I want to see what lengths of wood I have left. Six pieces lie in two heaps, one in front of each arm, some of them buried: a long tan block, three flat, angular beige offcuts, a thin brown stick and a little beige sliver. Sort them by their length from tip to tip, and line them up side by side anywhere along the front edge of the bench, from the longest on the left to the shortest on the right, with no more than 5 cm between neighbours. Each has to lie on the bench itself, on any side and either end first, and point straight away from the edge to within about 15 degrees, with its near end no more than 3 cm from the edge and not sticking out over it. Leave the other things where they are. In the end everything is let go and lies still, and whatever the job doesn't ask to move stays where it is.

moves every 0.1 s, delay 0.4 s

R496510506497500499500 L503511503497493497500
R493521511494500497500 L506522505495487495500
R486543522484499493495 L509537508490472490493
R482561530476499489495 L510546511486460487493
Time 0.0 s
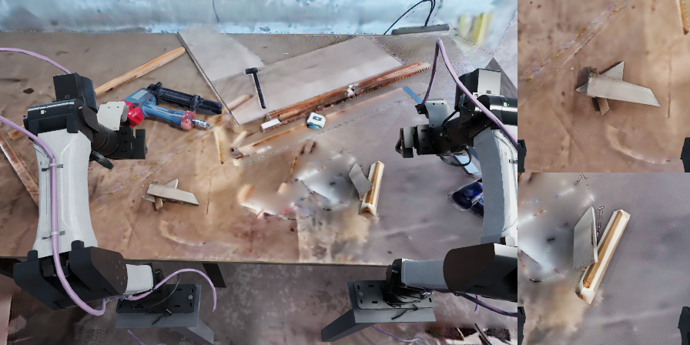C556 R597639363495588547600503506090 L418639363500589545600499503090

R480573537467499484492 L508546512485449487491
R482576538463500480494 L506545511485443488495
R484568536466501480493 L505542508486440492493
R487562529469501481500 L505542506486438494495
R493544515476502485500 L506545506486438497492
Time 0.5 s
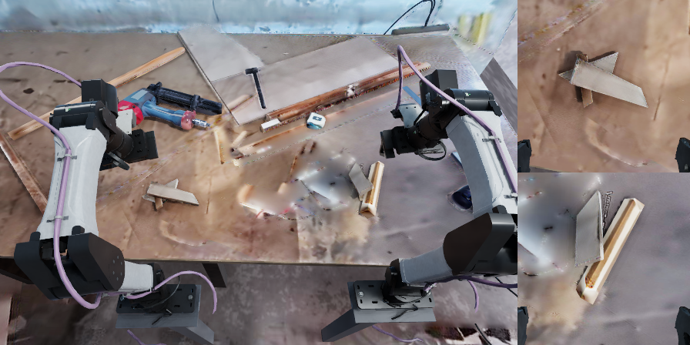C556 R590653371499596529599498512085 L423650365500594534596491526083

R496529506482502489500 L507547506487437500494
R501510494488502492500 L505541504490448502495
R504498490492501495500 L504533503493458504500
R504495488494501496500 L500517500496472504500
R504496489494500497500 L497507497497483504500
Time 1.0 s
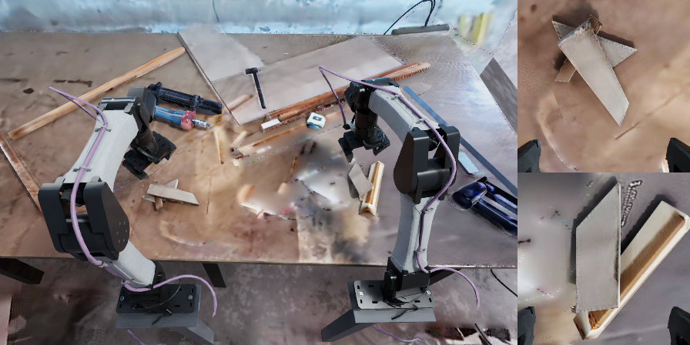C556 R581683389518598492597484519078 L428669370495599512557494582071

R503497490495500497500 L496502495498490503500
R503497490495500497500 L496500494497494503500
R503497490495500497500 L496500494497497503500
R503497490495500497500 L496500493496498503500
R502498490495500498500 L496500493496498503500
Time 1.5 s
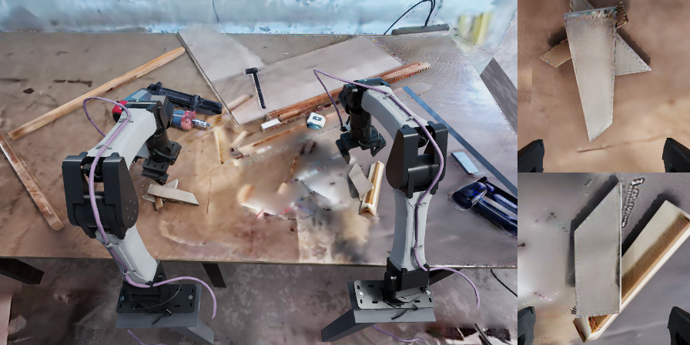C556 R581685389521597487597482518078 L430680372491600503521499598069

R502498490495500498500 L496500493496499503500
R502498490495500498500 L496500493496499503500
R502498490495500498500 L497500493496499503500
R502498490495500498500 L497500493496499502500
R502498492496500498500 L497500493496499502500
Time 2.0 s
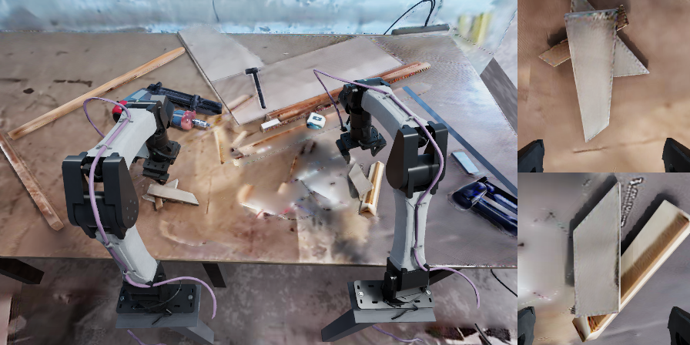C556 R581685389521597487596481518078 L430679373491600503518498598069

R502498494497500498500 L497500493496499502500
R501499497 L497500493496499502500
L497500493496499502500
L497500493496499502500
L497500494497499502500
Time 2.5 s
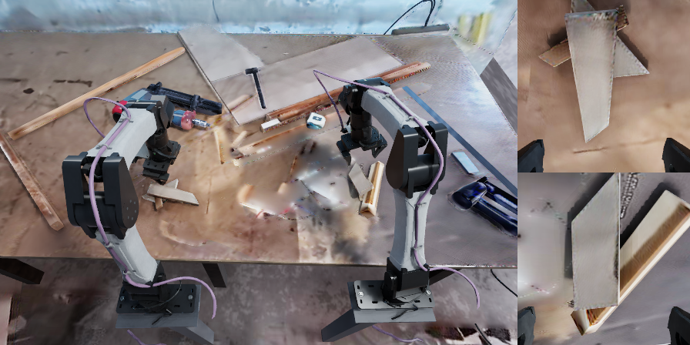C556 R581684387522596485596481519078 L430679373491600503518499598069

L498499496
L499499498
hold
hold
hold
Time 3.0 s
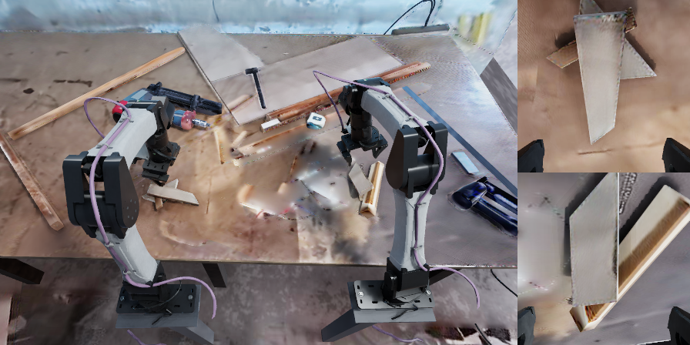C556 R582684387523596484596480519078 L430680371490599501517501599069

R499511500498500498500 L504509499498500502500
R498520501496500495500 L507520499497500503500
R499538500492500489500 L513542498494500507500
R501551499489501484500 L515561497492499510500
R507550496492501487500 L509565496494498509500
R512541494496501491500 L501559499497498507500
R514525495501501495500 L494540502502497504500
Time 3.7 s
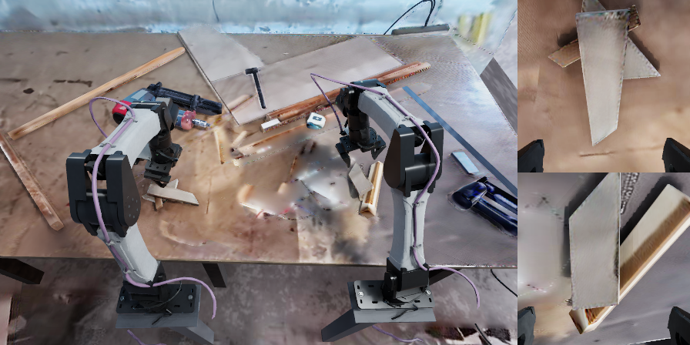C556 R582686387525595482596479520078 L430681371488599499517503598069

R513517498503501497500 L492528505504498502500
R512515500503501499500 L492522503503498501500
R512514499503501499500 L491522500
R509509500503501500494 L493517499501499501493
R507505500502500500494 L494512498500500501493
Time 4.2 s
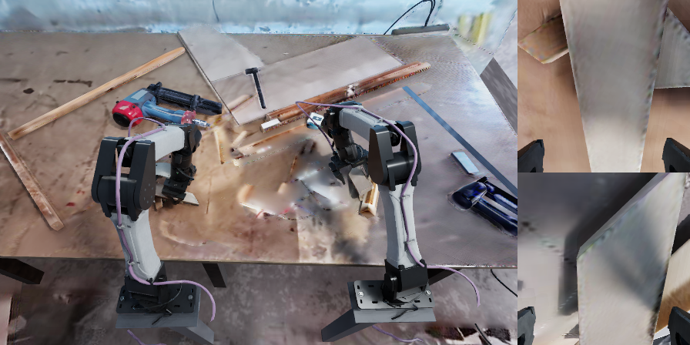C556 R582704384538587470592468525078 L435703368478597488517516597069

R506505501502500500460 L496507499500500500460
R506504501502500500460 L496506498500500500460
R506503500502500500460 L496506497499500500460
R506502499501500500460 L496506496499500500462
R506502499501500500460 L496506496499500500462
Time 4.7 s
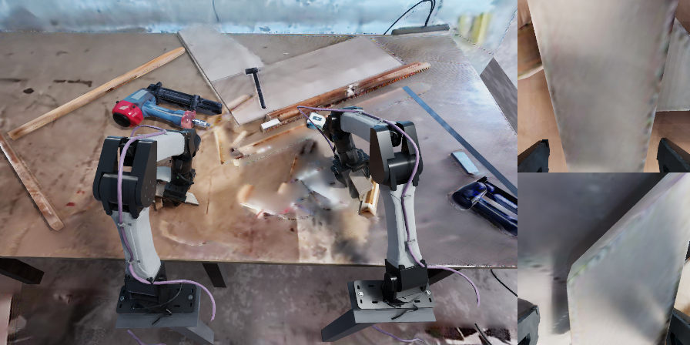C556 R584708383539587471591467524064 L433708369478597490516513598054

R506502499501500500460 L496506496499500500462
R505494499 L496495496
R505485500 L496485497
R503471501506501507490 L501467496503500491490
R502458501511501513490 L506449496507500482490
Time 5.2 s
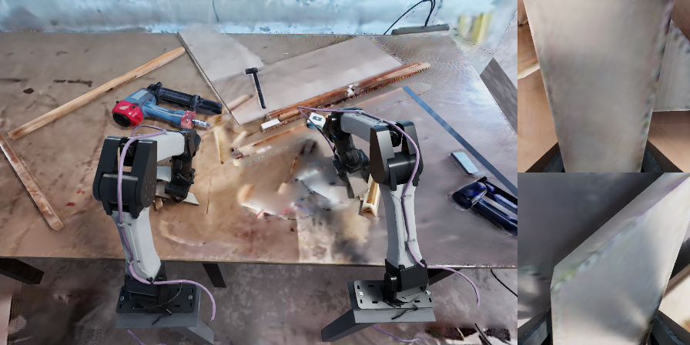C556 R584709383539588472591467523052 L433708369478597491516513598039

R495451499519501525490 L516447495510500477490
R488451498525500534490 L524457491509501476490
R480464498524499534490 L523478489504502482490
R474478501522497531490 L517493489499502488490
R477492506515496522490 L510499491498502493490
R482498507510497514490 L507498494499501495490
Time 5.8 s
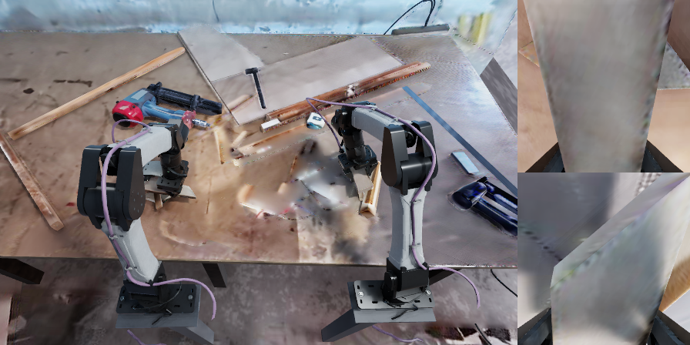C556 R585700382528594479595476519052 L434697369490599499515503599039

R488496510508498509490 L505498495499501496490
R492495507506498506490 L504498495500501497490
R495494504505498505490 L504498495500501497490
R496494503505498504490 L503497495500501497490
R496494503505498504490 L503497496500501497490
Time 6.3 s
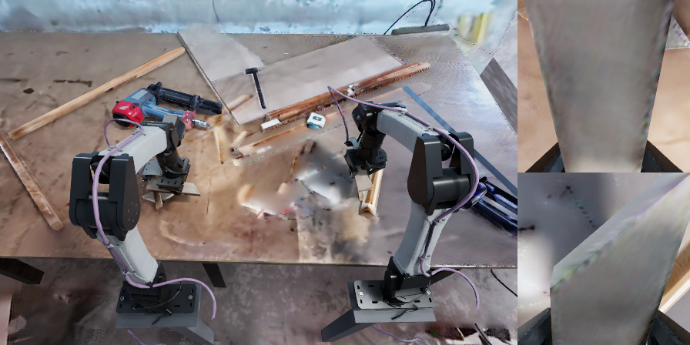C556 R581693380503600495599498516052 L438694368500600501516499599039

R496494503504499504490 L504496496500501497490
R497494502504499504490 L504496496500501497490
R497494502504499504490 L503496496
R496494502504499504490 L503496496
R496494502504499504490 L503496496
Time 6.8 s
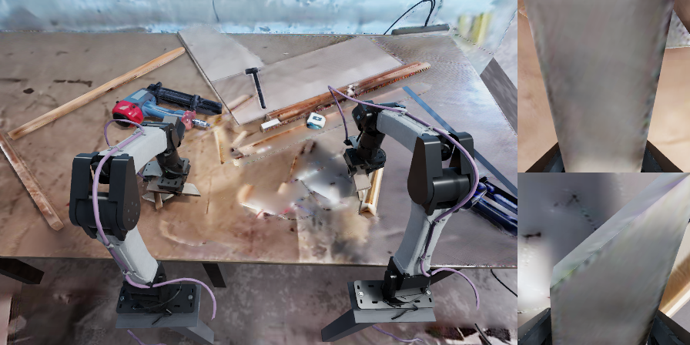C556 R580694381502600497599499516052 L438694368500600500516500599039

R496494502504499504490 L504497496
R497494502504499504490 L503496496
R497494502504499504490 L503497497
R497494502504498503490 L502497497
R497493502504499502490 L502496497
R498493502504499502490 L502497497
R498493502504499502490 L502497497
R499493502504499502490 L502497497
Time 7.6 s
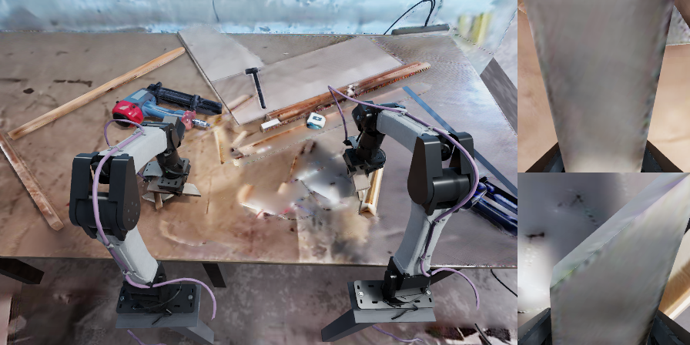C556 R579694381500600497599500517052 L438694367501600500516500599039

R498493502504499502490 L502496497
R498493502504499502490 L502496497
R498493502504499502490 L501496498
R499493502504499502490 L501496498
R499493502504499502490 L501497498
R499494502504499502490 L501497498
R498495502503499502490 L501497498
R498496501 L501496499
R498496502 L501496499
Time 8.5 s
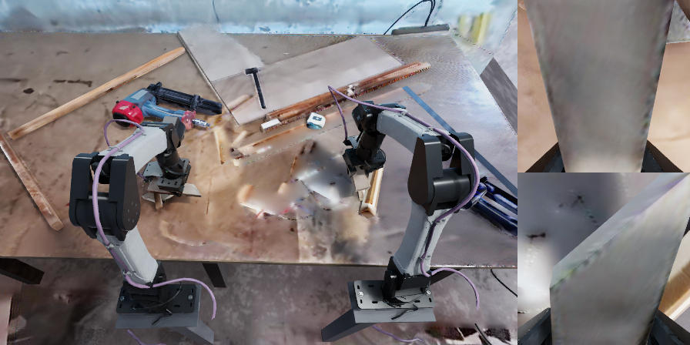C556 R579694381500600498599500517052 L439694367502600499517500599039

R498496502 L501496499
R498496502 L500498499
R498496502 L500498499
R499496502 L500498499
R499496502 L500498499
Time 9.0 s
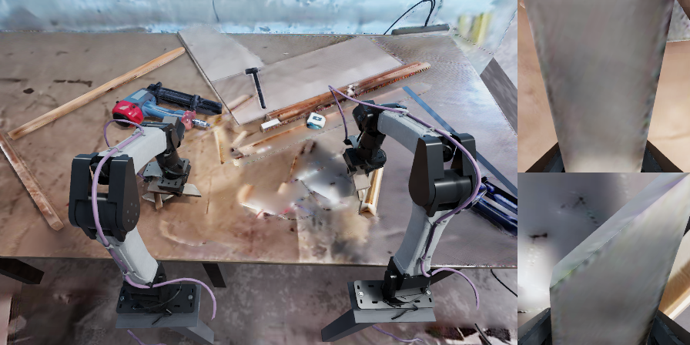C556 R579693381500600499598501517052 L439694367502600500517500599039

R499497501 L500498499
L500498499
hold
hold
hold
hold
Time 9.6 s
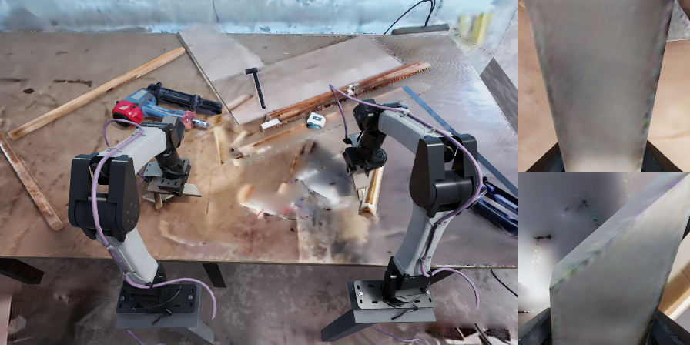C556 R579692381499600500598501518052 L439693367503600500517500599039

hold
hold
hold
hold
L510500495500505500490
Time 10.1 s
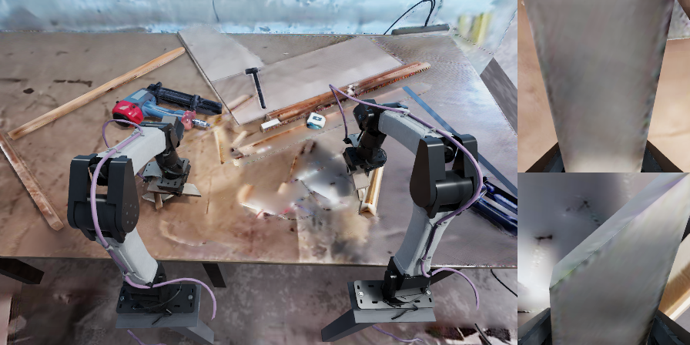C556 R579692381498600500598502518052 L439693367503600500517499599039

L519500491500509500490
L538501482501522500490
L553501476501534500490
L560501473501544500490
L559500476502548500490
L556501477502551500490
L554502477502552500490
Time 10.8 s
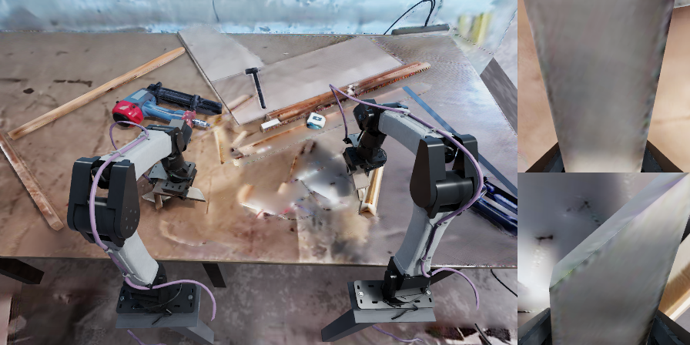C556 R578692381498600501598502518052 L445693362503600499529500596039

L556503477503553499490
L558505477503553499490
L557511479503548499490
L556516482502542500490
L547523490502529499490
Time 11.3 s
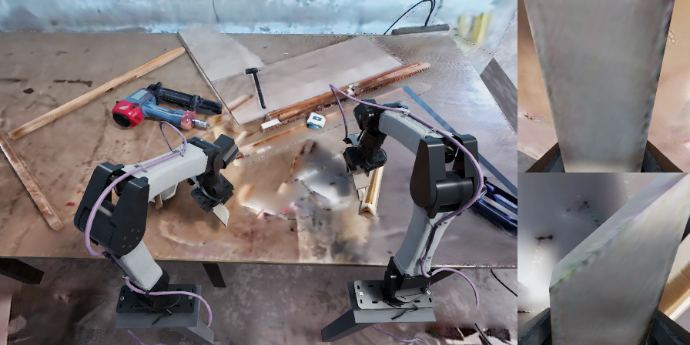C556 R579692381498600501598502518052 L469693350502600497581501558039

L540526496503518498490
L528532502503509498490
L520538505503504498490
L513537505503502499490
L509532504502501499490
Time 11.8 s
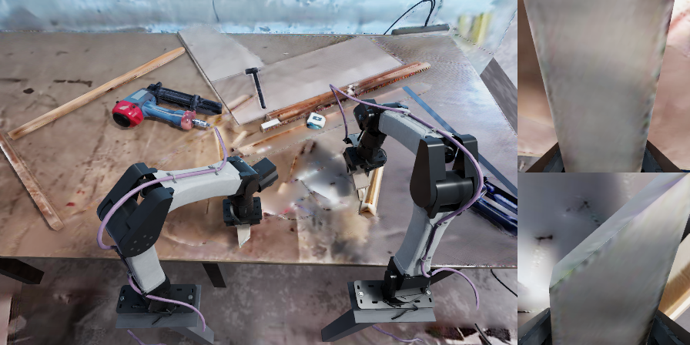C556 R579692381498600501598502518052 L488698339499600495600501506039

L509520506503501498490
L510512506503501498490
L508509505503501499490
L506508503
L505508503
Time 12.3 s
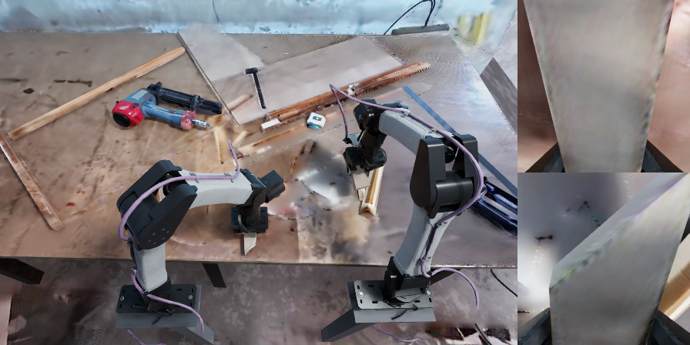C556 R579692381498600501598502518052 L492709339499600496600501501039

L504508502
L504508502
L504508502
L504508502
L504508502
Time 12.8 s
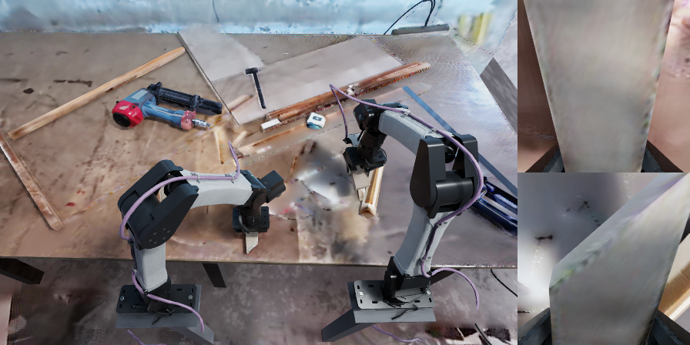C556 R579692381498600501598502518051 L493710340502600497600498501039

L504508502
L503507502
L502503502
L501501502
hold
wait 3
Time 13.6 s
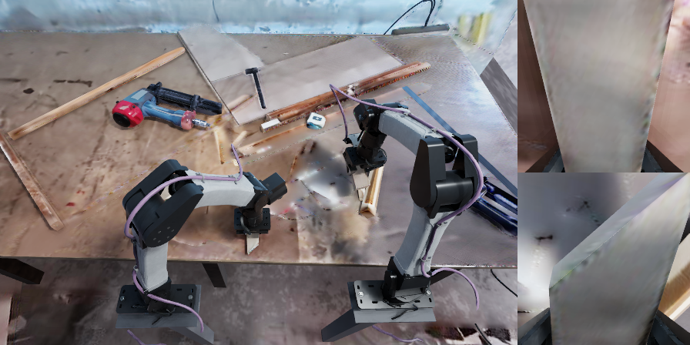C556 R579692381498600501598502518051 L494712340501600498600499500039

L500502500
L500504500
L500505500
L499506500
L499505500499500500514
L499506499499500500513
L499506499499500500512
L498505499
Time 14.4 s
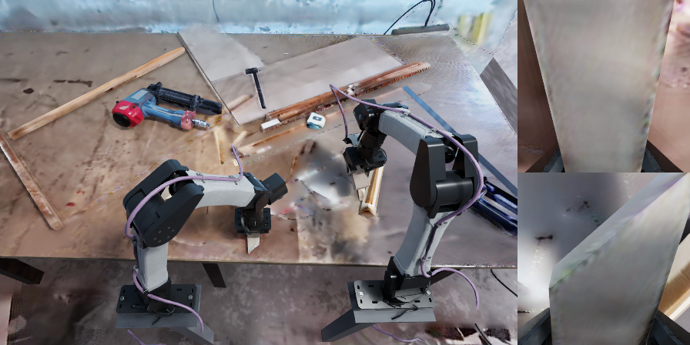C556 R579692381498600501598502518051 L494712340501600499600499500039

L498495498
L498485498
R491501493 L496469499
R481501487 L496453500499499500500
R461501474499501498490 L490446505500498499500
R443499467499501497490 L481448508500497499500
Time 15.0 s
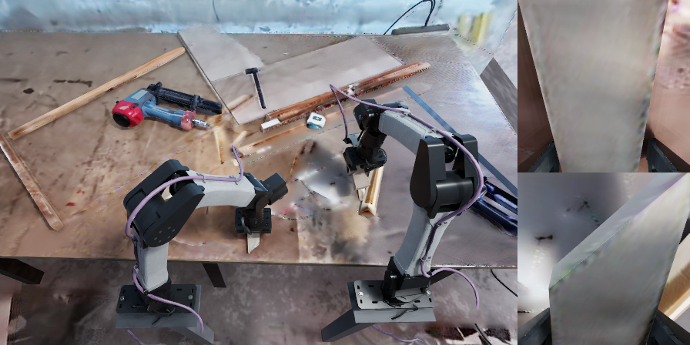C556 R579692381498600501598502518051 L494712340501600499600499500050

R431499459499502496490 L462459511499495500500
R430500456498504495490 L451467513498495501500
R433501453497507493490 L439474518498494501500
R435502452497508492490 L431481518498494501500
R436504451496509492490 L424487519497494501500
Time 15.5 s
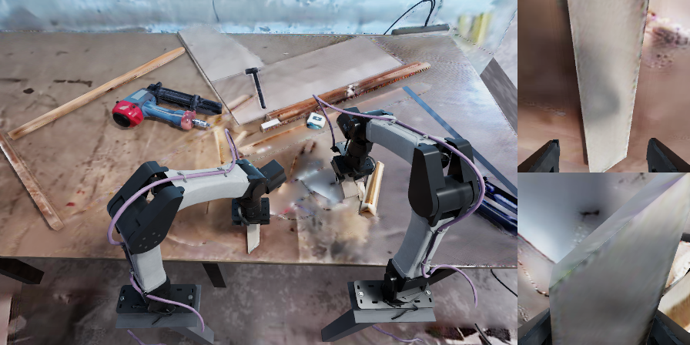C556 R565693372499600498598502522051 L492699342502600500600498502050

R437505454496509491490 L423488521497494501500
R442512461497509492490 L424488523498495500500
R449517464497509492490 L425488523499495499500
R463524470497509493490 L426486524500497499500
R471528477497508494490 L428484528501497499500
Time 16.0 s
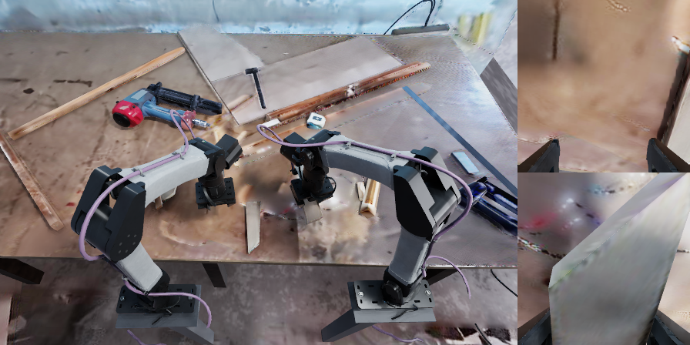C556 R537692354502600496597499525051 L469691351501600500599499516050

R483536486498507495490 L433485529501499499496
R488542494499505497490 L437490526499500499500
R493539500500504498490 L453493517498502499500
R497536499500503498490 L466493512499503499500
R498526499 L484493505499504499500
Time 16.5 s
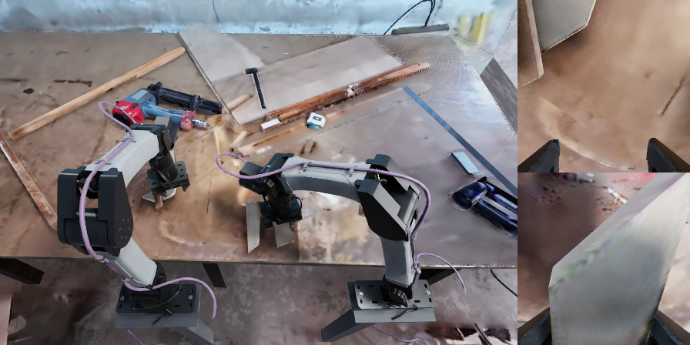C556 R516699339509599493597493522051 L433688363501600499594500533050

R499518499 L493494502499504498500
R500512499 L498495500
R502512498499501497490 L498496500
R503511497498501496490 L499496501
R504511497498501496490 L499495502
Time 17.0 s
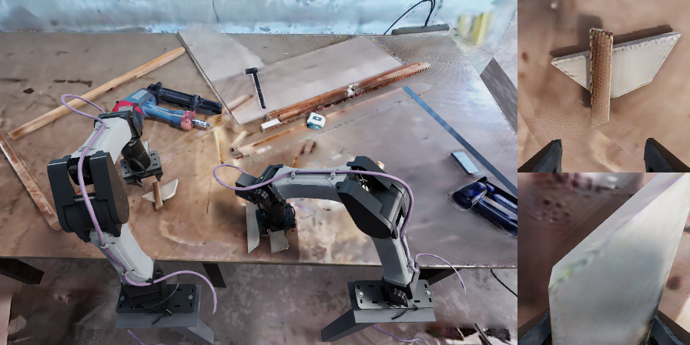C556 R514708338508599493598493518051 L417686370500600498594500534047

R504511496498500496490 L499495502
R504511496498500496490 L499495502
R504511496498500496490 L499496502
R504511496498501496490 L499496502
R504511496498500496490 L499496502
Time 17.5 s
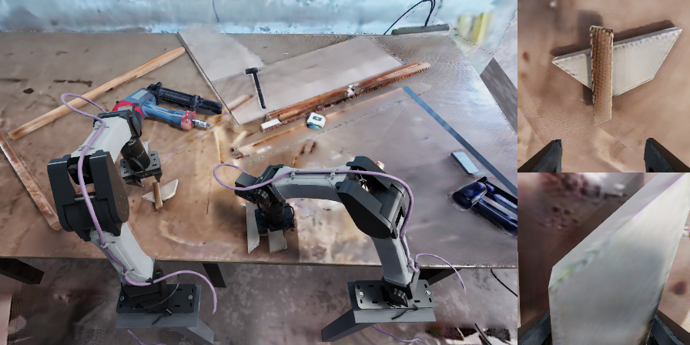C556 R513708339507600494598494518051 L416686369501600497595500532047

R504510497499501496490 L499496502
R503508498499501497490 L499496502
R503507498499501497490 L499496501
R503507498 L500498500
R503507498
R503507498 L502499500
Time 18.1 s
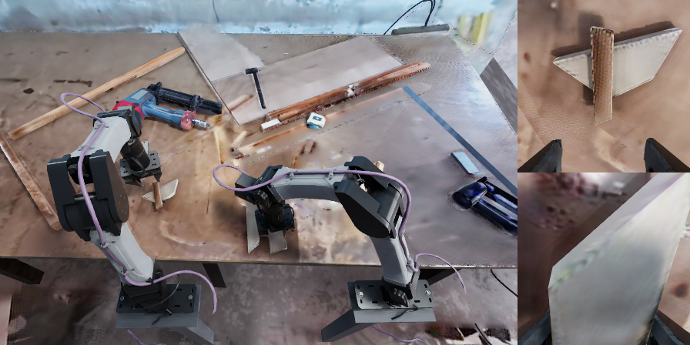C556 R513709339508599493598493518051 L416686370501600497595500532047

R503507498 L502499500
R503506498 L502499500
R502503499 L502499501
L502499501
L502499501
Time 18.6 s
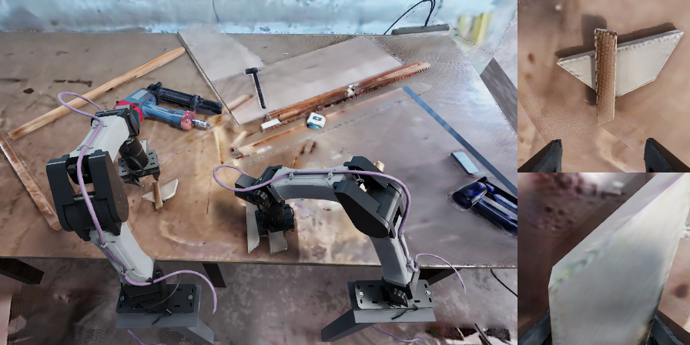C556 R513710338509599492598493518051 L415685370501600497595500532047

L502499501
L502500500
hold
R501503499 L501510501
R501505499 L500519501
R501507499 L499537502501500499500
R501508499 L499552502502501499500
R501508499500499499514 L499551503
R501508499500499499513 L499543507504501499500
R501508499500499499512 L499530510505501500500
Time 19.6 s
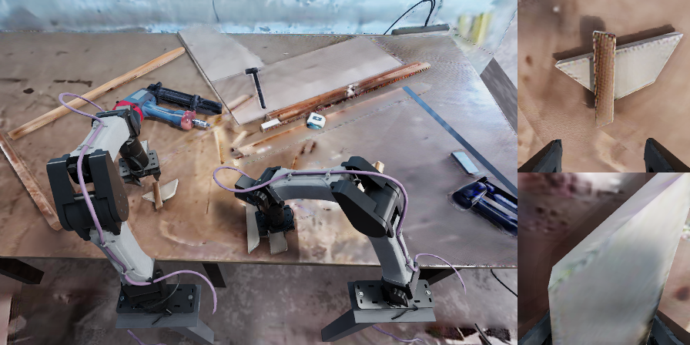C556 R514711338510599492598492517051 L415687370501600497595500532047

R497509499 L499524509504500500500
R496498499 L500521505
R496487498 L500521501
R499470499500500502500 L501516499501500499495
R501454500500502503500 L501511499501500499495
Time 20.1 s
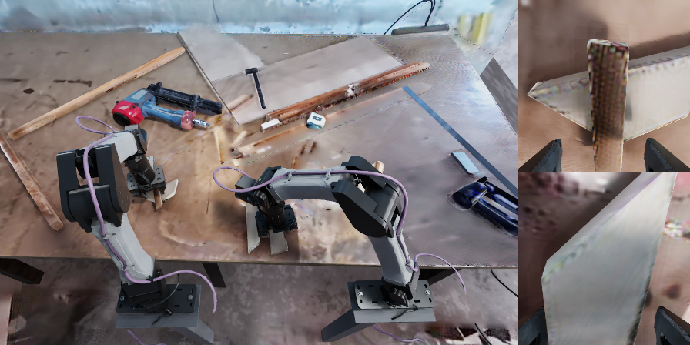C556 R515711338512599492598490517062 L415704369502600496595499531047

R511447505502504505500 L501508499501500499460
R520442509503505507500 L502508499501500499460
R536448515504508507500 L502508498500500499477
R550458518504509507500 L502508497500500499482
R565470521503511507500 L502508497500500499482
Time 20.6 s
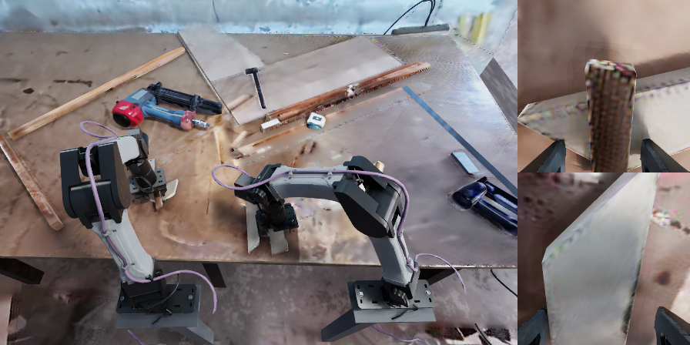C556 R515706338513599492598489517062 L415708370502600497595499532033

R571474525505512509500 L502508497500500499482
R574476530506513512500 L502498498
R573477533508513514500 L502487498
R572478535509512515496 L506468498500500500490
R571479535509511515500 L510449497
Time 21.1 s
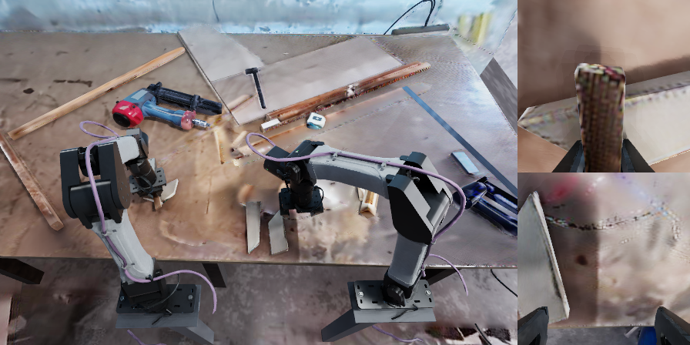C556 R533691345505600495600495500062 L415708370502600498595499532019

R570479534509509515500 L517447497
R570478534509507515500 L523454493
R565476534509504513500 L519474489
R562475536509502512500 L511486490
R545482527506498509500 L504491494
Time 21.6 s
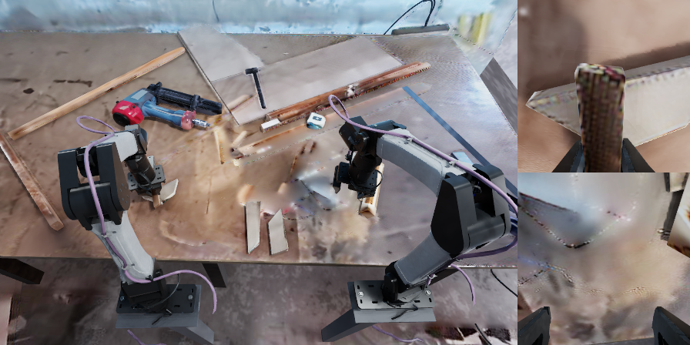C556 R568685358492600500595508471060 L415702371502600497595499531019

R531486518504496507500 L502491497
R512489508503495505500 L501491499
R501490505504494504500 L501491500
R497491503504495503500 L501491500
R497492504504496503500 L501491500
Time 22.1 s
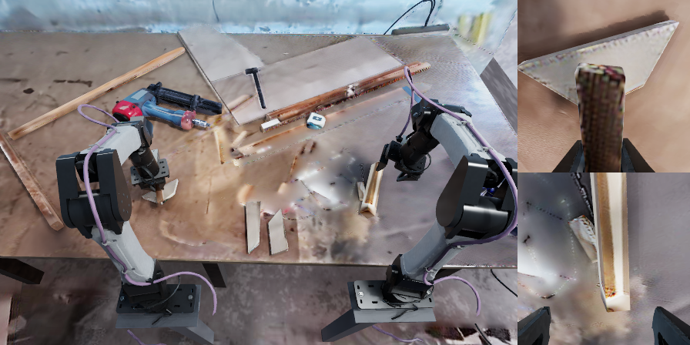C556 R597680370481598508587521456060 L421695369502600496595499530019

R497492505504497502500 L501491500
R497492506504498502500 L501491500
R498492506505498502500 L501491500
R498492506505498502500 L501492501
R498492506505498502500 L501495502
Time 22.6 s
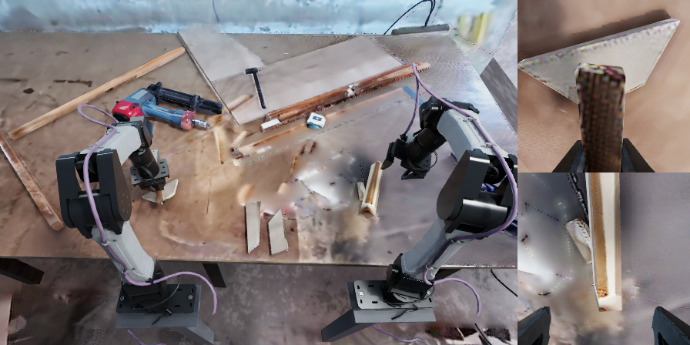C556 R599679371478597507588523459060 L421695369502600496595499530019

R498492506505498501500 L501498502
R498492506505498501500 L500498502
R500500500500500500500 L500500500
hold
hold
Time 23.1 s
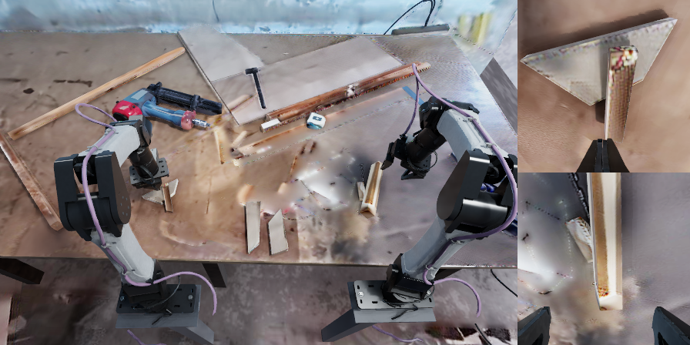C556 R599679371478597506588523459060 L421693368502600497595499532000

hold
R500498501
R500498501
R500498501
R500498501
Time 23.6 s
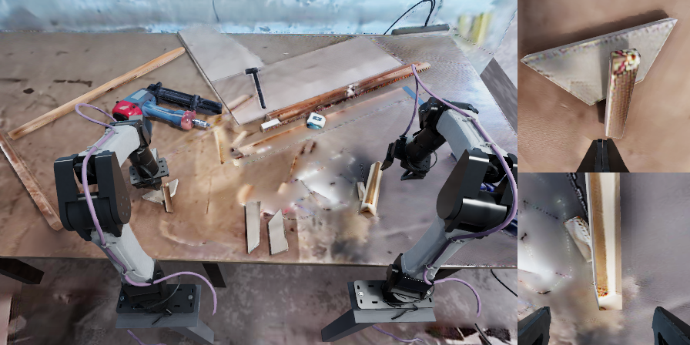C556 R599679370478597506588523459060 L421693368502600497595499532000

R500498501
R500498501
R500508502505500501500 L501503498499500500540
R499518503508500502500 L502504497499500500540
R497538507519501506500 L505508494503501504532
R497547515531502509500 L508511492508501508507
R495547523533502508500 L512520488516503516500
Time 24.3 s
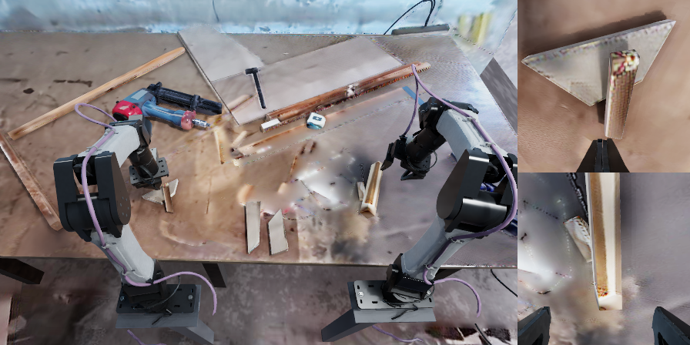C556 R599680370478597506588523459060 L421693368502600498595499532007

R493538536532500505500 L512527490523503523500
R493522542526499502500 L506529498520501519500
R493515538520499501500 L499525510516498512500
R492512528513499502500 L491518522512495507500
R491513519508499502500 L491517519508496505500
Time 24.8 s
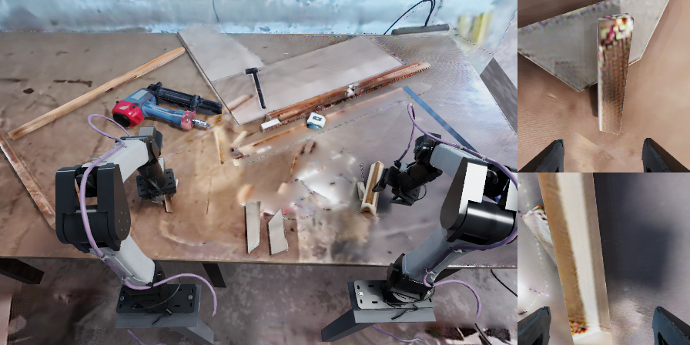C556 R597699363470594514584533456060 L425697363497600501596503529045

R493508513505499502493 L492519512503498504500
R494504510504499502493 L492520507501499503500
R496500508504499502460 L493514505
R496500506504499502460 L493509504
R496500505503499502465 L494506503500499503460
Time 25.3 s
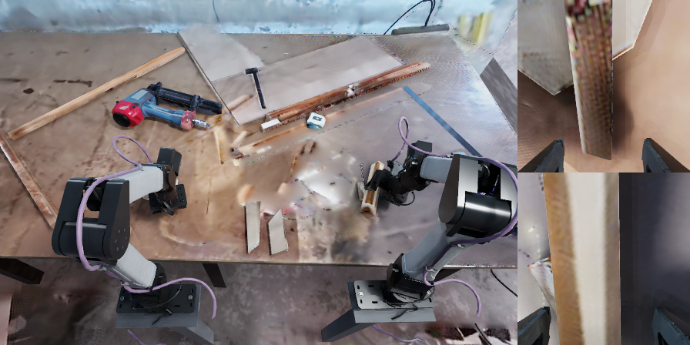C556 R595709372469590531584541464058 L428707360483597517595512527045

R496501505503499502472 L494506502499499503460
R496501504503499502472 L494506500498499503475
R496501505503499502472 L494507500498499502482
R497490505503499501490 L494507500498499502482
R498479506503499501490 L494507500498500502482
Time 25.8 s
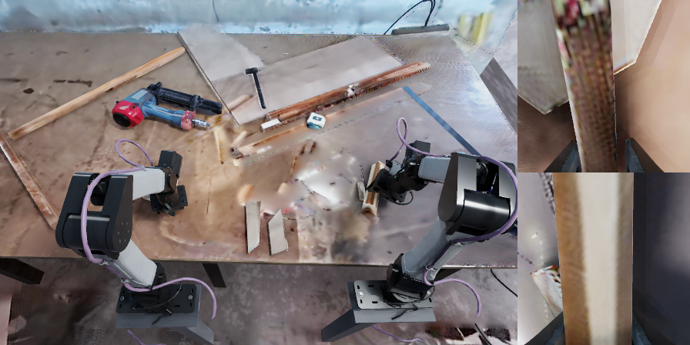C556 R594709373469589533583542465030 L427710361482597519595512528022

R496463505497501488490 L495496500
R494447505492502475490 L495485500
R488448505490502467490 L500466499491500494490
R488458498489505466490 L505448500486500486490
R499481490490508475490 L514453497483500483490
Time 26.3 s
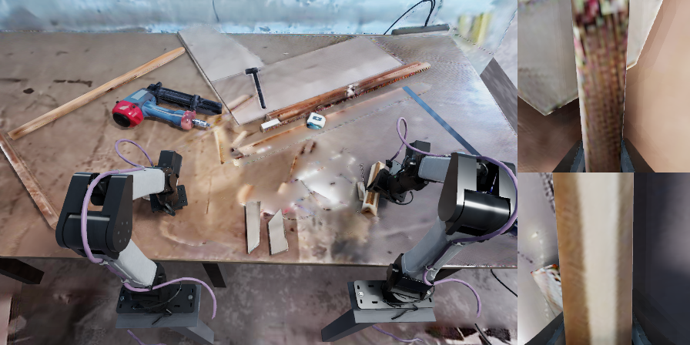C556 R594709373469589532583542464030 L427710362482597519595512529018

R509493488492509484490 L522469484480502482490
R515497493496508491490 L521492473480503487490
R513496501500505494490 L514503474483502492490
R508494506502503496490 L507505484488502496490
R506494507503502497490 L504503493493501498490
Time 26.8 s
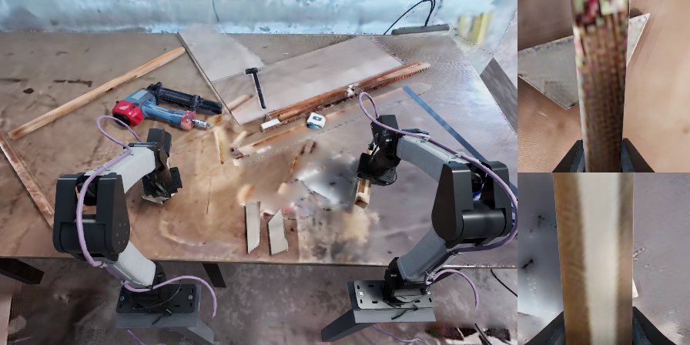C556 R585693373498598520593509464030 L428695366492599514595504530018

R505494508503502498490 L502502498495501499490
R504494509503501498490 L502501500497501499490
R504494509503501498490 L501501501497501499490
R504494509503501498490 L501502501497501499490
R504494509504501498490 L502502501497501499490
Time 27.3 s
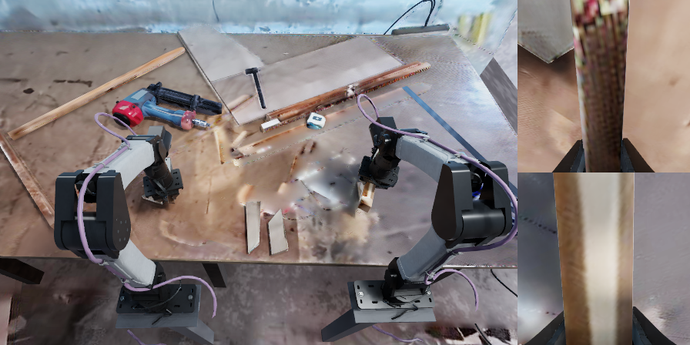C556 R587694371504599516592503460030 L432694360500600500596500529018

R504494510504501498490 L502502501
R504494510504501498490 L502502501
R504494509503501498490 L501502501
R504494509503501499490 L501502501
R504494510504501499490 L501502501
R504494510504501499490 L501502501
R503494510504501499490 L501502501
R503494510504501499490 L501501501
R503494509504501499490
R503494509503501499490
R503494509503501499490
R503494509503501499490
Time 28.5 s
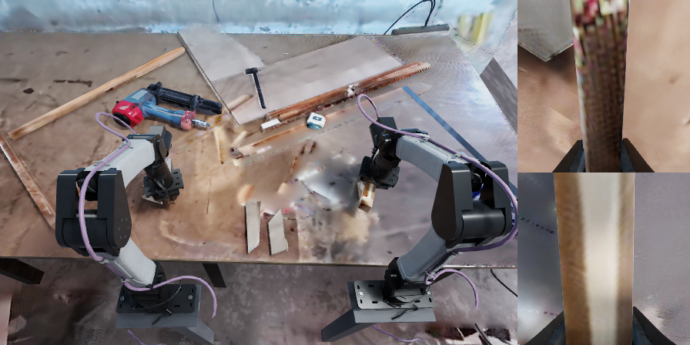C556 R588694370504599516591503460030 L432694360501600498596500529018

R503494510504501499490
R503494510504501499490
R503494510504501499490
R503494510504501499490
R503494510504501499490 L511500497
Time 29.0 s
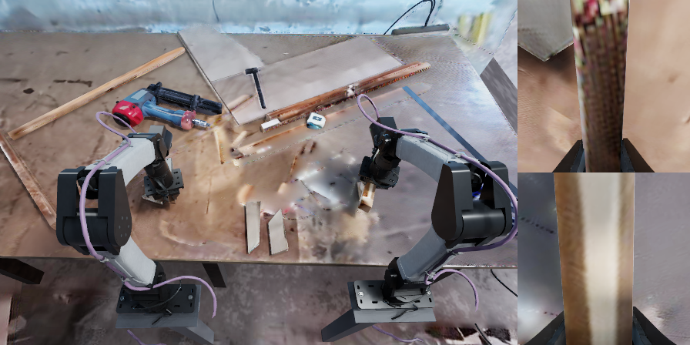C556 R588694370504599516591503460030 L432694360501600497596500528018

R503494509503501499490 L522500494501501500490
R503496507 L544500486500502500490
R502498504 L560500479500502500490
R501500502 L571500472501502500490
R501500502 L575499470501500500490
R501500502 L575498470501499500490
L575498473501498499490
L577499476501498499490
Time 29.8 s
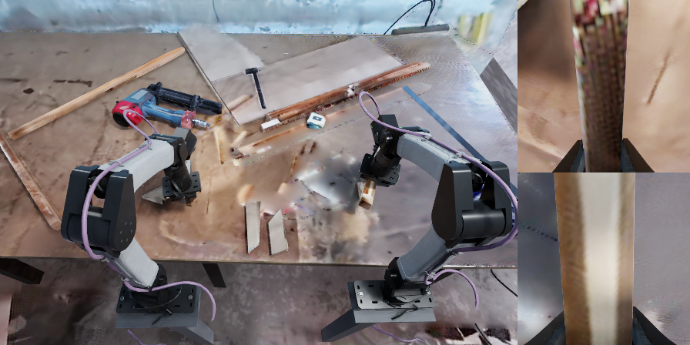C556 R588692372505598518591503459030 L448695357501600497598500519018

L577500477500498500490
L577500475500499500490
L576500475500499501490
L575500475500499501490
L574500475500500502490
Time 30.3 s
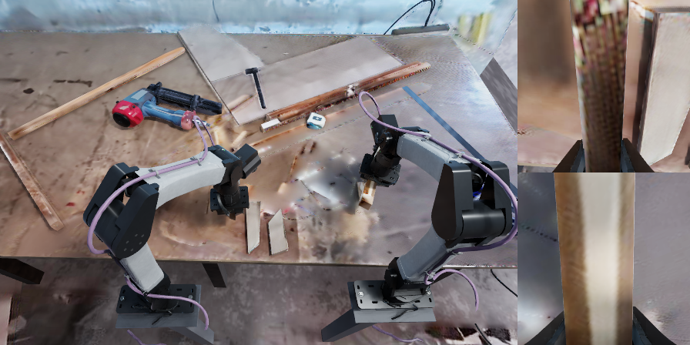C556 R588692372505598517591503459030 L482694345501600498600499506018

L572501474499500502490
L569502474499500503490
L559508476499500504490
L550513478499499504490
L533521483499498506490
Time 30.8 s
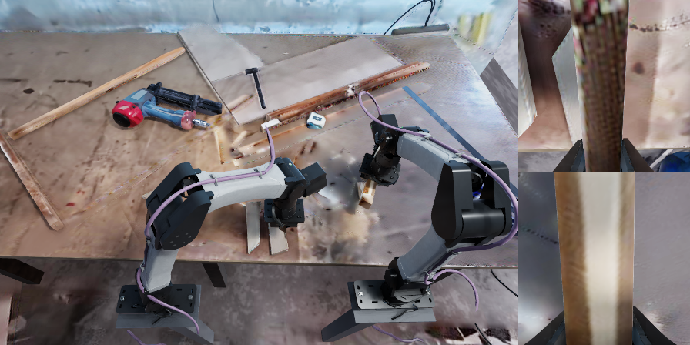C556 R588692372505598518591503459030 L519694336504600498600496497018

L523526487499497506490
L509534493499497505490
L500539497499497505490
L497535500500497503490
L499532501501497501490
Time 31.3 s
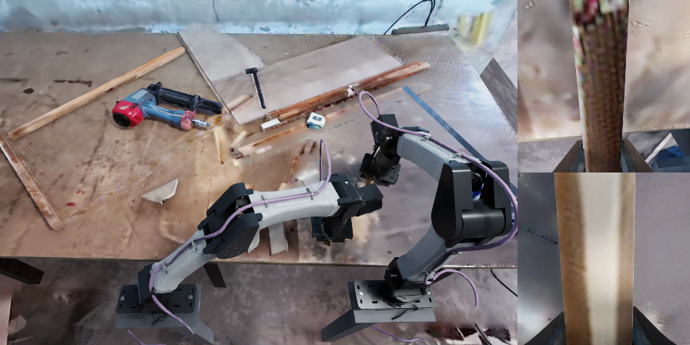C556 R588692372505598518591503459030 L547698327505600498600495492018

L500524501
L500516502
L500510502
L498509501
L497509501
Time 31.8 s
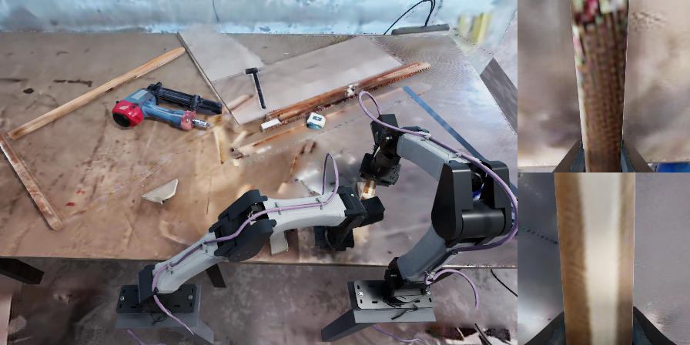C556 R588692372505598518591503459030 L548707325501600497600499493018

L496509501
L496509501
L496509501
L496509501
L496509501
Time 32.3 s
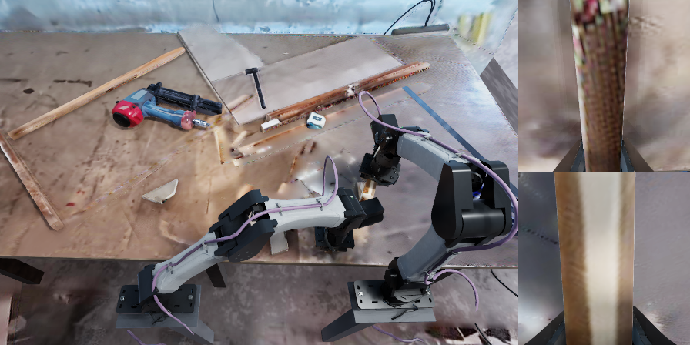C556 R588692372505598518591503459030 L549709326503600497600497494018

L496509501
L496508501
L496508501
L496508500
L496506500
L498505501
L498504502
L498504502
L498504502
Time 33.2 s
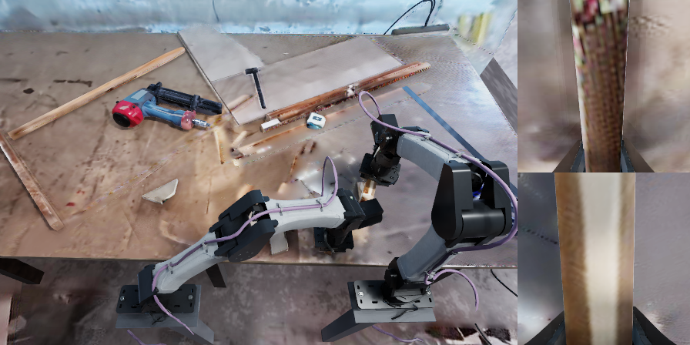C556 R588692373505598518591503459030 L549710325502600497600498494018

L498504501
L498504501
L498504501
L498504501
L498504501
L498503502
L498506502
L498509501
L498510501
L498510501
L499507502500500501514
L499507501500500501513
L499507501500500501511
L498506501
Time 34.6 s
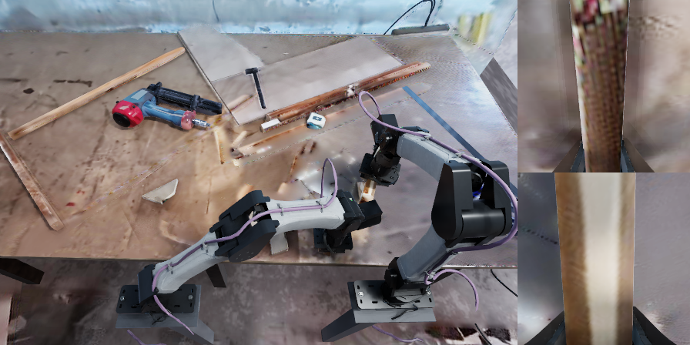C556 R588692373505598518591503459030 L548712325502600497600498495018

L498495501
L497484501
L495468501500501501500
L494454502500502501500
L483450507500504501500
L473449511500505500500
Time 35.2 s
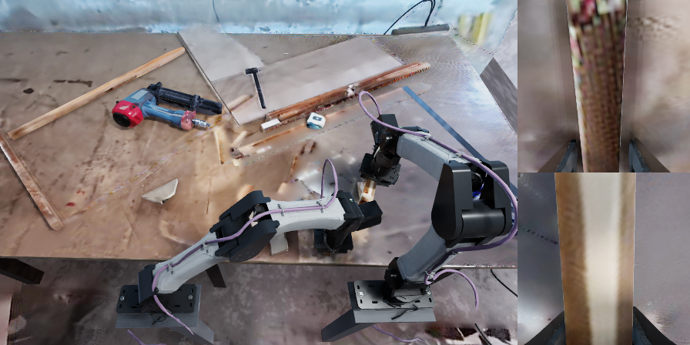C556 R588692373505598518591503459030 L548712325502600497600498495030

L455455518500507501500
L445458524501509499500
R489500497 L435466530501512498508
R479500495500499500490 L432473534502516496508
R458499490500497500490 L430479537503519494511
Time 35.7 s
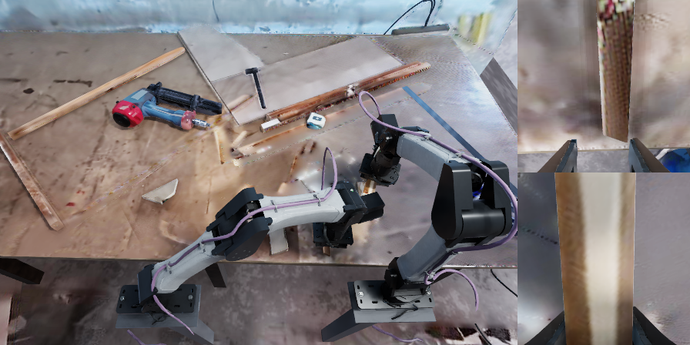C556 R588692373505598518591503459030 L546703326500600497600500493030

R441499485500495500490 L430483539503522494507
R429499479499495500490 L430484539504524493510
R426498476499496500490 L431485540504526493507
R426498476499496499490 L429486539504527494511
R426497479499496499490 L428486539504528495507
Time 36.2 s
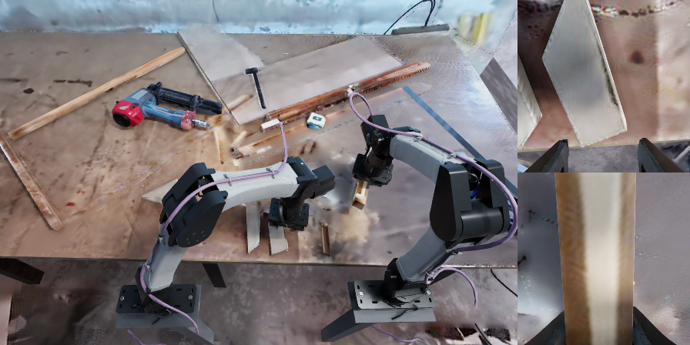C556 R580692372504598519592503462030 L513695337495600494598504481041

R427499480499496498490 L427487537504529496510
R428499479499496498490 L425487536504530497507
R429499479499496498490 L424488535504530497510
R429499479500495497490 L424488535505529498507
R430499479500495497490 L423488533504528498509
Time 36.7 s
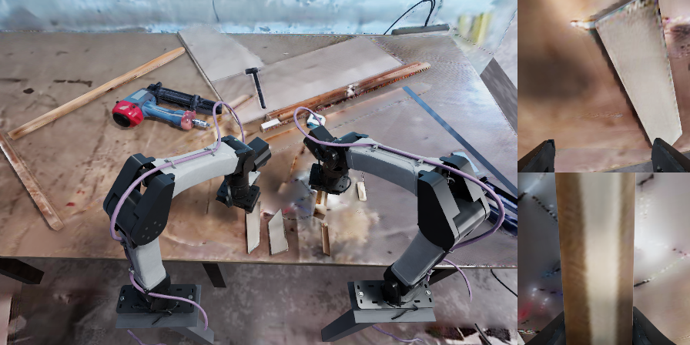C556 R546691364500598520597505476030 L481692352497600494592500461057

R430500478500494496490 L423488533504528499506
R434501478499495496490 L427487533504526499507
R437503479499496495490 L432488534504524500500
R448509481499497495490 L448492525502520500500
R456514482499498494490 L462493517501516500500
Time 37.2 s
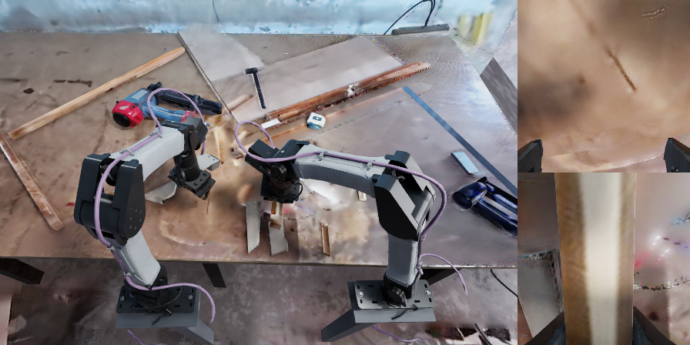C556 R511690357495598520599507489030 L448691365499600495581498441072

R472522485499499493490 L482493508501512500500
R481526489499500493490 L493493504501509499500
R495533493500500493490 L499493502501506499500
R501537496500501494490 L499493502501504499500
R505532498501501496490 L499493502
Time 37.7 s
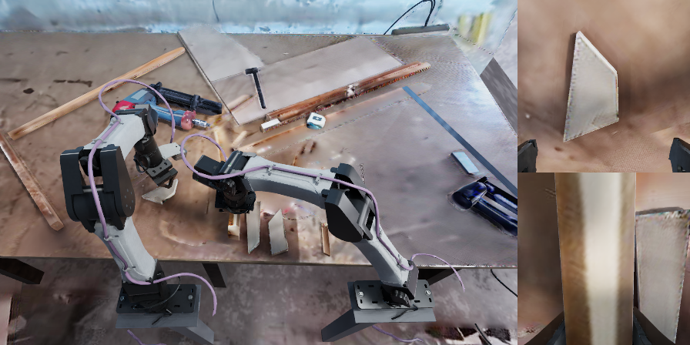C556 R481693350492598520600509497030 L423689376498600498569500427077

R505530499501500497490 L499494502
R504521498501500497490 L499494502
R503514499 L499494502
R504509499 L499494502
R505508498501499497490 L499494503
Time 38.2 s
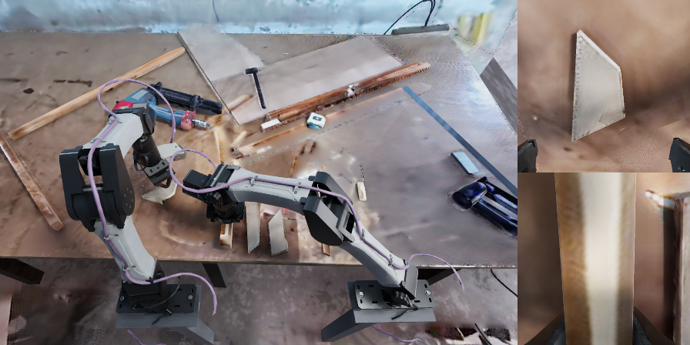C556 R477703348496598518600505497030 L422689376498600498564500423077

R506508498501499496490 L499494502
R507508497501499496490 L500495502
R508508497500499496490 L501497501
R507508497500499496490 L501497501
R508508497500499496490 L501497501
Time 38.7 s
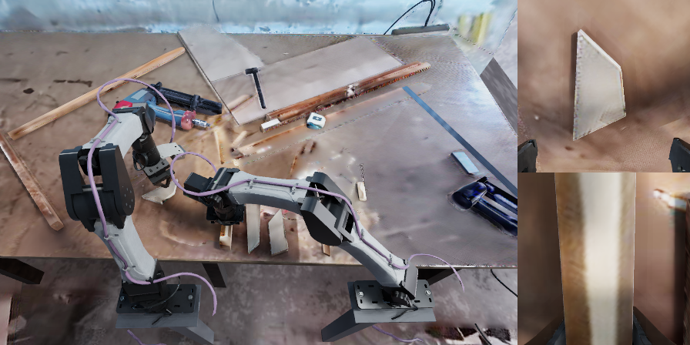C556 R476706349494598519600506496030 L422688376498600498564500423077

R507508497500499496490 L501497501
R507508497500499496490 L501497501
R508508496500499496490 L501497501
R508508496500499496490 L501497501
R508508496500499496490 L501497501
R507506497500499496490 L501497501
R507506497500499496490 L501498501
R506505497500500496490 L501498501
R506505497500500496490
R506505497500499496490
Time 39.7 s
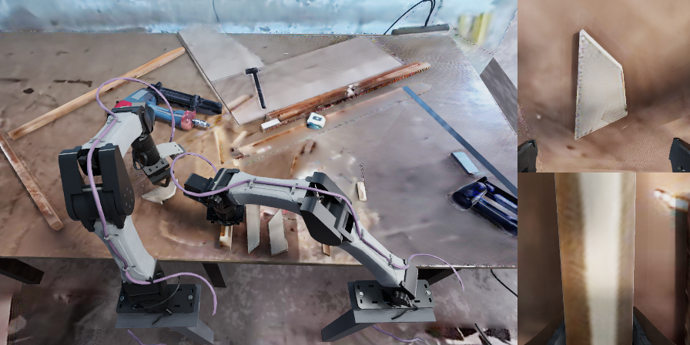C556 R476706349495598519600506496030 L422688376498600498564500423077

R506505497500499496490
R506505497500499496490
R506505497500499496490
R506505497500500496490
R505505497500500497490
R504504498
R503502498
R503502499
R503502493 L497509499
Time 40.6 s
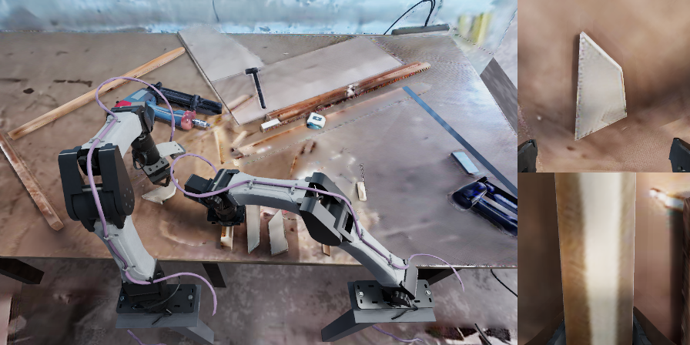C556 R477707349496598519600505497030 L422688376499600498564500423077

R503502488 L494518498
R502505489 L491538496
R499504493 L489554494
R498502498 L492555497
R499503499 L494552503501500501500
R500504499500501501514 L497541506
R500504499500501501513 L497533505
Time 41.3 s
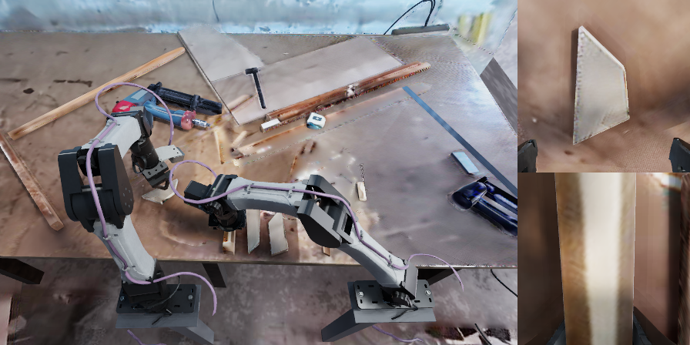C556 R478709346499598519600501497030 L420693375499600498564499423077

R500504499500500501512 L498529501500500500500
R501502498 L498528499
R501491498 L498524496
R501480498 L499518495
R503463498 L500513495498500500460
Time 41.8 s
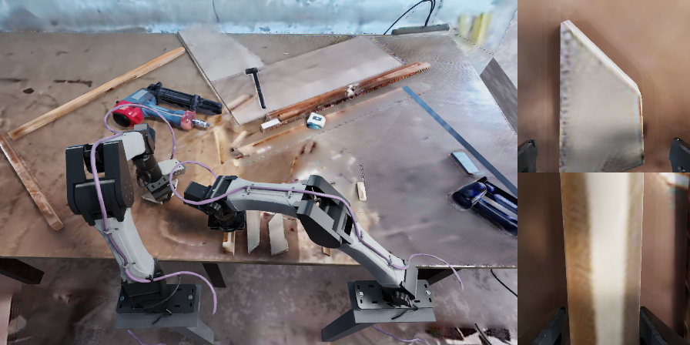C556 R478710346498598519600502497041 L419707374499600498564499423077

R503448499 L500512495498500500460
R512445501 L501512494498500500460
R522444503499500502500 L501513494498500500460
R538451506 L501513494498500500460
R549460510498500501500 L501513494498500500460
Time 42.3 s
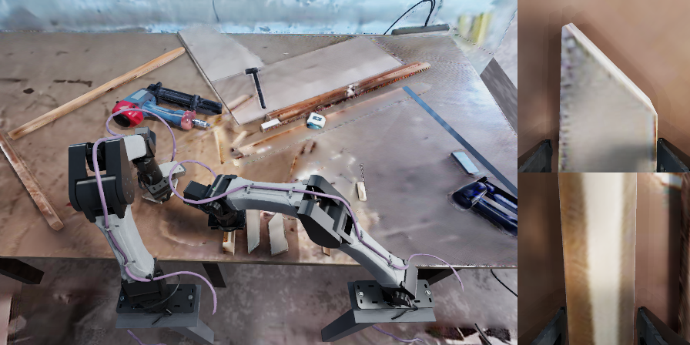C556 R478708346499598519600501497041 L418711375499600499564500424056

R563474514496500500500 L501501495
R565482517496499502500 L502489496
R570487518496498504500 L505469495
R570488519496497506500 L509448495
R569488521496496507505 L516446495
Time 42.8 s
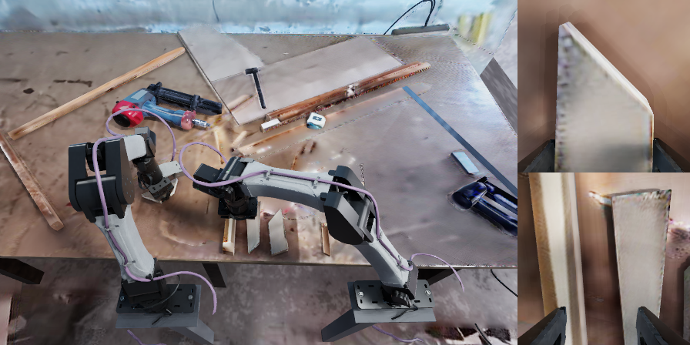C556 R487694347499598519600501496041 L418711375499600499564500424053

R569489521497495508505 L523454490
R569491520496494507505 L520476485
R570492518496493506500 L512491486496499500490
R569492518496493506500 L504496491497498500490
R571493517497492506500 L501497495
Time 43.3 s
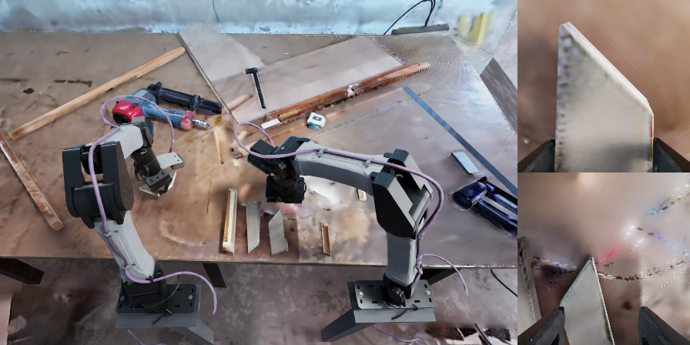C556 R523691357503599512600498491044 L420699376498600501564501423053

R572494516497492506500 L501497496
R572493515497491506500 L501497497
R566493513497491505500 L501497497
R561494511497490505500 L501497497
R543493509498490504500 L501497497
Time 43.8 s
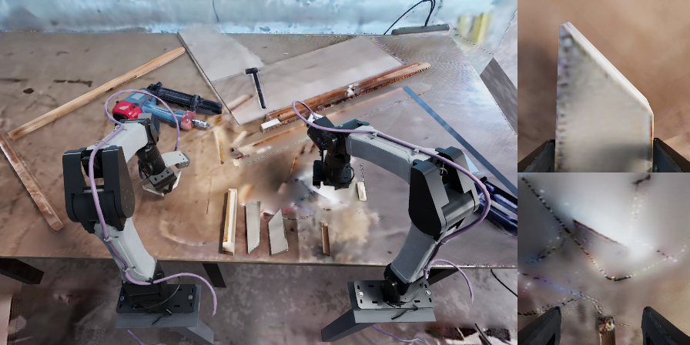C556 R556690367501600506599500489047 L424695374499600498563499423053

R529495508499491504500 L500497498
R512498503499492504500 L500497499
R500499500499494505500 L500497500
R495498499499496505500 L500497500
R494498500499497505500 L500497500
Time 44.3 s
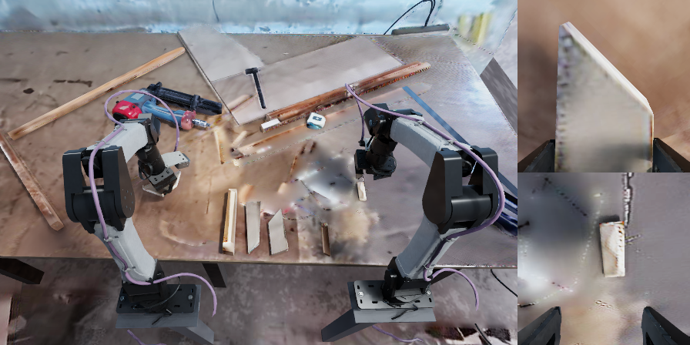C556 R585688374500600504599500490047 L425695373499600497564499423053

R494498500500498504500 L500497500
R495498500500498504500 L500497501
R495498500500499504500 L500497501
R495498500500499504500 L500498501
R495498500500499504500
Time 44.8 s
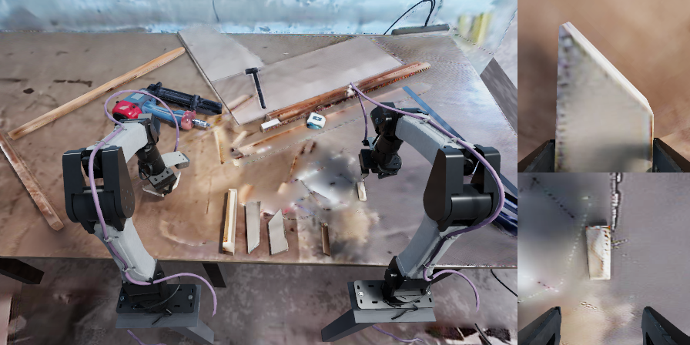C556 R587688374500600503600500495047 L425695373499600497564498423053

R495498500500499504500
R495498500500499504500
R495498500500499504500 L500498501
R495498500500499504500 L500498501
R496498500500499504500
R497498500
R498498500
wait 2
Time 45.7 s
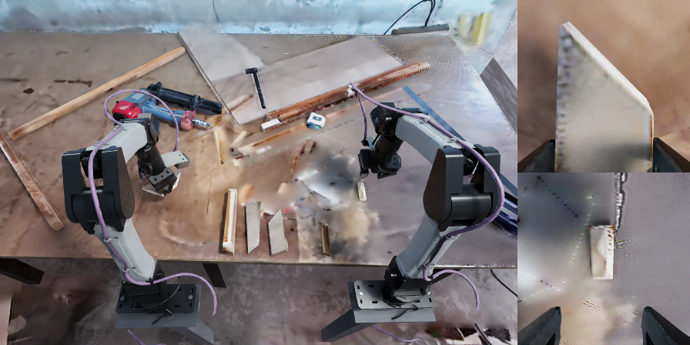C556 R586688374498600503600502496047 L425695373499600497564499424053

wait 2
R500509501 L509500497500499501490
R501520501 L519500493500497501490
R501540501500500498500 L540500484500493501490
R501558499 L555502476499488500490
R501558500 L567503472499482500490
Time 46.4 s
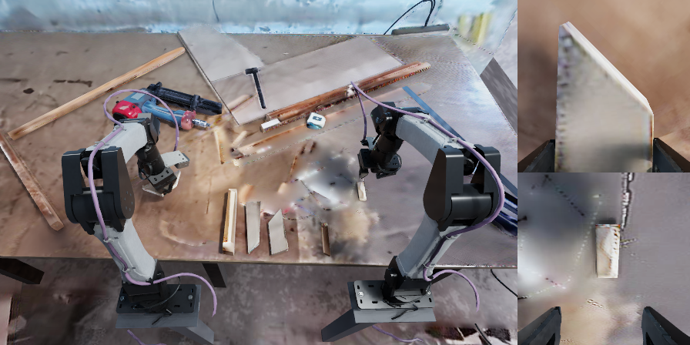C556 R585688374496600502600504497047 L425694373499600497565499424053

R501549504 L571504472499476500490
R501534508504501498500 L573504471499470500490
R501526507504501498500 L572505470499466501490
R501523504502501498500 L572504470499463501490
R502523500 L571504471499461501490
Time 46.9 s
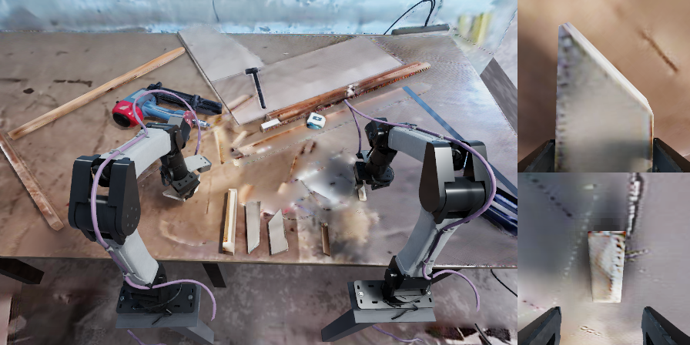C556 R586704372496600498600504497047 L445693366498600498569500427053

R502518498 L572504474499460501490
R502513496 L573506475498460502490
R502510496499501498460 L572508474498461503490
R502510495499501498460 L572508473498462503490
R501510495499501499473 L569509472498464503490
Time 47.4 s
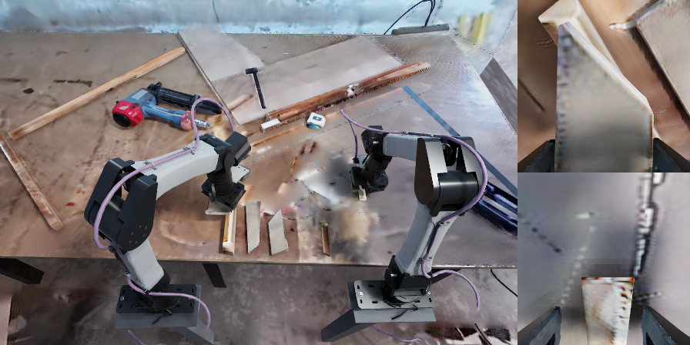C556 R586712375496600501600504497047 L478692354500600499587499451053

R500510495499501499479 L567511472497467504490
R500510494499501499479 L558517475497472504490
R500511494499501499479 L550523478497476505490
R500502495 L533531482497482506490
R500494495 L523536487497487506490
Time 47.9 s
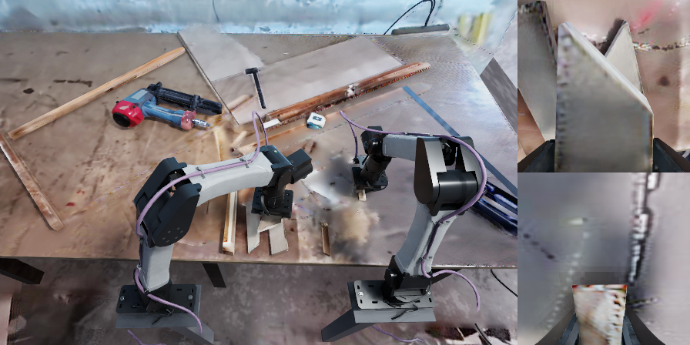C556 R586712375498600502600502497022 L511691343503600499599497487053

R500477496 L510543493498491506490
R500460497500501499490 L504548497498494505490
R497449494 L502544500499497503490
R494445487 L499542500499498503490
R492459478 L498533500
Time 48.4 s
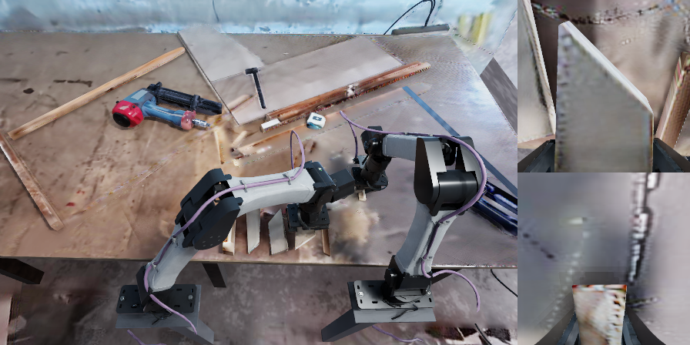C556 R586712375498600501600502497022 L531697335502600498600498508053

R490474474 L498526500
R493488479 L498521499
R497496485 L496520498499500503490
R499499489 L495520498499500504490
R500500491 L494520498499500504490
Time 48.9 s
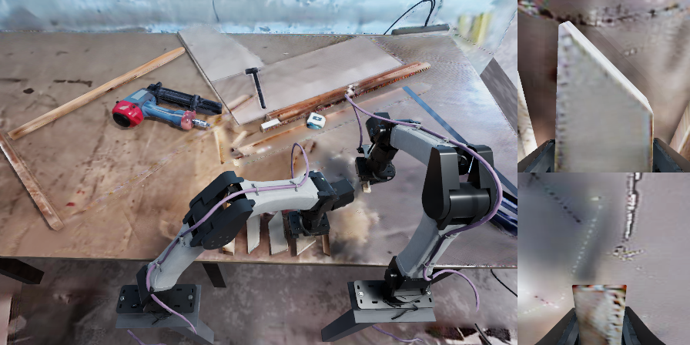C556 R585696373497600504600503497023 L532705334502600498599499512053

R500500493 L494518499499500504490
R500500493 L494518499499500504490
R500499493 L494518499499500504490
R500499493 L494518498499500504490
R500500493 L494518498499500504490
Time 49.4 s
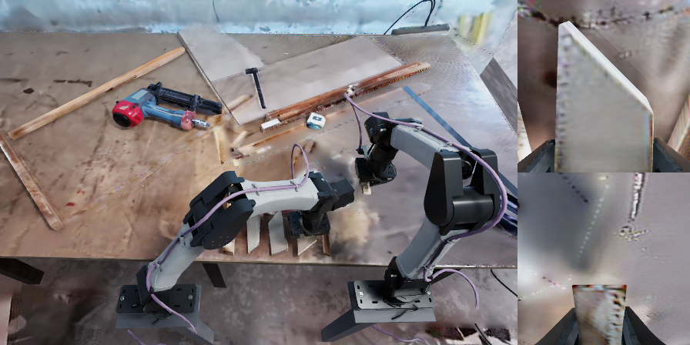C556 R583694370498600502600503497023 L533706335503600498599498512053

R500500494 L494518498499500504490
R500499494 L494518499499500504490
R500499494 L494517499499500504490
R500499494 L494517498499500504490
R500499494 L494517498499500504490
R500500494 L494518498499500505490
R500499495 L494517499499500505490
R499498497 L494517499499500504490
R499499498 L493517499499500504490
R499499498 L494517499499500504490
L494517498499500505490
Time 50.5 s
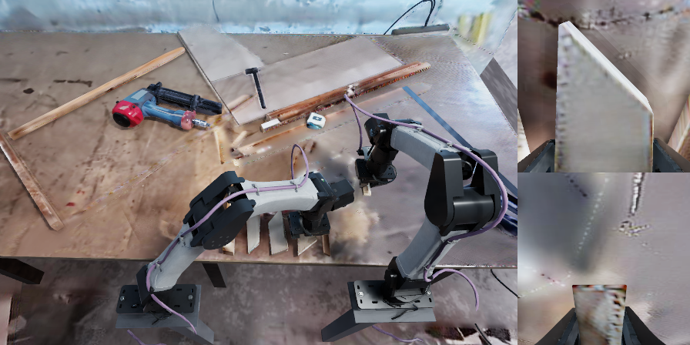C556 R583694369498600501600502496023 L533706335503600498599497512053

L494517498499500504490
L494517499499500504490
L494517499499500504490
L494517499499500504490
L494517499499500504490
L494517499499500504490
L494517498499501504490
L495516498499501504490
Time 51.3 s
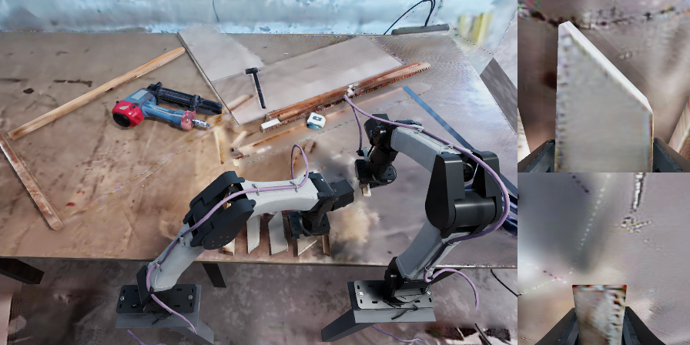C556 R583694369498600502600503496023 L533706335503600498599498512053

L495513499499501504490
L497508500
L498506500
L498506500
L498506500
L498509500
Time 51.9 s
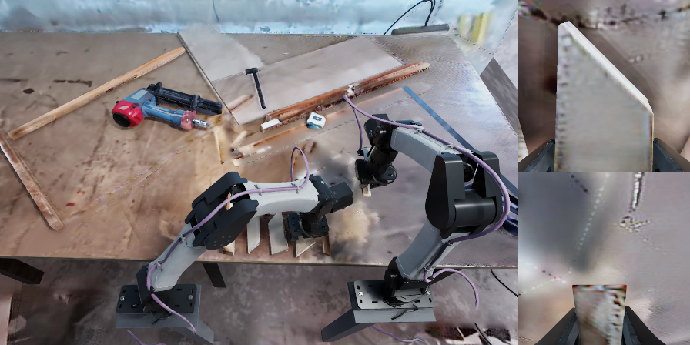C556 R583694368498600502600502496023 L532709334501600497599500512053

L498513500
L498515500
L498516500
L497513500500500502514
L497511500500500502513
L497511500500500502512
L497510500
L497499500
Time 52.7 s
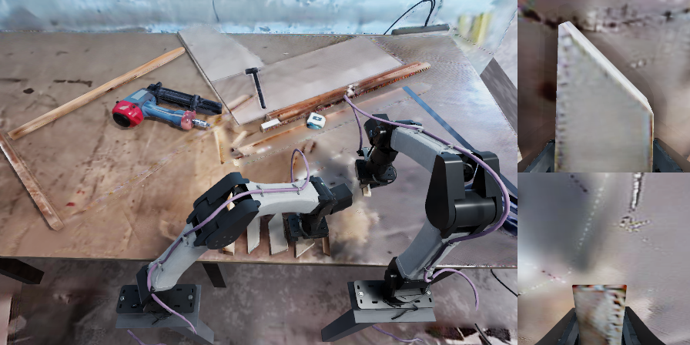C556 R583694368498600502600502496023 L532711334500600497599500512054

L496489500
L494473500
L494458501
L486451503501501501500
L477447504502502500500
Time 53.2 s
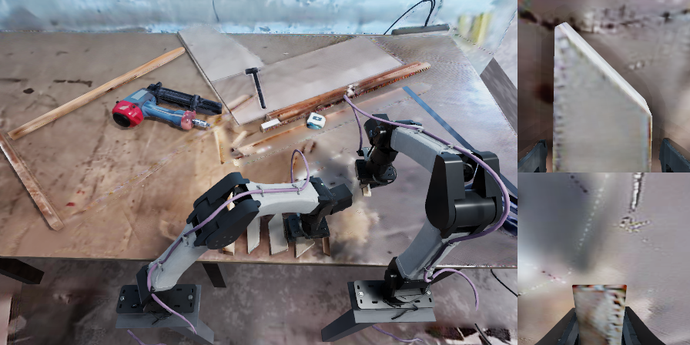C556 R583694369498600502600502496023 L532711334501600497599500512065

R495500490 L461450509503502500500
R490500480 L449457513503502500500
R480500460 L433468518504503502506
R473498448 L426474521505504502506
R468499437501501501490 L422477523507506501507
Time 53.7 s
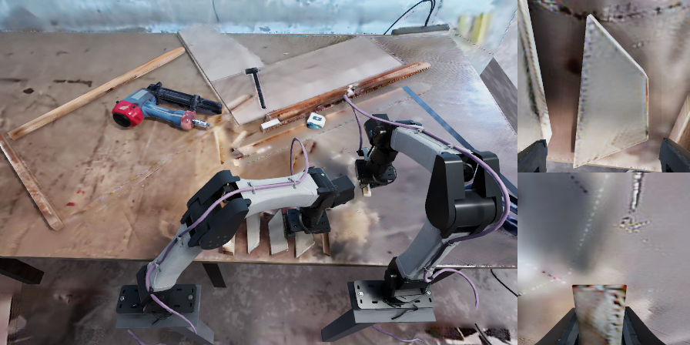C556 R583694368498600502600502496023 L530699334500600497599500512065

R467501434 L423477526508507499505
R470507438500504501490 L424478527509508499507
R473512444499505500490 L424479527510509499505
R480520457498507500490 L424481526509510500507
R485525467498508499490 L423481525509511501505
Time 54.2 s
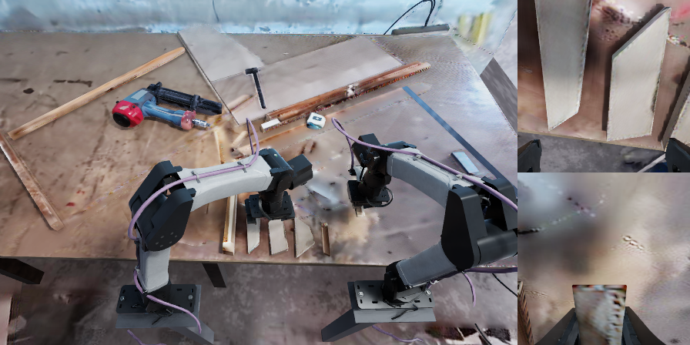C556 R573694349498600503600502501023 L502688339499600499599501513073

R492532484499508500490 L422481525508511501506
R494535496501507501490 L421482523508512502500
R496532503502505501490 L425484519506512503505
R495526506502503501490 L431485515504513503500
R494515508502502502490 L449489510502513502500
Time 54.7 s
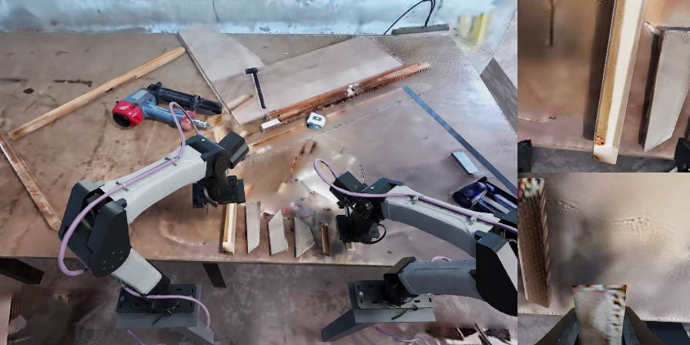C556 R564701327498600501600502503023 L469680349502600508599497511083

R495507508 L464491507501512501500
R497504505 L485491505502511500500
R499503502 L496491504503509500500
R500503500 L501492505503506499500
R501503499 L501492505503504499500
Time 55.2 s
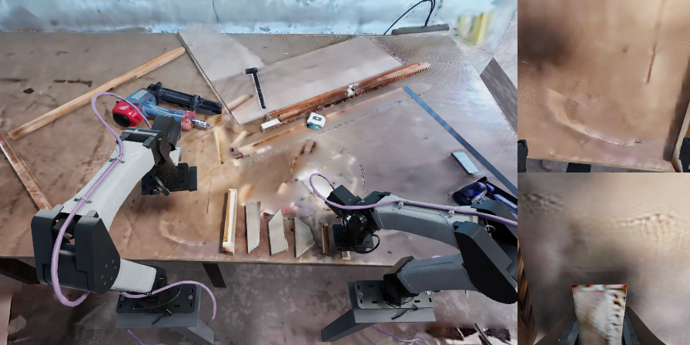C556 R563710326498600502600502498023 L439675356499599513600500509088

R501503498 L501492504503503499500
R502503498 L501492505503502499500
R502503498 L501492505503501499500
R502503498 L501492505504501499500
R502503498 L501492505504501499500
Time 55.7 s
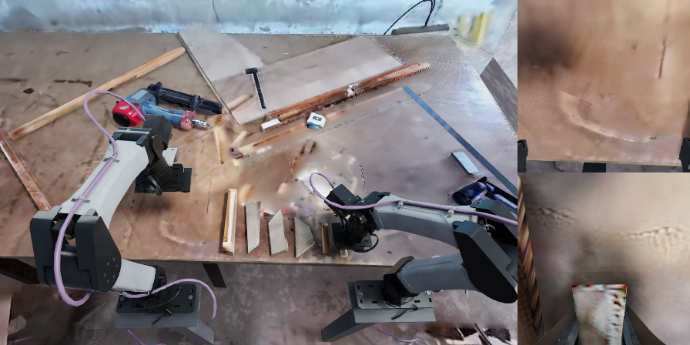C556 R562710327496600504600504498023 L437675356499599512600500501088

R502503498 L501492505504501499500
R502503498 L501492505503501499500
R501503498 L501492505504501499500
R501502499 L500492505503501499500
L500493504503501499500
L500493504503501499500
L500494503
L500494504503501499500
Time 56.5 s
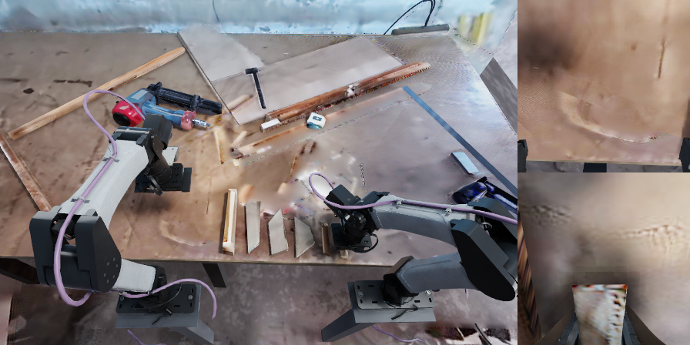C556 R562711327497600503600503498023 L437675356500599512600500501088

L500494504
L500494504
L500494504
L500494504
L500494504
L500496503
L500498501
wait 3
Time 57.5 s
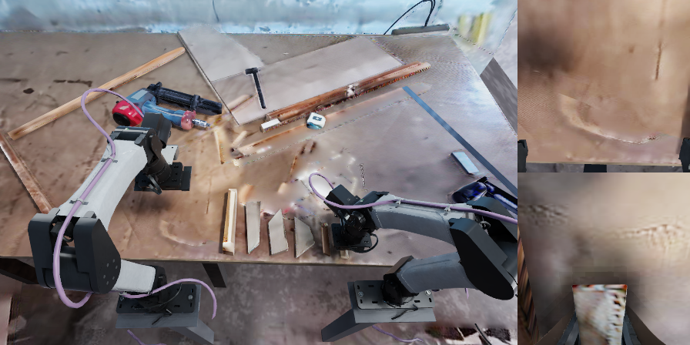C556 R562711327497600502600503498022 L437673357501599514600500500088

R499502500
R499504500
R500505500
R500505499
R500504499500500500514
R500504499500500500513
R501504499500500499511
R505505498
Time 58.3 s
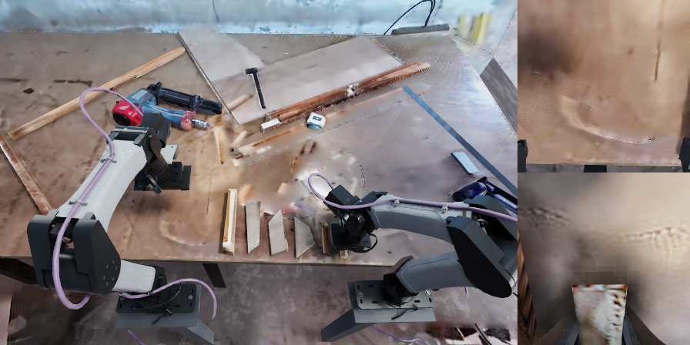C556 R562712327497600502600503498022 L437673357501599515600499500088

R505495498
R505485498
R506466499502500497500
R505449503504500498500
R508439511508499498516
R516439513509498496516
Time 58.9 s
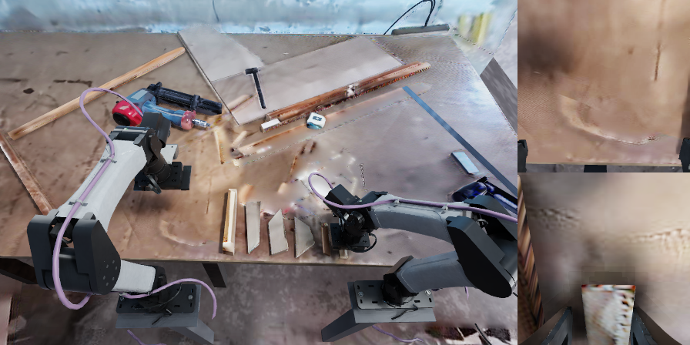C556 R561712327495600501600505498033 L437673357501599515600499500088

R526445517509497494540
R531447522509496494532
R528458521507495494526
R522467517506494495510
R514481508503493495506
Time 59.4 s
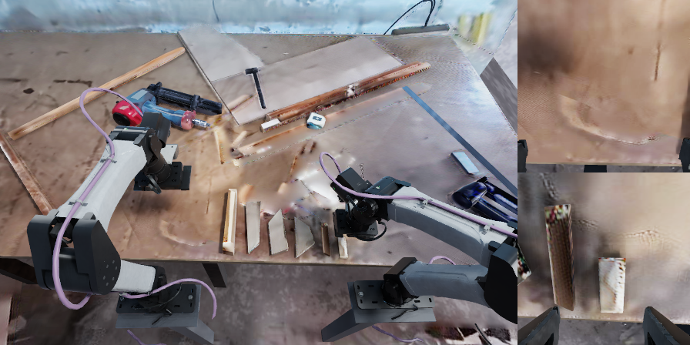C556 R562693332493599511600508497056 L437673357501599515600499500088

R508489503502494496500
R504493501502496497500
R503494502502497498500
R502493503503498498500
R502493503503498498500
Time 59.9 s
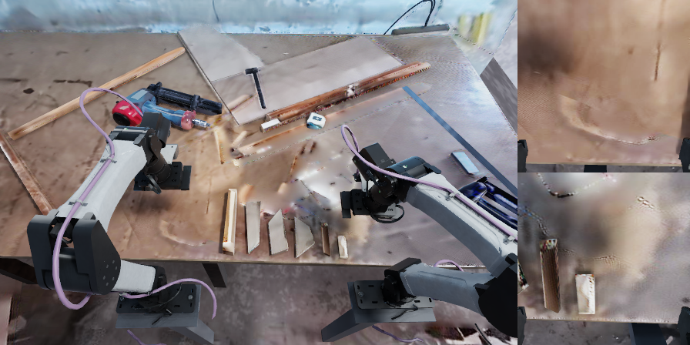C556 R569680339496598518600505499089 L437673357501599515600499500088

R502493503503499499500
R502493503503499499500
R502493503503499499500
R502493503503499499500
R502493504503499499500
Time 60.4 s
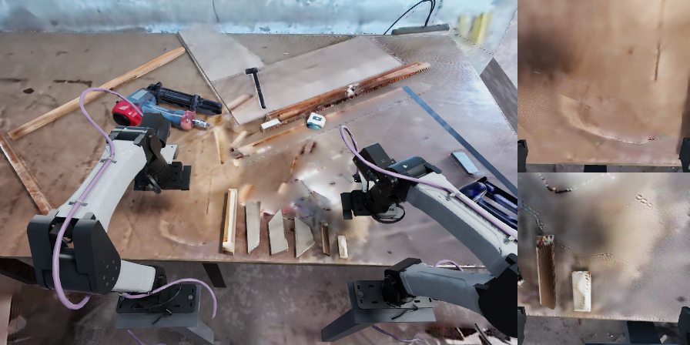C556 R570680339496598517600503501089 L437673357501599515600499500088

R502493504503499499500
R501493504503499499500
R501494503503499499500
R501494503
R501494503
R501494503
R501494503
R501494503
R500495503
R500496502
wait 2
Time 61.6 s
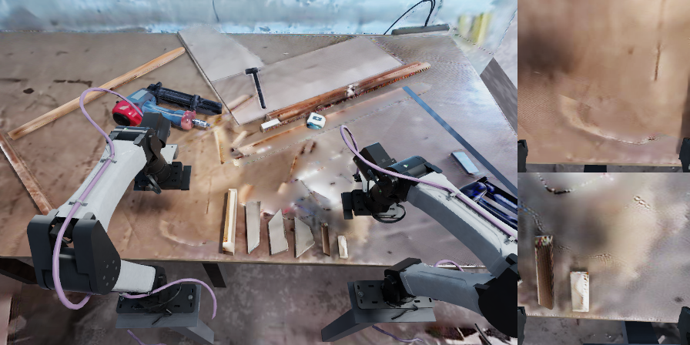C556 R570679339497598518600503502089 L437673357501599515600499500088

hold
hold
hold
hold
hold
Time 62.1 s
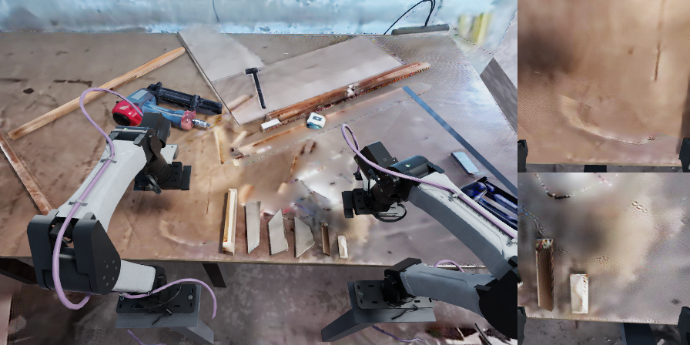C556 R570678340497598519600502502089 L437673357501599515600499500088

hold
hold
hold
hold
hold
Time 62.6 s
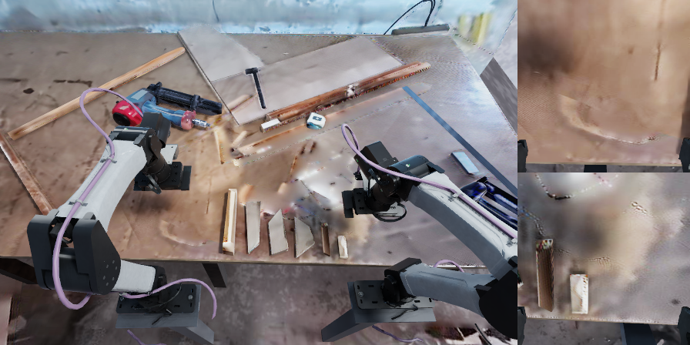C556 R570678340497598519600502502089 L437673357501599515600499500088

hold
hold
hold
hold
hold
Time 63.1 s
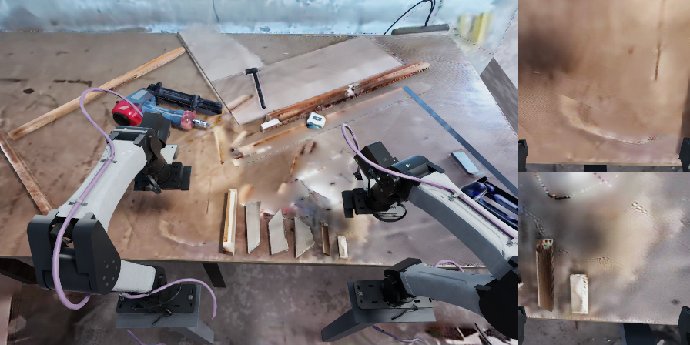C556 R570678340497598519600502502089 L437673357501599515600499500088

done
